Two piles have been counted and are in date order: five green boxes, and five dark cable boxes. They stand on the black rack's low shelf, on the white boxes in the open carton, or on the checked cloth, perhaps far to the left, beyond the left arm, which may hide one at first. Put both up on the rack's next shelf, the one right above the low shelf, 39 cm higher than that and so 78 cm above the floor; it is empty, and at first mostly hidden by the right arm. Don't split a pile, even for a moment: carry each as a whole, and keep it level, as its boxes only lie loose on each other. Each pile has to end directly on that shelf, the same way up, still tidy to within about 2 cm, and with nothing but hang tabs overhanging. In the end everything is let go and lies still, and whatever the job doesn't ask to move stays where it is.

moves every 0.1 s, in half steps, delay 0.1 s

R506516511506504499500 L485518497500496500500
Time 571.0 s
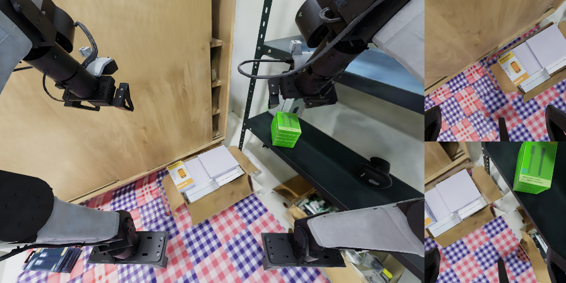C546 R548555340504587550600498496098 L424557345504589546600499493098

R514532520510508500500 L468534492498490500500
R521544524514510499500 L452546487500486500500
R531542522518514498500 L446546485502484502500
R532530516518514496500 L456536484504488501500
R531528512515514495500 L456538486504490501500
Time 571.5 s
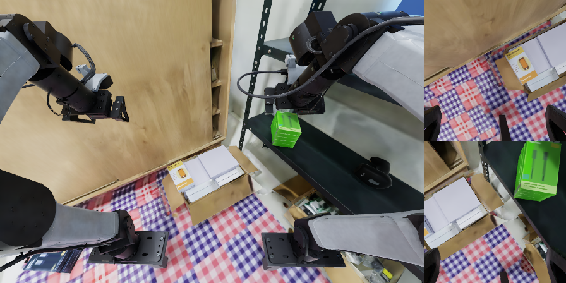C546 R549566346506583556600499492098 L415569342499591542600499504098

R531528514518514496500 L452542487504488501500
R532532516518514496500 L450550484504486499500
R528522509513512495500 L467532488504492499500
R526522509513512495500 L467532488504492499500
R529522512518512496500 L461536490506490501500
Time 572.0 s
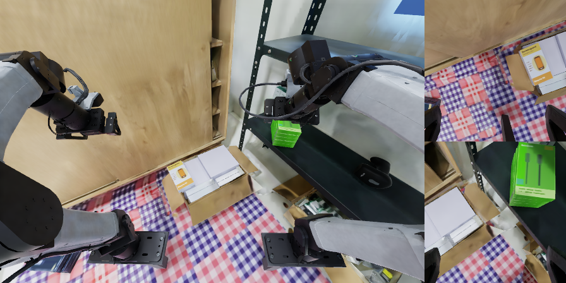C546 R552574350510577563599498487098 L405579339494591540599500515098

R531530514518514496500 L452548483506488499500
R528520507511512496500 L467534486504492499500
R526522507513510495500 L467532488506492499500
R529522512518512496500 L461538490506490501500
R533532510517512494500 L453552481506488501500
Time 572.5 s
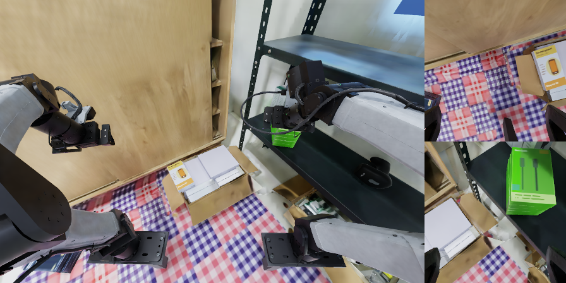C546 R556581353513571569598499482098 L395590336490591540597500525098

R527524505511510496500 L469536486504492499500
R527524505513510493500 L469538486504492499500
R528522509517512494500 L461542488506490501500
R530532508517512492500 L455560481504488499500
R527524503511510494500 L471546486502492498500
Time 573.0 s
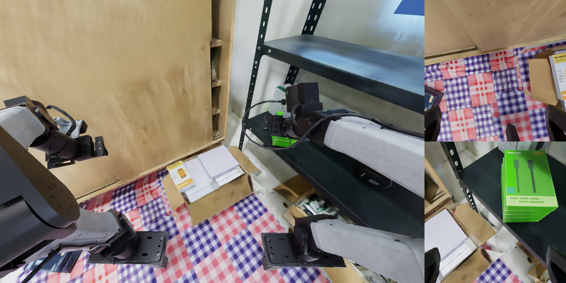C546 R559590356518564575597500477098 L386601331484590540594501535098

R529524502511510494500 L470546484502492498500
R530526508515510493500 L462548483504490499500
R532538506517512492500 L456562476504488497500
R527532501509510492500 L472548483504492497500
R529538500506510491500 L472548481504492497500
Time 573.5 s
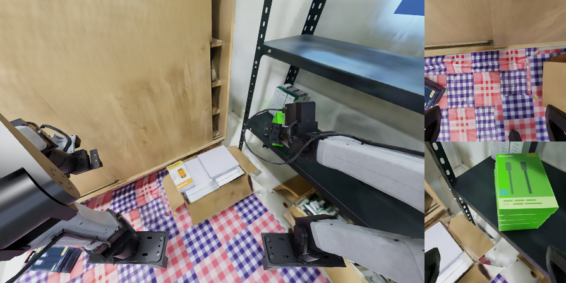C546 R562598357522556580596501473098 L379612326481591538590500544098

R529536504511510492500 L465550481506490499500
R533546503511510492500 L460564473504488499500
R528540498504510491500 L476550480504492497500
R526538499504510491500 L475548479504492497500
R527536501511510492500 L467550478506490501500
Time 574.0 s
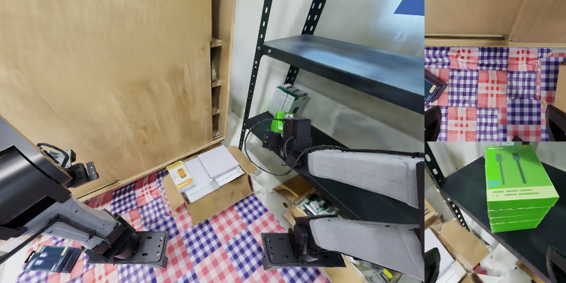C546 R565605359527548584595501469098 L371623322477590537585500552098

R531548500511510492500 L463562469506488499500
R527544494502508491500 L479550476504492497500
R525542495500508492500 L479548478506492499500
R525534501505508493500 L471550477507492503500
R527544501503508493500 L467564466506488499500
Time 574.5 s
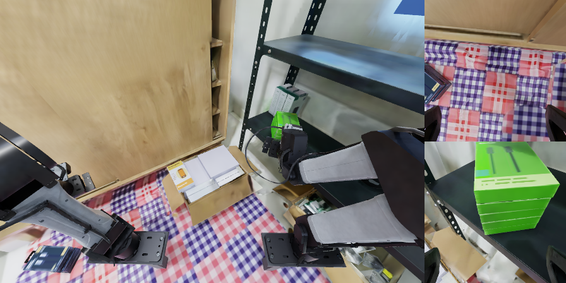C546 R568613360531540586594502466098 L363634316471588537580501560098

R522540496499506494500 L481552475505492497500
R520530496499506494500 L481550475506492499500
R518522500501504496500 L474552475509492502500
R519524502501506496500 L470564465506488501500
R514522499499504496500 L484550473506492499500
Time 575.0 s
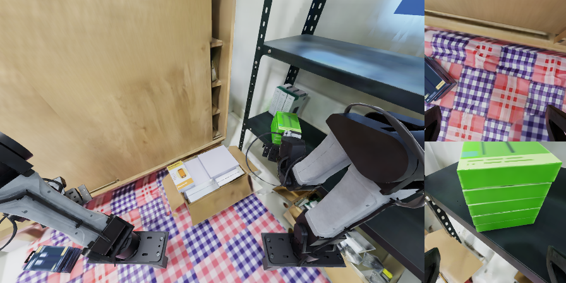C546 R571620360533538586593501464098 L357646308466587536573501568098

R510512498 L485550475506492499500
R510502500 L476552472509490502500
R510496500 L474566462509488502500
R510496500 L484550473506492501500
R510496500 L485548475506492501500
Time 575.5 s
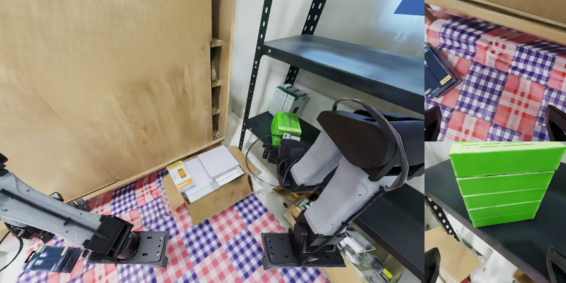C546 R571621360533539586593500464098 L353659301462586534566500575098

R508498500 L474550473509490506500
R506498501 L470564461509486506500
L476546472509490504500
L470544475509490506500
L464546473511488512500
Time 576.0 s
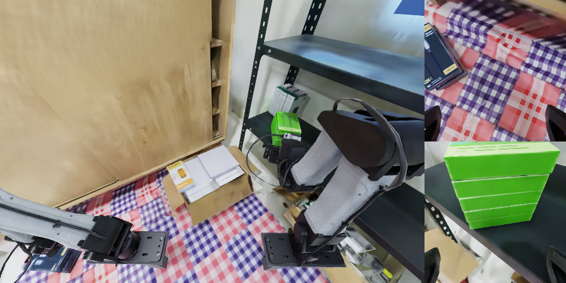C546 R572621360534539586593499463098 L349669294456583533560500580098

L464562464510486510500
L478548474509488504500
L476548474510488508500
L469550470511486514500
L474566460513482512500
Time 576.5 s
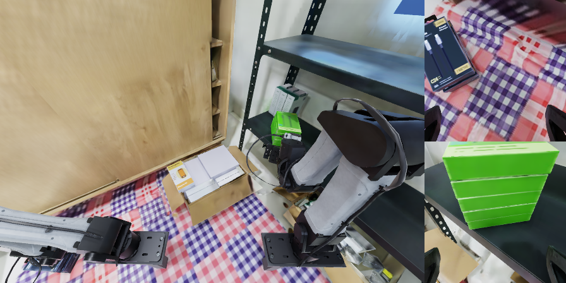C546 R572621360535539586593499463098 L344681286446578530551502586098

L486552470511486506500
L484550473512486510500
L478552470511484516500
L484568460513480516500
L494554473512484508500
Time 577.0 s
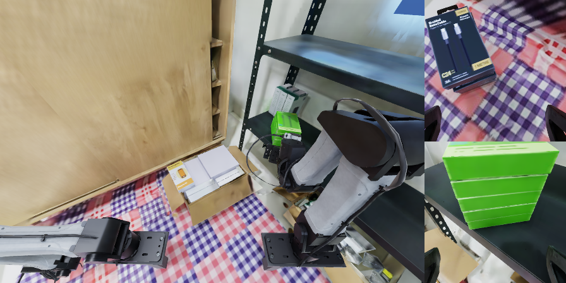C546 R572621360535539586593499463098 L341694278436572526540503592098

L492552473512484510500
L482554471511484516500
L487564464511482516500
L500548478510488508500
L495538485508490509500
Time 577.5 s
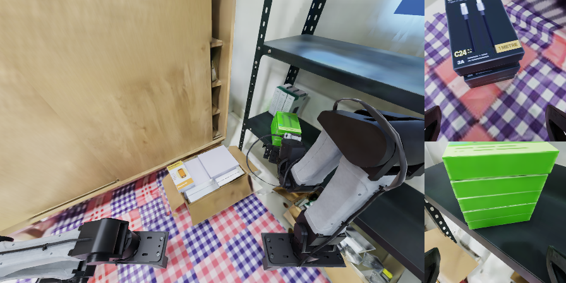C546 R572621360535539585593499463098 L341707272429567521529501596098

L485530489507492513500
L489534486506492511500
L497534486506492507500
L494524489506494507500
L491516494506494507500
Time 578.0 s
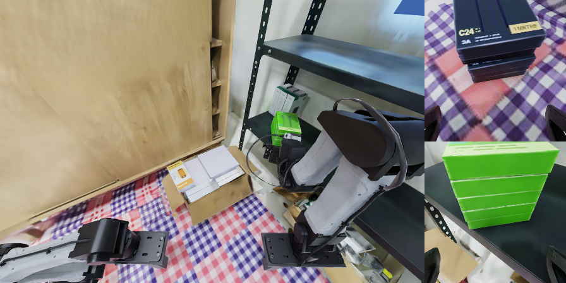C546 R572621360535539585593499463098 L340713270424563519525501597098

L491514494503496505500
L493516495503496505500
L493516495503496504500
L495518495
L495514495
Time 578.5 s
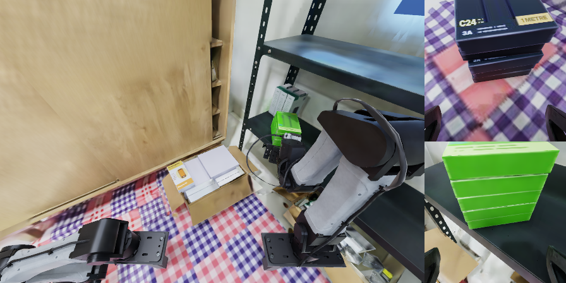C546 R572621360535539585593499463098 L339716269423561518523500597098

L497510496
L499508496
L499506496
L499506496
L499506496
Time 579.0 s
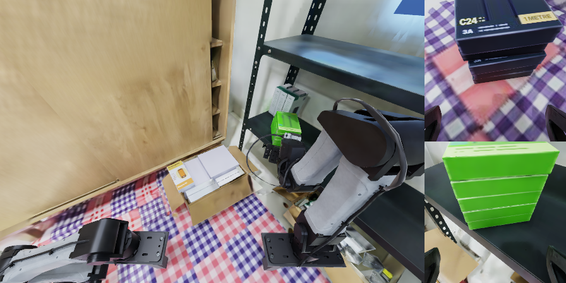C546 R572621360535539586593499463098 L338717269422560518523500597098

L501504496
hold
hold
hold
hold
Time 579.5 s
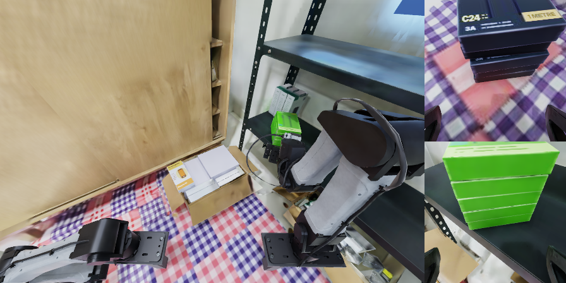C546 R572621360535538586593499463098 L338718269422560518522500598098

hold
R503508516 L487514505500500502500
R508518531 L471526510501500504500
R513532544 L460536516501498504500
R511542543 L457536521501498504500
R505536536496496499500 L464528524
R504530530496494499500 L467518519501500504500
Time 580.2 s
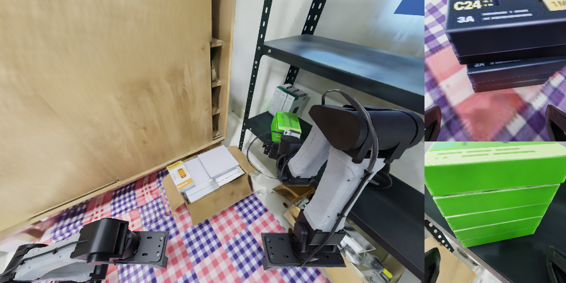C546 R576624368537537585592500460098 L331725270421558517520500598098

R503526526496494501500 L471512516
R502524520496496501500 L475508515
R504522511496494501500 L482504522
R507522505496494501500 L487502525
R506522501496494499500 L493502526
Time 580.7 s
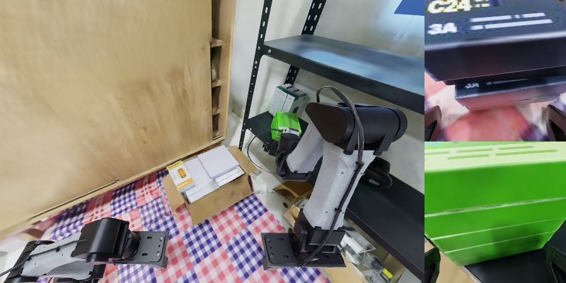C546 R578625372537537585592500460098 L326727271420557516520500598098

R504518501496494499500 L496502521
R506518499496494499500 L498502521
R504516499496494501500 L498500519
R502518498496494501500 L498500521
R502518498496494501500 L498500519
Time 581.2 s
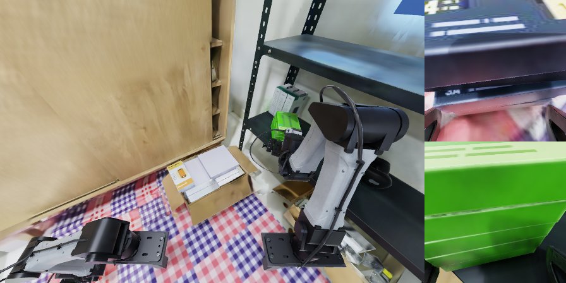C546 R580626372537537585592500461098 L326727274420558516520500598098

R502518498496496499500 L497500517
R499516496 L497500515
R499516496 L498498513
R499518496 L498498513
R499516496 L498498513
R499518496 L498498513
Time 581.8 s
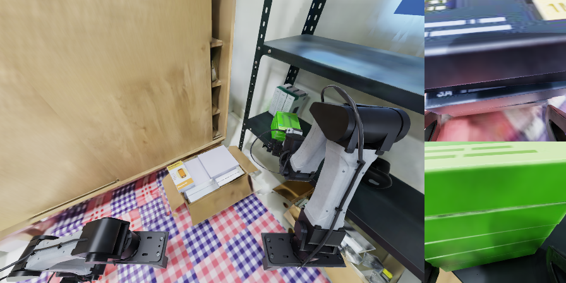C546 R580626372535537586593500462098 L326727274420558516520500598098

R499516496 L498498511
R499512496 L499498506
R500506498
hold
hold
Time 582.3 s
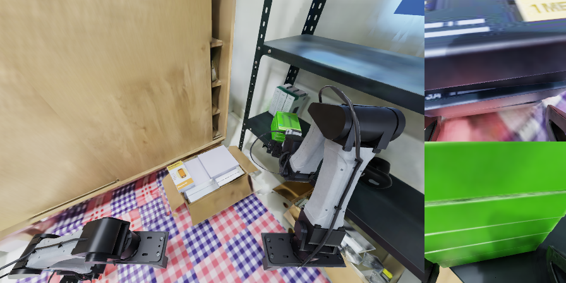C546 R580627372535538586593499462098 L326727276420558517521500598098

hold
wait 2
R502500502500498502500 L496500503
R503500504500494502500 L493500506500498502500
R504500507 L491500504
R504500509 L488500502
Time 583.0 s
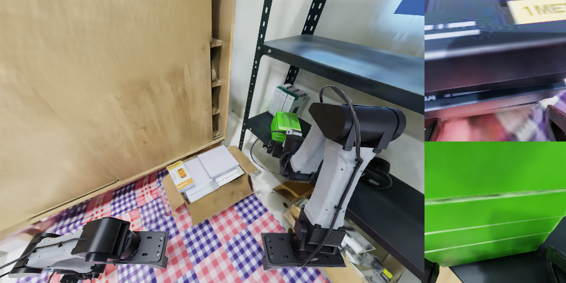C546 R581628372533539586593500464098 L326727277420557517521500598098

R503500514 L487502498
R503500516 L489506498500496500500
R504500518 L490508500
R503502516500496500500 L494510499500494498500
R501502516498492500500 L495510497499490496500
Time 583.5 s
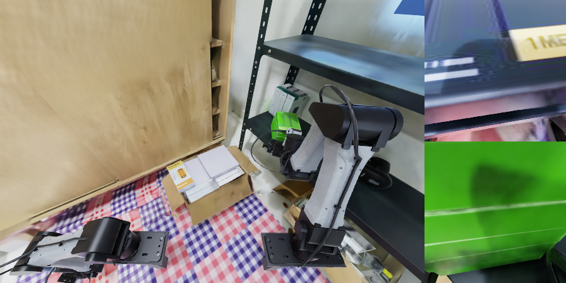C546 R581628374532538587594500465098 L323727277419556516519500598098

R499504515498488500500 L495510495499486496500
R495502515500484498500 L493510495500484498500
R493504514500482500500 L493508493500482498500
R492502512500482500500 L496510493500482498500
R492500510500482500500 L498510492500484498500
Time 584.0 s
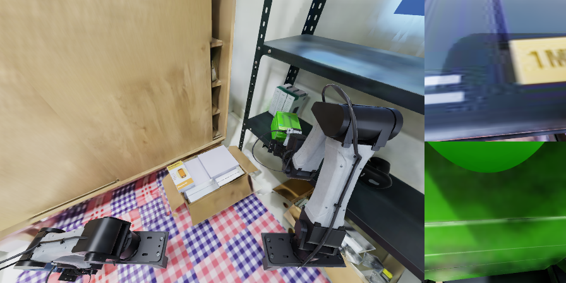C546 R582629376525539588596500472098 L321727277418556509511500599098

R492498510502486500500 L498508492500488498500
R491498508502490500500 L500508492500492498500
R491498508502492500500 L501506494500494498500
R493494507 L501506496
R493494507 L502506498
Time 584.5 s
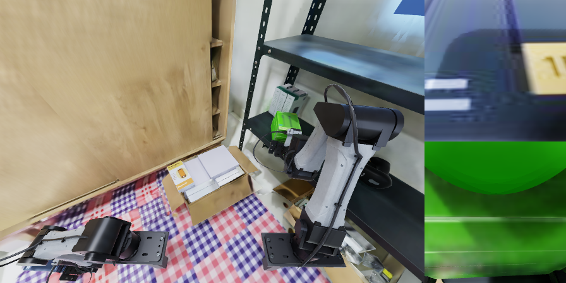C546 R581630377521539590597499477098 L321728277418556505506500600098

R495494505 L502506498
R497496505 L502504498
R498496502
R498498502
hold
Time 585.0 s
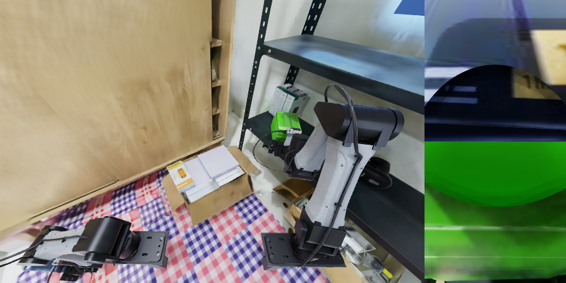C546 R581629377520539590598500479098 L321728276418557504506501600098

hold
hold
hold
R498500500500500500471 L500500500500500500472
R498500500500500500471 L500500500500500500472
R498500500498500500477 L500500500500500500482
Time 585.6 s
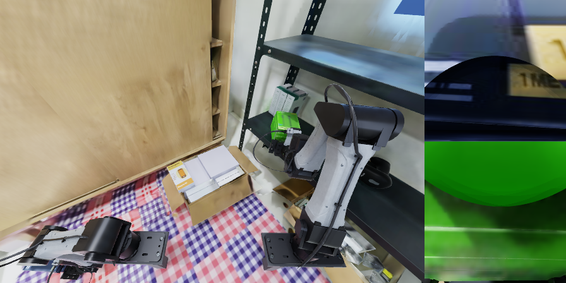C546 R581629377520538590598500479094 L321728276418557504506501600088

R498500500498500500477 L500500500500500500482
R500500500500500500477 L500500500500500500482
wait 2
R500492500 L500492500
R500484500 L500486500
R496470501 L500474500
R492458500 L498460500
R488450502 L490448500
R483442506506502499490 L480440500
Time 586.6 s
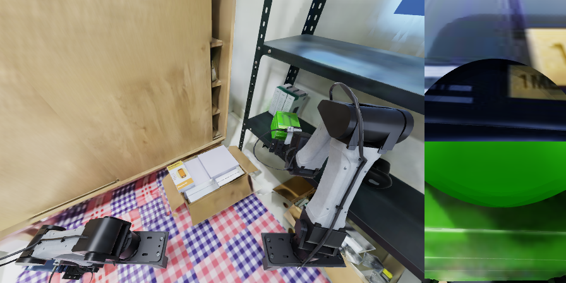C546 R581628377519542588598500479094 L325727276420560504506500600088

R483440508510502498490 L469436500502500508490
R486438511512502498490 L461432500500500512490
R494442511514504499490 L453436501501500514490
R502446512514506499490 L447438501501500516490
R506448511516506499490 L443440501501500516490
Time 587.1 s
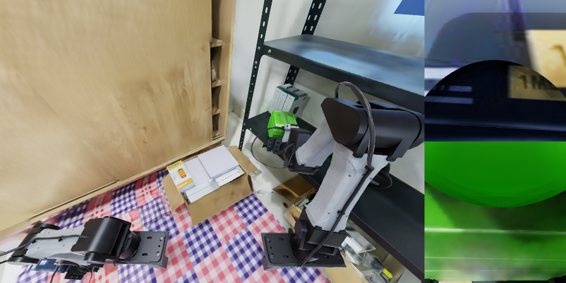C546 R577626376517545588598499481094 L329726276423564504506500600088

R506450511516506497490 L441440502502500518490
R507450513516506497490 L441440502502500518490
R505450513516506499490 L441440502502500518490
R504458511514504499490 L445446501501500516490
R504472507510502500490 L459460500500500512490
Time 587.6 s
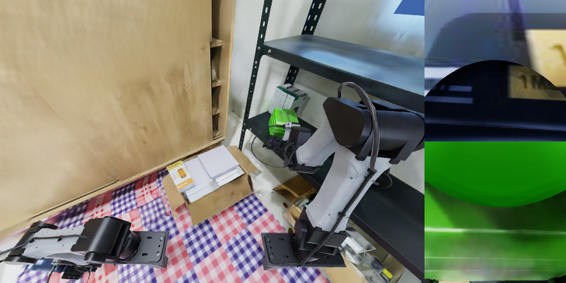C546 R577621377519541589598500479094 L324721276420560504506500600088

R503488504 L482480500499500506490
R500496502
L508508498
L506508499
L506506499
L506506501
L506506501
L506506501
L506506499
L506506499
L506506499
R496490499 L509494504500496498490
R491480496 L512482508500494498490
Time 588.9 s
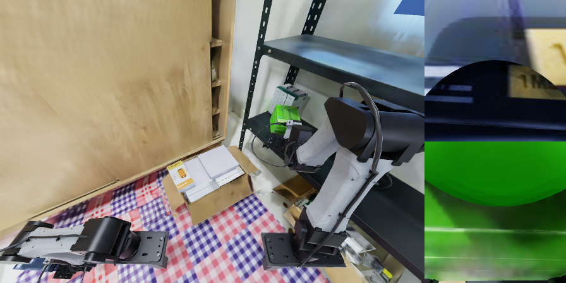C546 R578620378520539590598500478094 L321718276418558504505501600088

R481470488500498500490 L515468513500486500490
R474470481498496500490 L500448522501480506490
R466472472 L494430530502472510490
R459478461494496499490 L498422531502466512490
R456484454492496500490 L514422530502462512490
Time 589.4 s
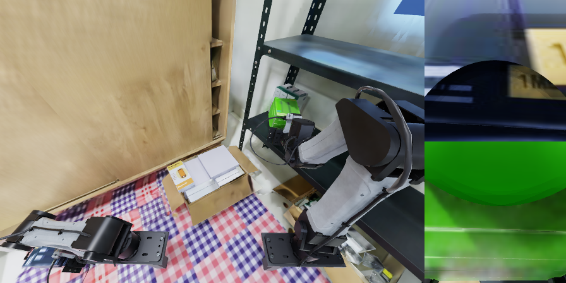C546 R572608377517535592598500482094 L330714282421561497498502600088

R457490452492496500490 L530428527502460510490
R466498456492498500490 L528438517500462508490
R468500455490498500490 L531438514500466510490
R466500454488498500490 L536434515500470510490
R462494453490498500490 L545434519500472510490
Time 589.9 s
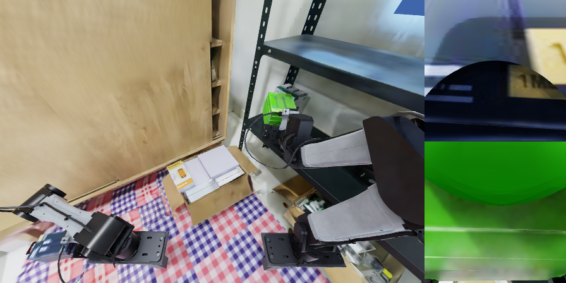C546 R562600371512536592599500487094 L339704290422561485484503599088

R460486453492498502490 L548434523500478510490
R462486453492500500490 L551436520500482510490
R464486454492500500490 L555438517500484510490
R481498469494502499490 L534452505500484510490
R485488475 L536452507500488510490
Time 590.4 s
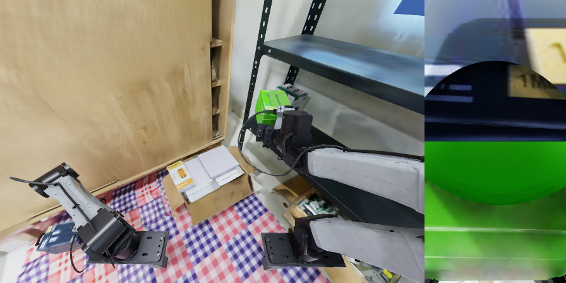C546 R552592363507536593600500493094 L352695297422560484481502598088

R480484471494502499490 L545448509500492510490
R469468468 L560444516498496509490
R480462484 L539454510498494511490
R483450489504504499490 L536452507500494510490
R484450483500504498490 L548450506498496509490
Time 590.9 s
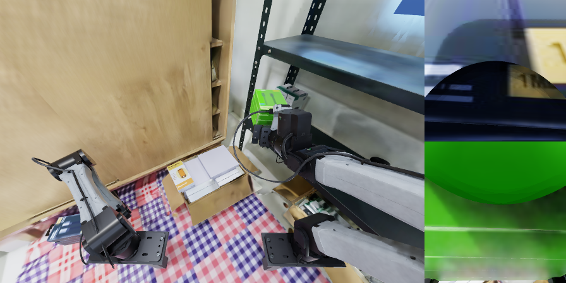C546 R546587357505538592600500495094 L361689302421560487485501599088

R474446475500502498490 L565446509496502509490
R485454487 L542458504498498511490
R489448488504504499490 L541456500498498511490
R490450482 L549452500496500511490
R481440475498502498490 L565444507496506511490
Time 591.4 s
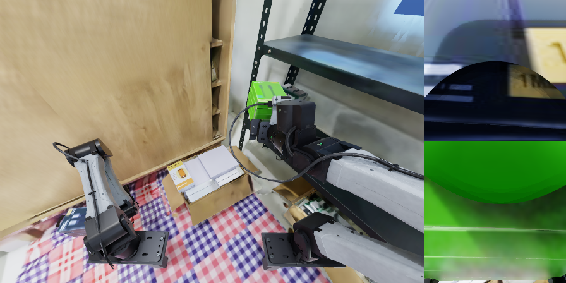C546 R541579351502540592600499498094 L374683307421561494494501600088

R483424477 L566442513498508513490
R489420476504506501490 L563440510501508514490
R494426479504508499490 L555442507503506516490
R500426478502510500490 L552444506503508516490
R506424478500510498490 L550444504503508516490
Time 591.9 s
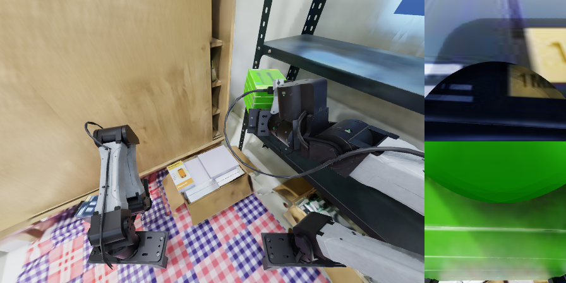C546 R536563345499539592600499501094 L390676314422562506510503599088

R507428482500510498490 L542446504504506518490
R511424483502512500490 L538448505508506517490
R515428485500514498490 L538448507508508519490
R516438489499514496490 L531452504508508517490
R521438492499514496490 L535450509510510518490
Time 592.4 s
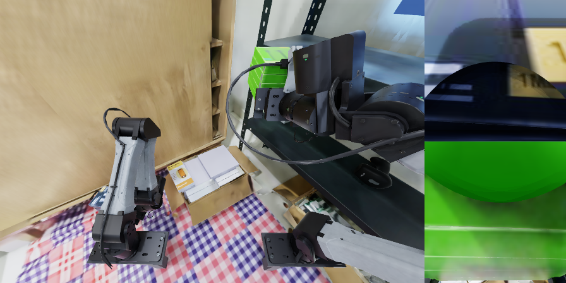C546 R537546339501537593600501499094 L402671319424563516523503597088

R527436490497516495490 L537450511508514519490
R525442493497516495490 L536452515510514518490
R532440496499518494490 L542454526513516516490
R540444496497520495490 L548452533511518516490
R541450500496518493490 L548454535513520516490
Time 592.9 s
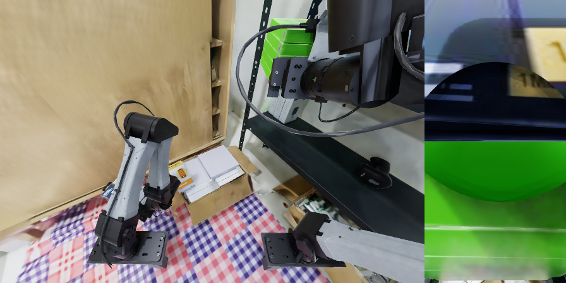C546 R542531334505537593600501494094 L414666322426562526537505593088

R547456503497520495490 L551456541515522513490
R558464504494524493490 L554458536511524514490
R560470504492524491490 L557458537509526514490
R557476507492522491490 L560460543511526514490
R555484509492518491490 L563462546511526514490
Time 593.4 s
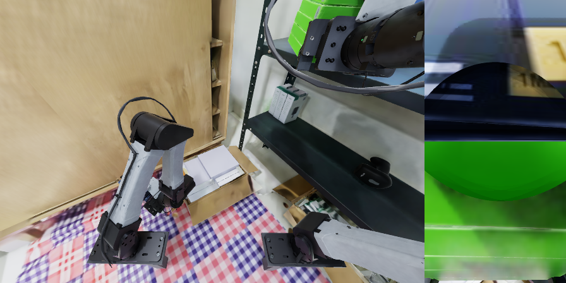C546 R554518331518534592598505480094 L429662329433562540553502585088

R554494514490516490490 L562462544511528514490
R532506516488510490490 L537466533511520514490
R528510517486506491490 L537466533508520517490
R533514520484508491490 L544468538506524519490
R545512519484512493490 L561466549508530517490
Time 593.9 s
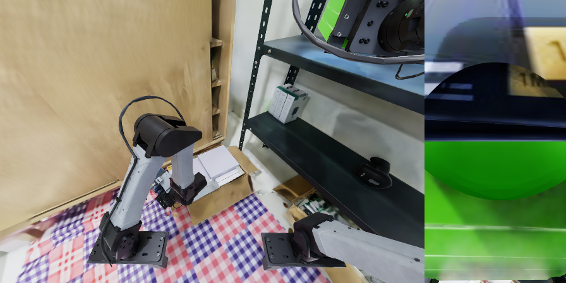C546 R565514330528533590595504468094 L442661335440562550564500577088

R528514519486506493490 L543468538508524517490
R528516519487504495490 L540468537508524519490
R535516519487506495490 L548470543510524518490
R547512519489510496490 L564470554509528516490
R529512523489504496490 L543472540510522518490
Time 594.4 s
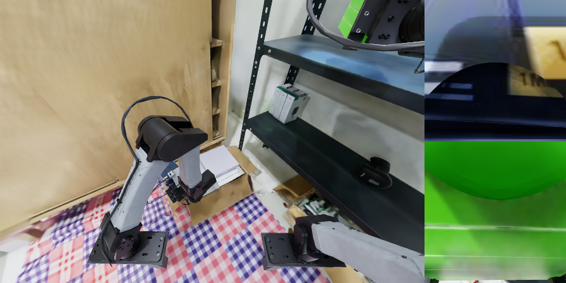C546 R574514329538535586591503459094 L455659343450562560576497565088

R531512524489504496490 L538478537506522521490
R540512525489506498490 L543482538506524521490
R554512524491510498490 L559484549508526519490
R535514523491506498490 L537490531504520522490
R538518525489504498490 L532498528503520524490
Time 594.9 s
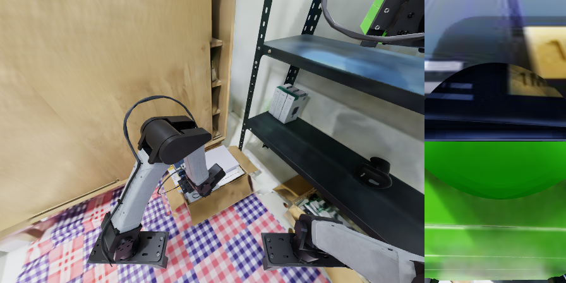C546 R583513330546535582587502451094 L468657352461561569585495553088

R550522525488508500490 L539504531502522522490
R568524523490514500490 L557504541502524520490
R548524525490506500490 L539502529502518520490
R548528525490506502490 L539506531502518518490
R556538525486506503490 L544510534502520518490
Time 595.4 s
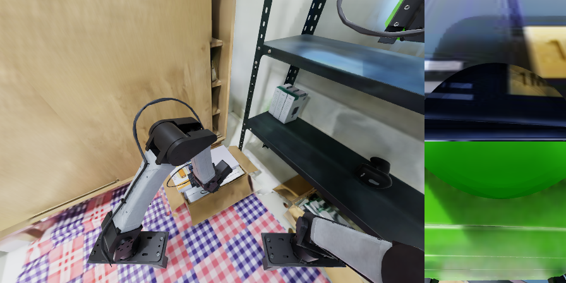C546 R592512329553533578582502443094 L478658359469559574591496541088

R573544526487512505490 L558514543502524518490
R575556528485512505490 L564516544503524516490
R575564530485512507490 L564522544501524516490
R567566527483510508490 L552524534502522518490
R566572525484510509490 L552530534501522516490
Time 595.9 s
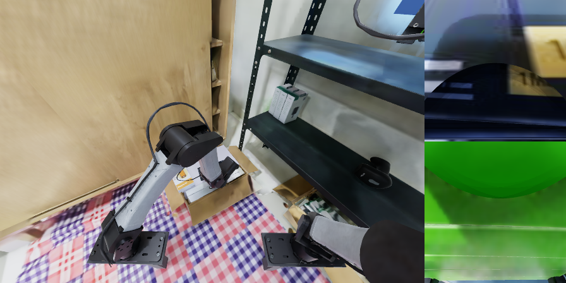C546 R605514330563532571575501433094 L493662368481558579596496526088

R564574524486508509490 L550534535501520516490
R551568520486506509490 L538528525501514514490
R543574520486504509490 L529530521502512512490
R537572521487502507490 L522532520504508509490
R532570516487502507490 L520532516502506510490
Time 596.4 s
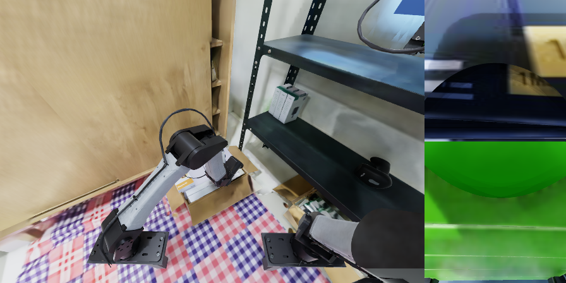C546 R613520331567533567571501429094 L502668374489558581599498515088

R522566510487502507490 L510532510502504510490
R518556507491500506490 L506528509504502509490
R515552505491500506490 L502526508504500507490
R513546505491500506490 L499520504504498507490
R511548506491500506490 L497516505504496507490
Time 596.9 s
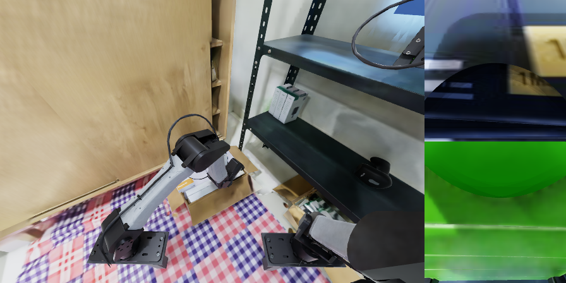C546 R614525332567535566570501428094 L503673375491559580599500511088

R511550506491500506490 L497514507506496507490
R511548506491500506490 L497512505505496505490
R511548506491500506490 L493516504506496507490
R512548508491500506490 L493516504506496507490
R511548506489500506490 L492518502504496507490
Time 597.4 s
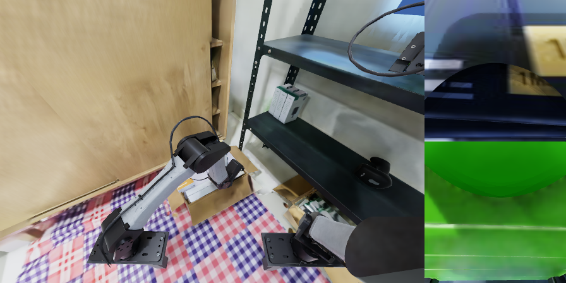C546 R614527332567534566570501428094 L504675375491558581599499511088

R511544506489500506490 L492518500502496508490
R511540506491500506490 L492516500502496508490
R511538506491500506490 L491516498502496508490
R511538506491500506490 L491516498502496508490
R511536506491500506490 L489516498502498508490
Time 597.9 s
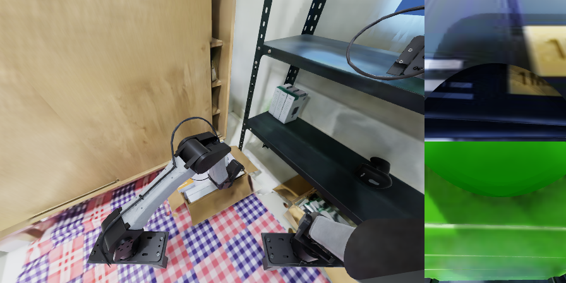C546 R614528332567535566570501428094 L504675376491557581599499512088

R511536506491500506490 L491514496502498508490
R509532506491498504490 L489514494499498506490
R507524507493498504490 L491512496
R506516507 L491510496
R503510505 L491510496
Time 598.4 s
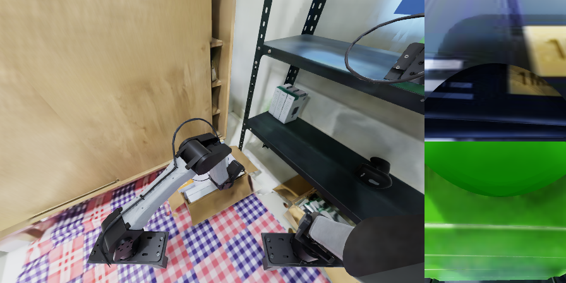C546 R616532332566538565570500428094 L504676376490556582599501512088

R500508502 L491510496
R500508502 L491510496
R500506502 L491508496
R500506502 L493508495
R500506502 L493508495
R500506502 L495508495
R500506502 L495506495
R500506502 L495506495
R500506502 L495506495
R500506502 L495506495
R500504502 L495506495
R500504502 L495506495
L495506495
L495506495
L495506495
L495502495
R500498500 L495498495
R500498500500500500514 L495498497498500502514
R498496498500500500505 L497498496498500500510
R498496498 L499498496498500500508
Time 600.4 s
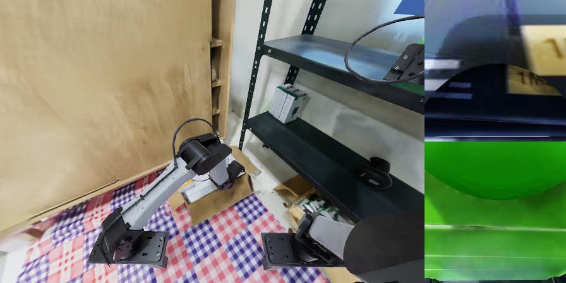C546 R616533333566539564570499429097 L503676376488555582599502514097

R500494498 L506498499
R500494498 L506498499
R500494498 L506498499
R497490496 L510494498
R497488495 L511492496
R492486491 L517490492
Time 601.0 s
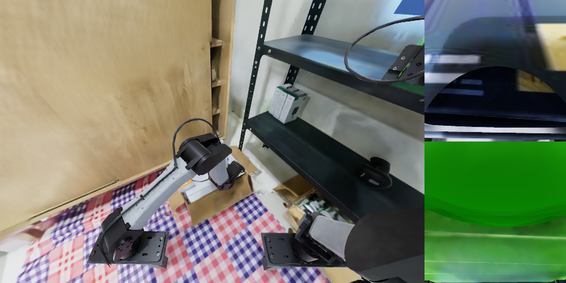C546 R616533332566540564570499429097 L503676375487556582599502514097

R487484486 L520488488
R482482481 L522486479
R479480478 L526480478503504495500
R481480477505502497500 L527478482503504493500
R483480479505502497500 L529478484503506493500
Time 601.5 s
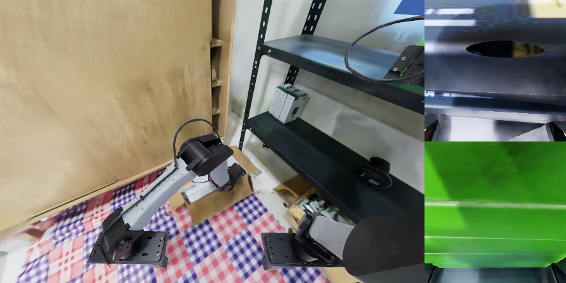C546 R614533330565541564570499429097 L502676371485557581599505515097

R484480481507502496500 L530478488502506491500
R484478481507502494500 L531476490502504491500
R481480479505502497500 L535466499508502488500
R484486481 L536462499507500484500
R489484488505502497500 L540458506509500482500
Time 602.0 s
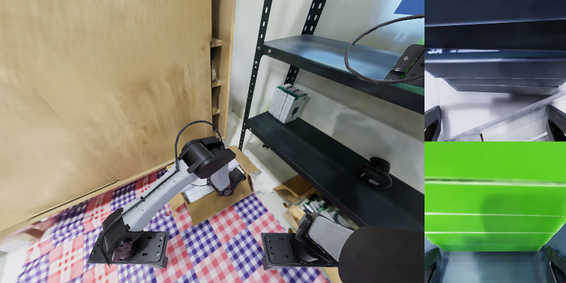C546 R611532327565542564570499429097 L501679365483559579599511512097

R492480491507502494500 L542454518511500482500
R492482491507502494500 L546452523512500481500
R494484493505502497500 L546450523512500481500
R495484495505502497500 L546450523512500481500
R495486497505502497500 L546450523512500481500
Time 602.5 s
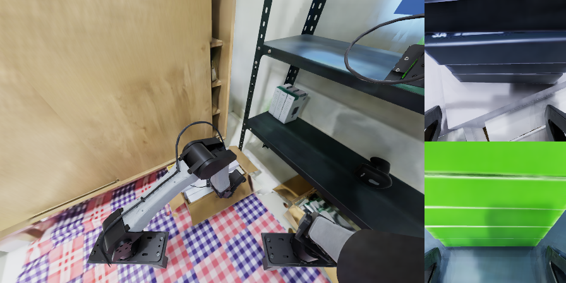C546 R611532327565541564570499429097 L500680364483560578599511512097

R495486497505502497500 L544452524512500481500
R497488496505502497500 L537458523511500483500
R501492496 L524474516506500491500
L512490508
L505498503
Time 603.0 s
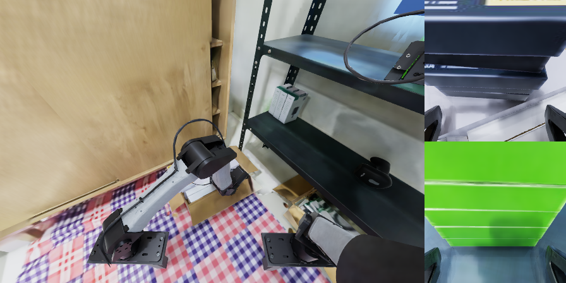C546 R610530326566538565570499429097 L506674367488557581599503513097

R502504502
R502504502
R502504502
R500506502
R500506502
R500506502
R500506502
R500506502
R483500487 L484486491498500500500
R466494474 L470472482494502499500
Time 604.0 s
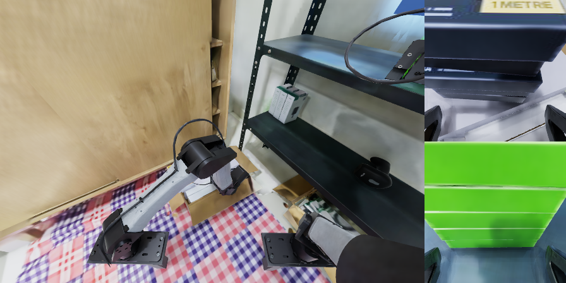C546 R610529326566538565570500429097 L506673367488557582599503513097

R441490463498496500500 L451454471492504500500
R426480460502494500500 L443446471489504498500
R438476468504494497500 L448458474490504500500
R439472482507494496500 L440462477488504502500
R431468492507492494500 L430462476486506503500
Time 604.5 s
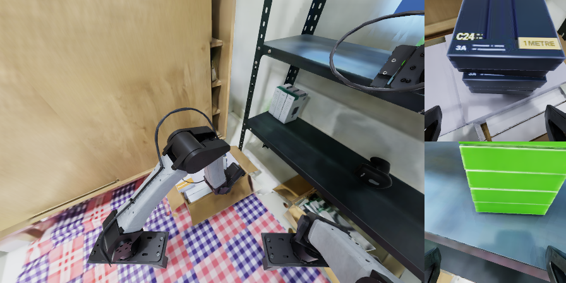C546 R595529322560539570576499435097 L499662361493561579600500509097

R424474497505492497500 L423456473486506503500
R459472488507502496500 L443470483490504502500
R472478493511508496500 L446472485491506504500
R466490505509506496500 L435470481489506504500
R450504516508500498500 L420460478487506505500
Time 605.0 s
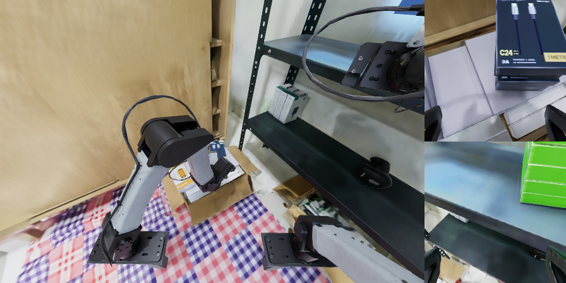C546 R579528326550537578584499446097 L488652358495565576600500506097

R475510509504506499500 L442470485491506504500
R479530517502508498500 L441476483489506506500
R472546524499504496500 L432478477486508509500
R460554533500498498500 L418468476485508507500
R475538519 L440476484489506506500
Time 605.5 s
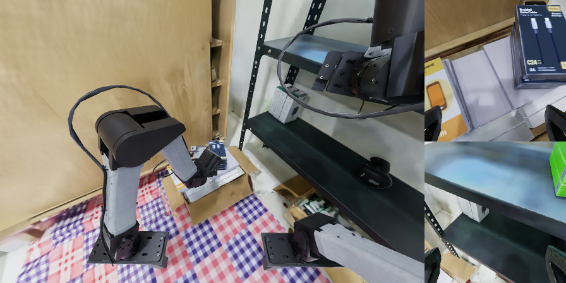C546 R569534331546535581587499451097 L477641356498568574600498505097

R477540519502500498500 L441480481489508506500
R472548522502500500500 L432482477487508507500
R464564526500496498500 L418472476487508507500
R477546515 L441482481491508506500
R477548515498498498500 L445486481491510506500
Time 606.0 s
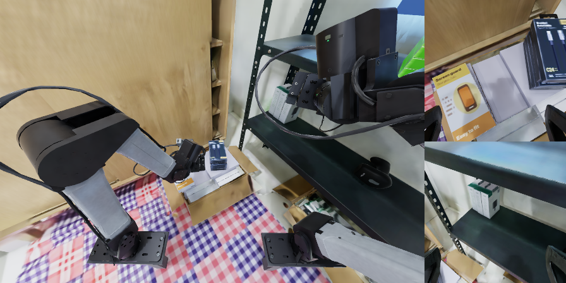C546 R562545337543535583589500454097 L466631355499569573600498503097

R471552518500498498500 L436488474487510507500
R464566522500496498500 L421478475487510507500
R477552515 L447484482491510504500
R477552515495498497500 L453490479491510504500
R471556518498498498500 L445494472489510504500
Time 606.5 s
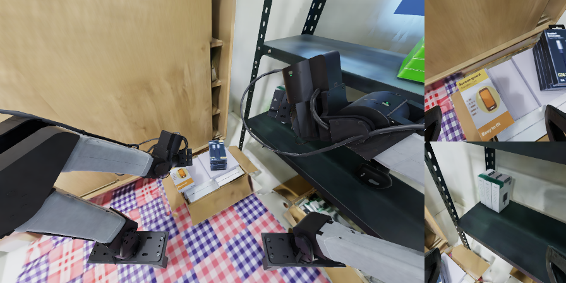C546 R555555341539534585591500458097 L455623354501571571600499500097

R463570520498496498500 L434484475491510504500
R474556513495498497500 L453492481493510504500
R476556513497498496500 L465502481491512504500
R471556516500498498500 L465506477489510504500
R464572515497496496500 L457496480491508504500
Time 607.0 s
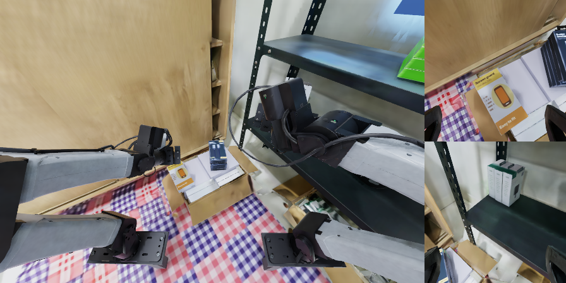C546 R547567345535535587593501462097 L444617351500572569600500499097

R476558511495498495500 L471498486494508501500
R477556509495498497500 L480498490494508501500
R472558512498498498500 L482500491494508501500
R466574513497496496500 L476494495496506501500
R477560509495498495500 L484494499498506500500
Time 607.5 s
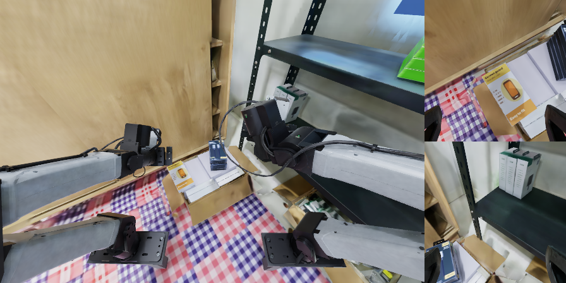C546 R539580349531535588594501466097 L438615349501573568600501498097

R479560506495498495500 L492496502498506500500
R473560510500496498500 L498500502498506498500
R466578511497494496500
R478562504494496493500
R478562502493496493500 L496502501
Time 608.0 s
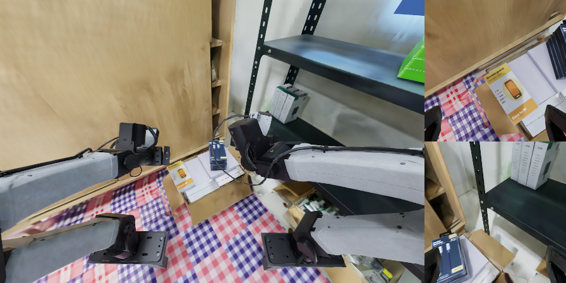C546 R532593351528536589595500470097 L437614349503573568600500496097

R473562506497496496500 L498504500
R467580507495494495500 L498504500
R480564502494496493500 L500504500
R482564502494496493500 L500504500
R475564505 L500506498
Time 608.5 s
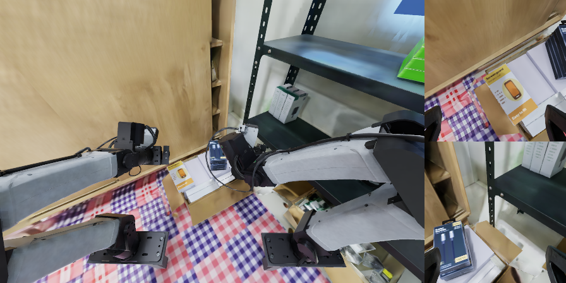C546 R526604353524536590597501474097 L437614349504573568600500495097

R468584504495494495500 L500504498
R482566500494496493500
R484564499494496493500
R476566503497494496500
R468584502495492495500
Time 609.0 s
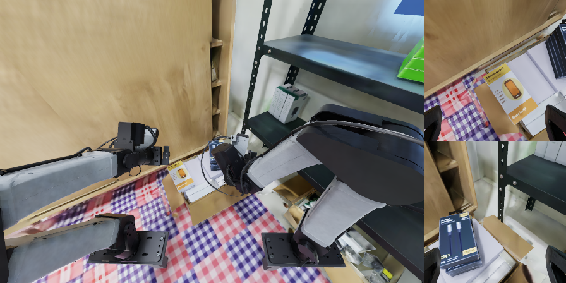C546 R519617355520536591597502478097 L437614349504574568600500495097

R479566498493494493500
R478564500494494493500
R467562507498492498500
R461580508497490496500
R467556509498492498500
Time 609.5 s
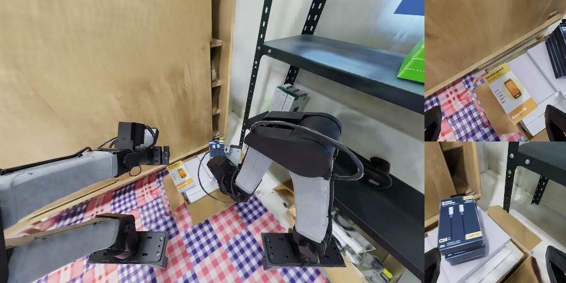C546 R515633354517537591598499481097 L437614349504574568600500495097

R464554512498492498500
R458560513500490500500
R453578512500488498500
R467562507497490495500
R467562509497490495500
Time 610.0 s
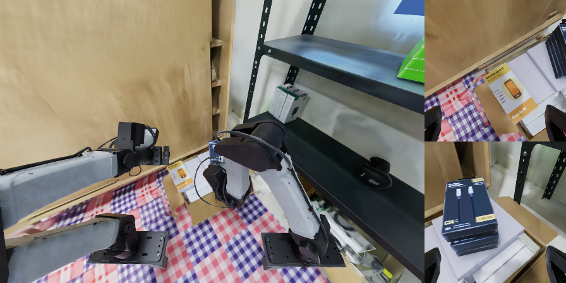C546 R510646355513538592599499486097 L437614349504574568600500495097

R462562514500490498500
R463576510497488496500
R475558505497490495500
R477548507497492496500
R475542509500492498500
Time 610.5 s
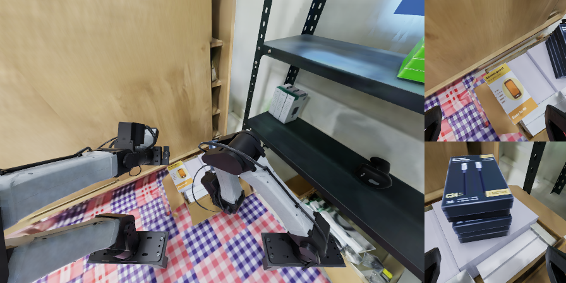C546 R505657356510538592599499490097 L437614349504574568600500495097

R477546509500492498500
R483544506497494496500
R485534505497494496500
R485526507500494498500
R487526507
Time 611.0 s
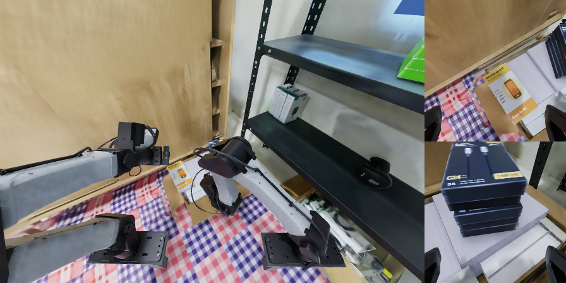C546 R503663357508537592600500491097 L437614349504574568600500495097

R491528506497496496500
R491526506497496496500
R491526508
R493524506
R495518505
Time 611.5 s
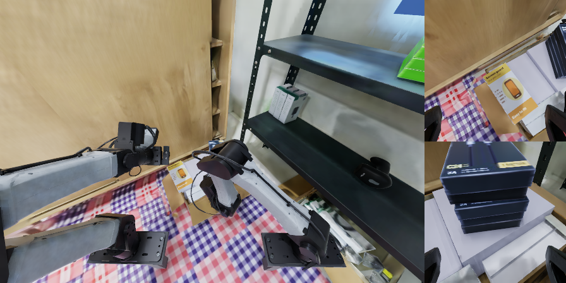C546 R503666357507538592600500492097 L437614349504574568600500495097

R493512506
R493510507
R493510506
R497508505
R500506502
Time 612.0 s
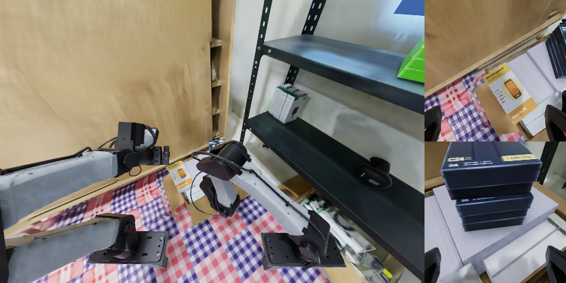C546 R502668357506538592600499493097 L437614349504574568600500495097

hold
hold
hold
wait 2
R495508517
R492516532
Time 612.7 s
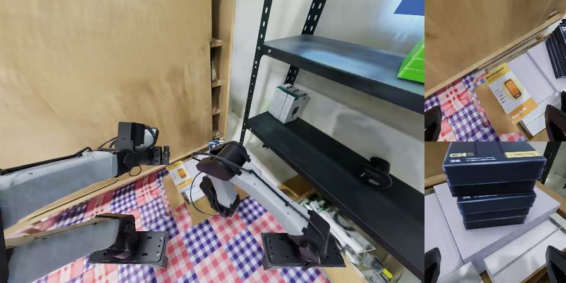C546 R501668358506538592600499494097 L437614349504574568600500495097

R491524547500502500500
R500526549
R502526540
R505522534
R506518527497502495500
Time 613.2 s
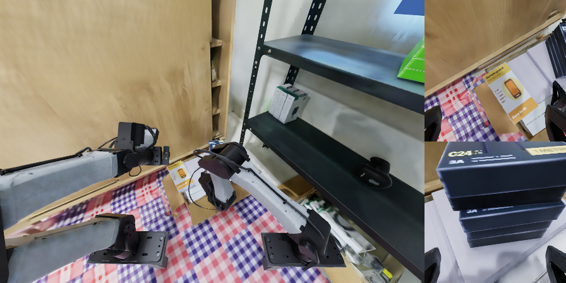C546 R499672367506537593600501493097 L437614349504574568600500495097

R507516525
R514510518
R521510512
R522508508
R520506506
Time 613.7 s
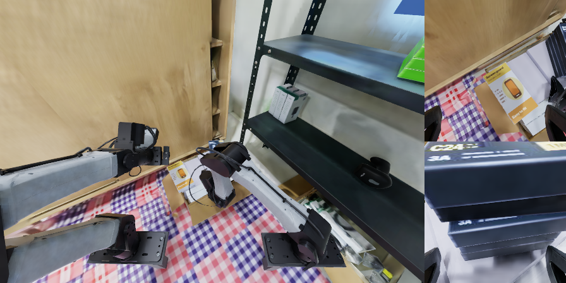C546 R500674370507537592600499492097 L437614349504574567600500495097

R519504504
R521504502
R522508500
R520510496
R519510494
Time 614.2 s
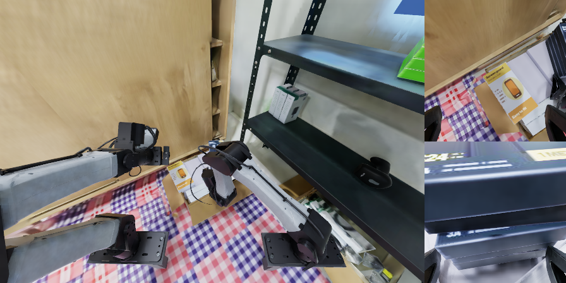C546 R501673372507537593600500493097 L437614349504574567600500495097

R517508492
R517508494
R517508494
R517508494
R515506493
R509504496
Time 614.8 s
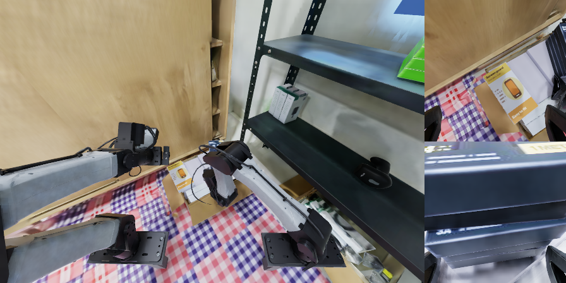C546 R503674371508538592600499492097 L437614349504574567600500495097

R504502497
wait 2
R503500504
R508502509
R507502515
R504504518
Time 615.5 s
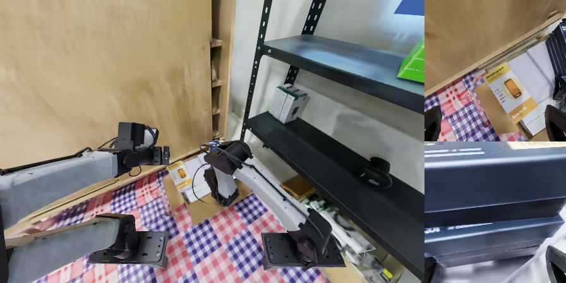C546 R504675372508538592600498492097 L437614349504574567600500495097

R496502519500494500500
R495502524500492500500
R494500522
R493500524502490502500
R491500524504486501500
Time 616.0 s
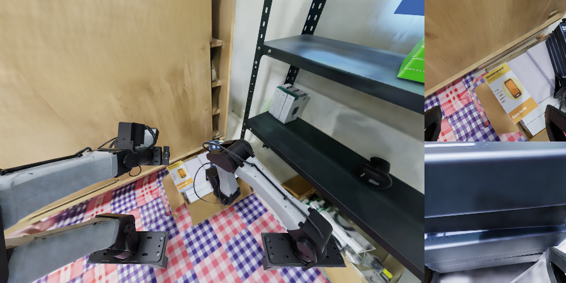C546 R504676374503539592600498497097 L437614349504574567600500495097

R489500525502482502500
R488500523502482500500
R489498518502486500500
R488498513502492500500
R490496510
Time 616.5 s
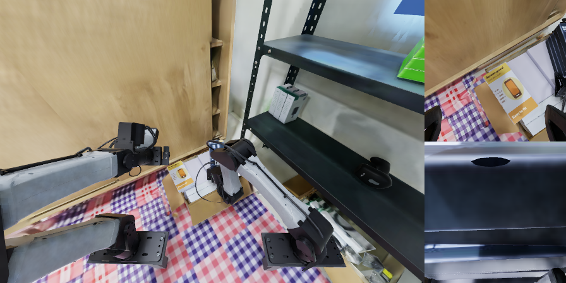C546 R504676376495539592600498506097 L437614349504574567600500495097

R490494510
R490494510
R492494510
R493496506
R496498503
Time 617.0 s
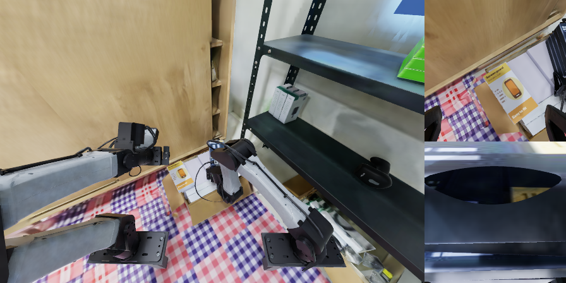C546 R503676377494539592600499507097 L437614349504574567600500495097

hold
hold
hold
R500500500500500500472
R500500500500500500472
R500500500500500500482
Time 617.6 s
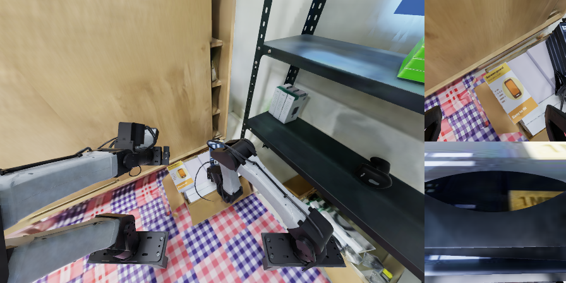C546 R503676377494538592600499507088 L437614349504574567600500495097

R500502500500500500482
R500500500500500500482
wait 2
R500494500
R500486500
R500474500
R500462500
R500450500
R498440502
R497436505
R494432509507500505490
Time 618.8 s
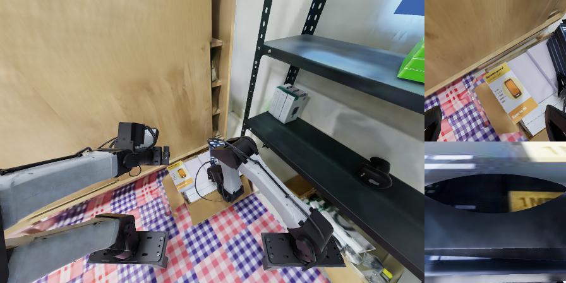C546 R504674375494542590600496508088 L437614349504574567600500495097

R491436514509502506490
R489440518509502506490
R490440520512502508490
R490440520512502508490
R490442520512504508490
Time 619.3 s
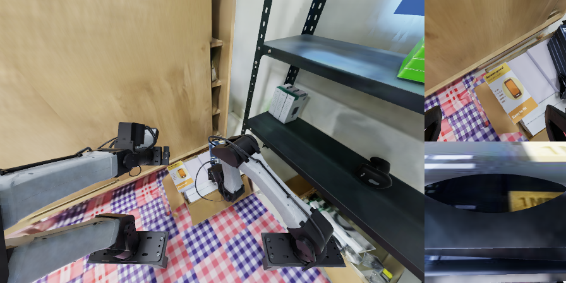C546 R504674374494544590600496509088 L437614349504574567600500495097

R490442520512504508490
R492446520512504508490
R495460515509504504490
R502480508505504503490
R504494501
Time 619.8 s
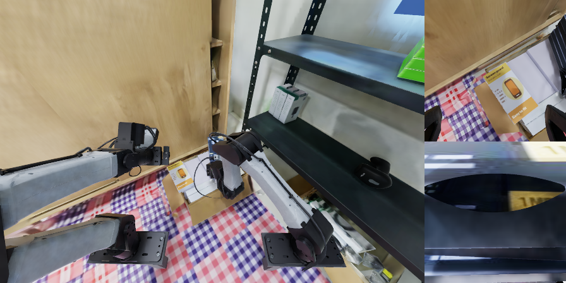C546 R502666377493539592600499508088 L437614349504574567600500495097

R504500499
hold
hold
hold
hold
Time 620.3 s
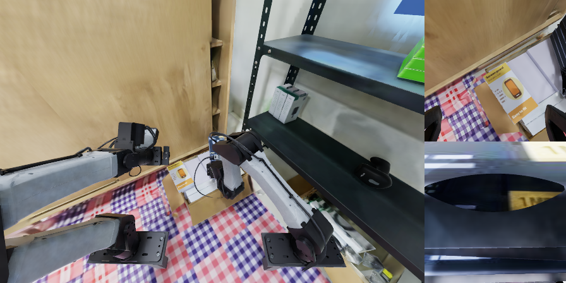C546 R503666377494539592600499507088 L437614349504574567600500495097

hold
R498486500
R500472498
R499450496
R499438496500502500490
R498426492
R500418490500504498490
R501404485
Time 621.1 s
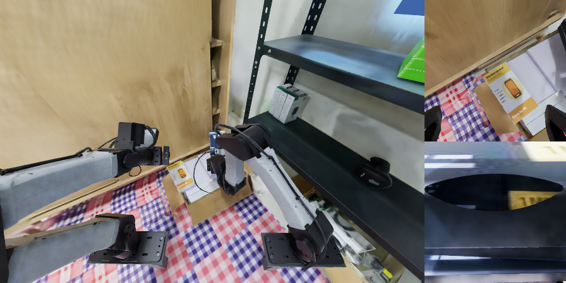C546 R504653376496539592600499505088 L437614349504574567600500495097

R499392484500504500490
R496378480502504500490
R494370479502504502490
R496368478502506502490
R500368478502506502490
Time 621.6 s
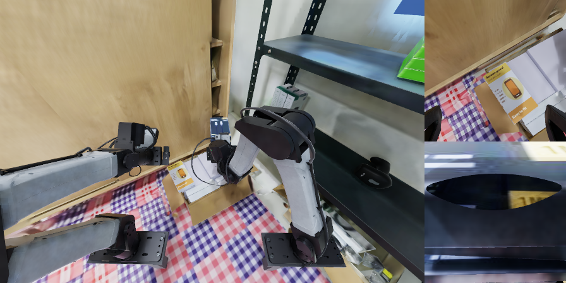C546 R505626374500540592600498501088 L437614349504574567600500495097

R501370477502506502490
R504370479502506502490
R502368481502506502490
R496356489505506505490
R491340496509506506490
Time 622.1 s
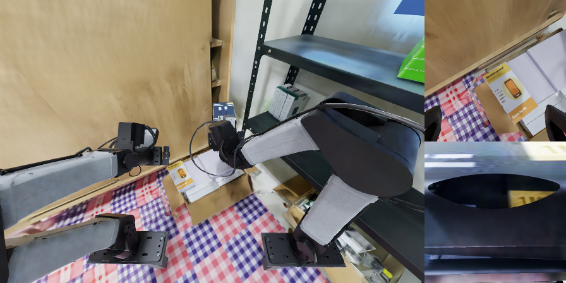C546 R509602367505543590600494497088 L437614349504574567600500495097

R491332498512506508490
R499334496512508508490
R505338493509508506490
R511340492507510507490
R513338491509510506490
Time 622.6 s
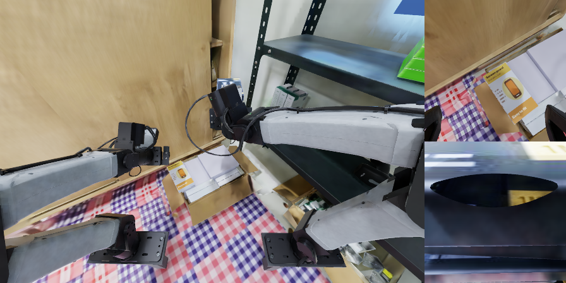C546 R512573365509542590600495493088 L437614349504574567600500495097

R518338490509510506490
R526340489509510506490
R537344490509512506490
R547348492509514506490
R563358497509518504490
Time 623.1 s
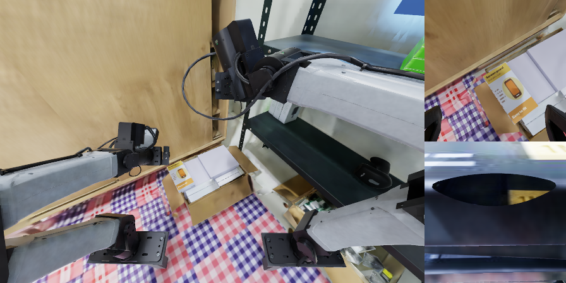C546 R518544361513541590599496488088 L437614349504574567600500495097

R578368502507522503490
R592390510504524501490
R598412521502524500490
R589446527497522496490
R573470530495516495490
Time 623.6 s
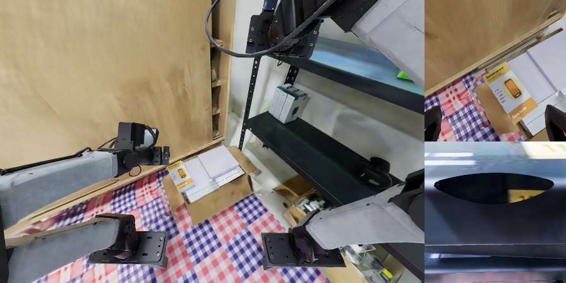C546 R541519360529536589595502468088 L437614349504574567600500495097

R561484530493510495490
R537496529491502494490
R539500529491502496490
R548502533491504496490
R564502536491508496490
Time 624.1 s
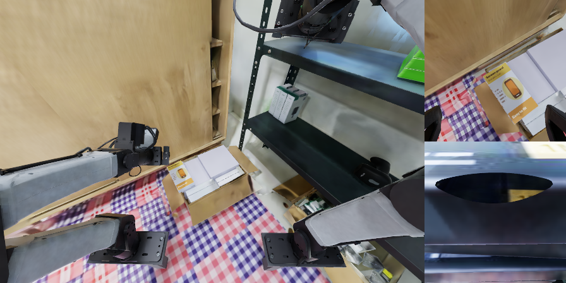C546 R556515362538536585591502459088 L437614349504574567600500495097

R543504532493504495490
R541508532493502495490
R548508537493504497490
R566510542493508497490
R545512540493504497490
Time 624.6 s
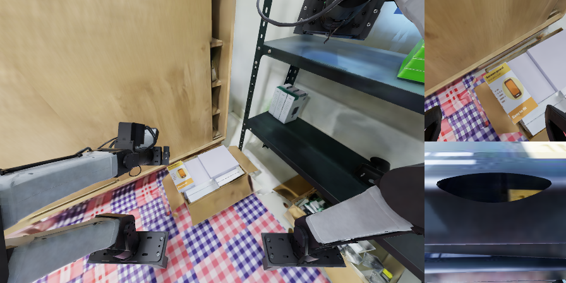C546 R571515364548537580586501448088 L437614349504574567600500495097

R543514540493502497490
R551514541496502499490
R562518543496506499490
R562534544492506500490
R559550547490504500490
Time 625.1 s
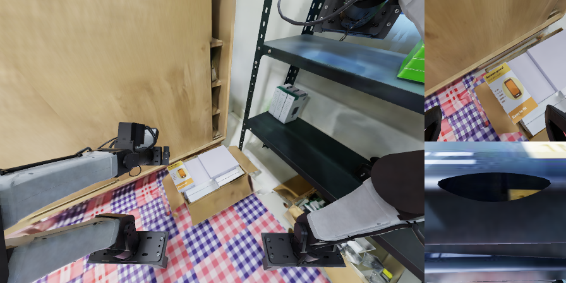C546 R584514367555535576580502440088 L437614349504574567600500495097

R542554547487500498490
R531566543485498499490
R521568543486496501490
R519564535486496501490
R512556528488496500490
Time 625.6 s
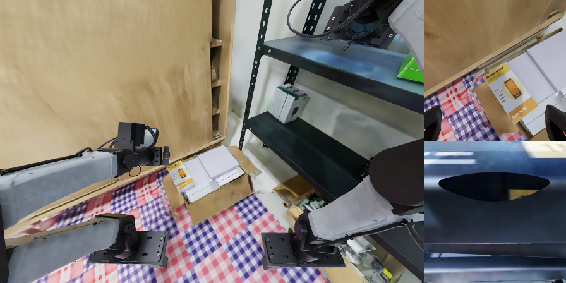C546 R593522370559536572577501436088 L437614349504574567600500495097

R505548524492494500490
R502544518492494500490
R498530513494494501490
R497518507496494501490
R497514507498494500490
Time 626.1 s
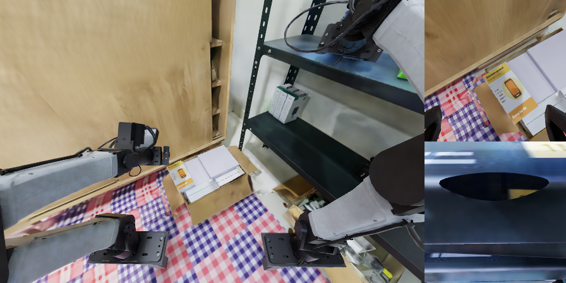C546 R594529373559538571577499436088 L437614349504574567600500495097

R497514507498494500490
R496518509496494501490
R496522509496494499490
R496520509496494501490
R495518507496494499490
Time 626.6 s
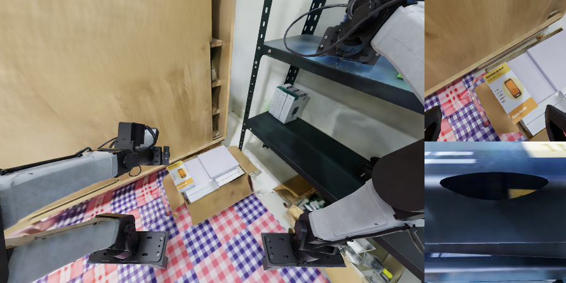C546 R595531372559538571577500436088 L437614349504574567600500495097

R495510507496494501490
R496510509496494501490
R496508509496494501490
R496508509496494501490
R496508509496494499490
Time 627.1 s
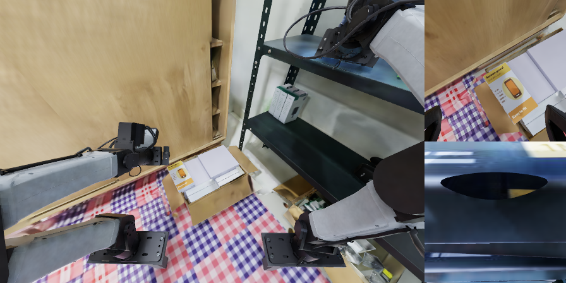C546 R595531372559538571577500436088 L437614349504574567600500495097

R496508509
R495508507
R497508507
R497508507
R497508507
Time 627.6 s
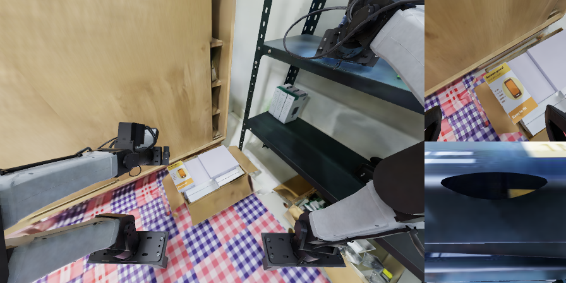C546 R594531372559538572578499437088 L437614349504574567600500495097

R499508506
R499508504
R501508504
R501508504
R501506504
R501506504
R501506504
R501506504
R500506502
R500506502
R500506502
R500506502
R500506502
R500504500
R500504500
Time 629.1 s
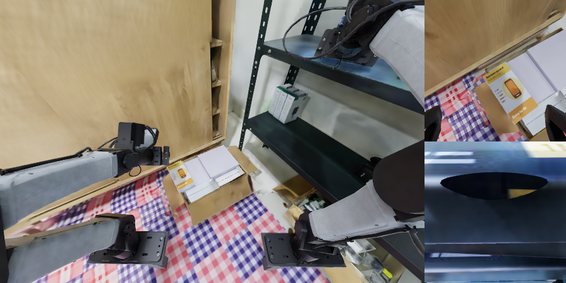C546 R594532373558538572578499438088 L437614349504574567600500495097

R500504500
R500504500
R500504500
R500504500
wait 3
R500500500
R500498500
R500498500500500500514
R500498500500500500510
R500498500500500500508
R499490496
R499490496
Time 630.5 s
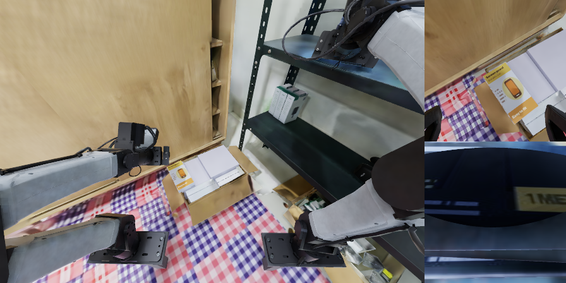C546 R594533374558539572578498438097 L437614349504574567600500495097

R499490496
R497486495
R496484493
R492482489
R489480486
R483478477
R479476469
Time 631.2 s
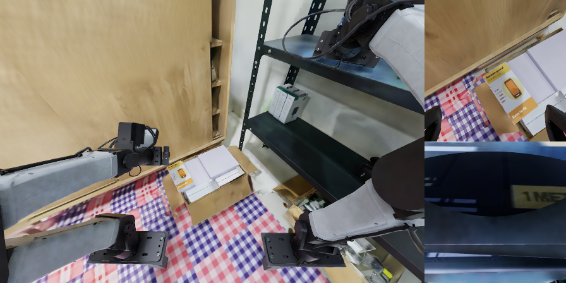C546 R594533373558540571578498438097 L437614349504574567600500495097

R474476460
R473474457506502501500
R472470451508504500500
R471468449508506500500
R466460442508506500500
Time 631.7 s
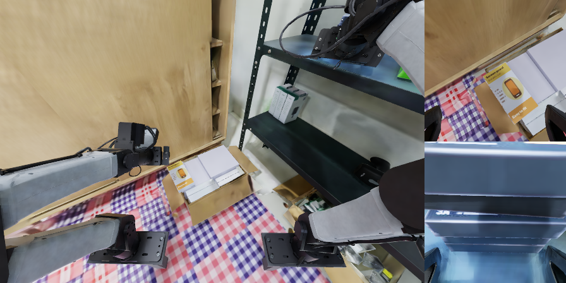C546 R588530366556541572580497440097 L437614349504574567600500495097

R462452436508506500500
R467436437512508500500
R471422439518510498500
R481426445518510500500
R486438452516510501500
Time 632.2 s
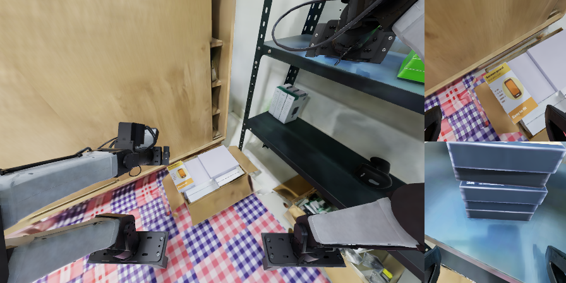C546 R579525357555543571580494441097 L437614349504574567600500495097

R495452466516510501500
R501464477515508501500
R504472481512506500500
R505474483512506500500
R505474483512506500500
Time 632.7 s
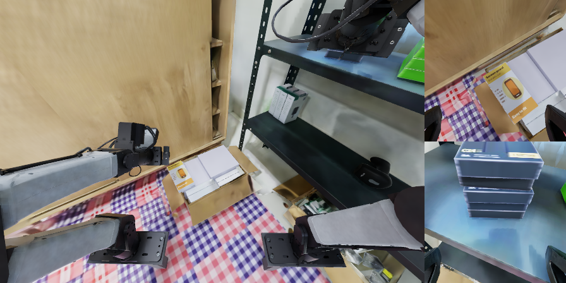C546 R578522355557542571579495439097 L437614349504574567600500495097

R503474483510504500500
R503478485511504502500
R502484491508502500500
R500492498
hold
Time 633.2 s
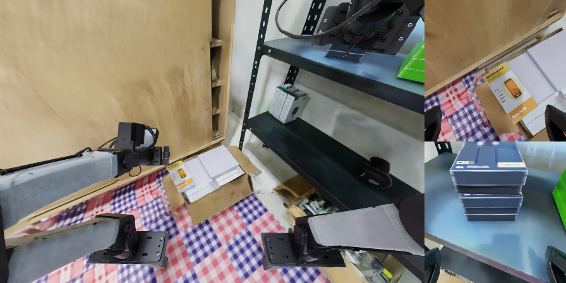C546 R579518352558537572578499437097 L437614349504574567600500495097

R499504504
R499506504
R499506504
R499506504
R499506504
R500506502
R500506502
R498506502
R500506502
R500506502
R498506502
R500506502
R500504502
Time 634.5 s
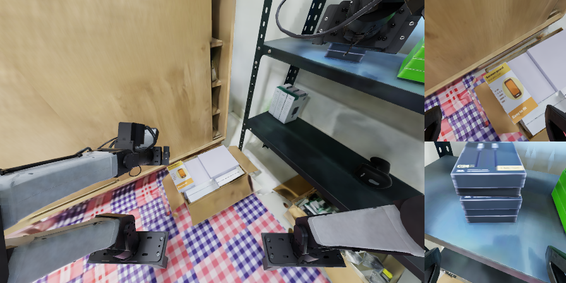C546 R579518352558537572578499437097 L437614349504574567600500495097

hold
hold
hold
hold
hold
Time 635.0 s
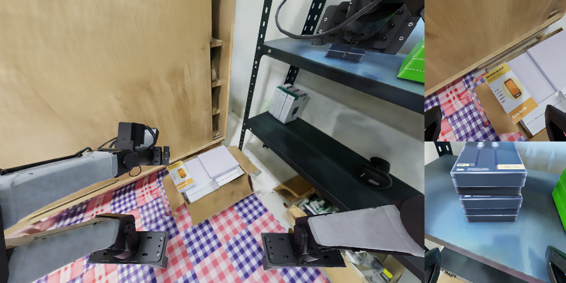C546 R579519352558537572578499437097 L437614349504574567600500495097

done
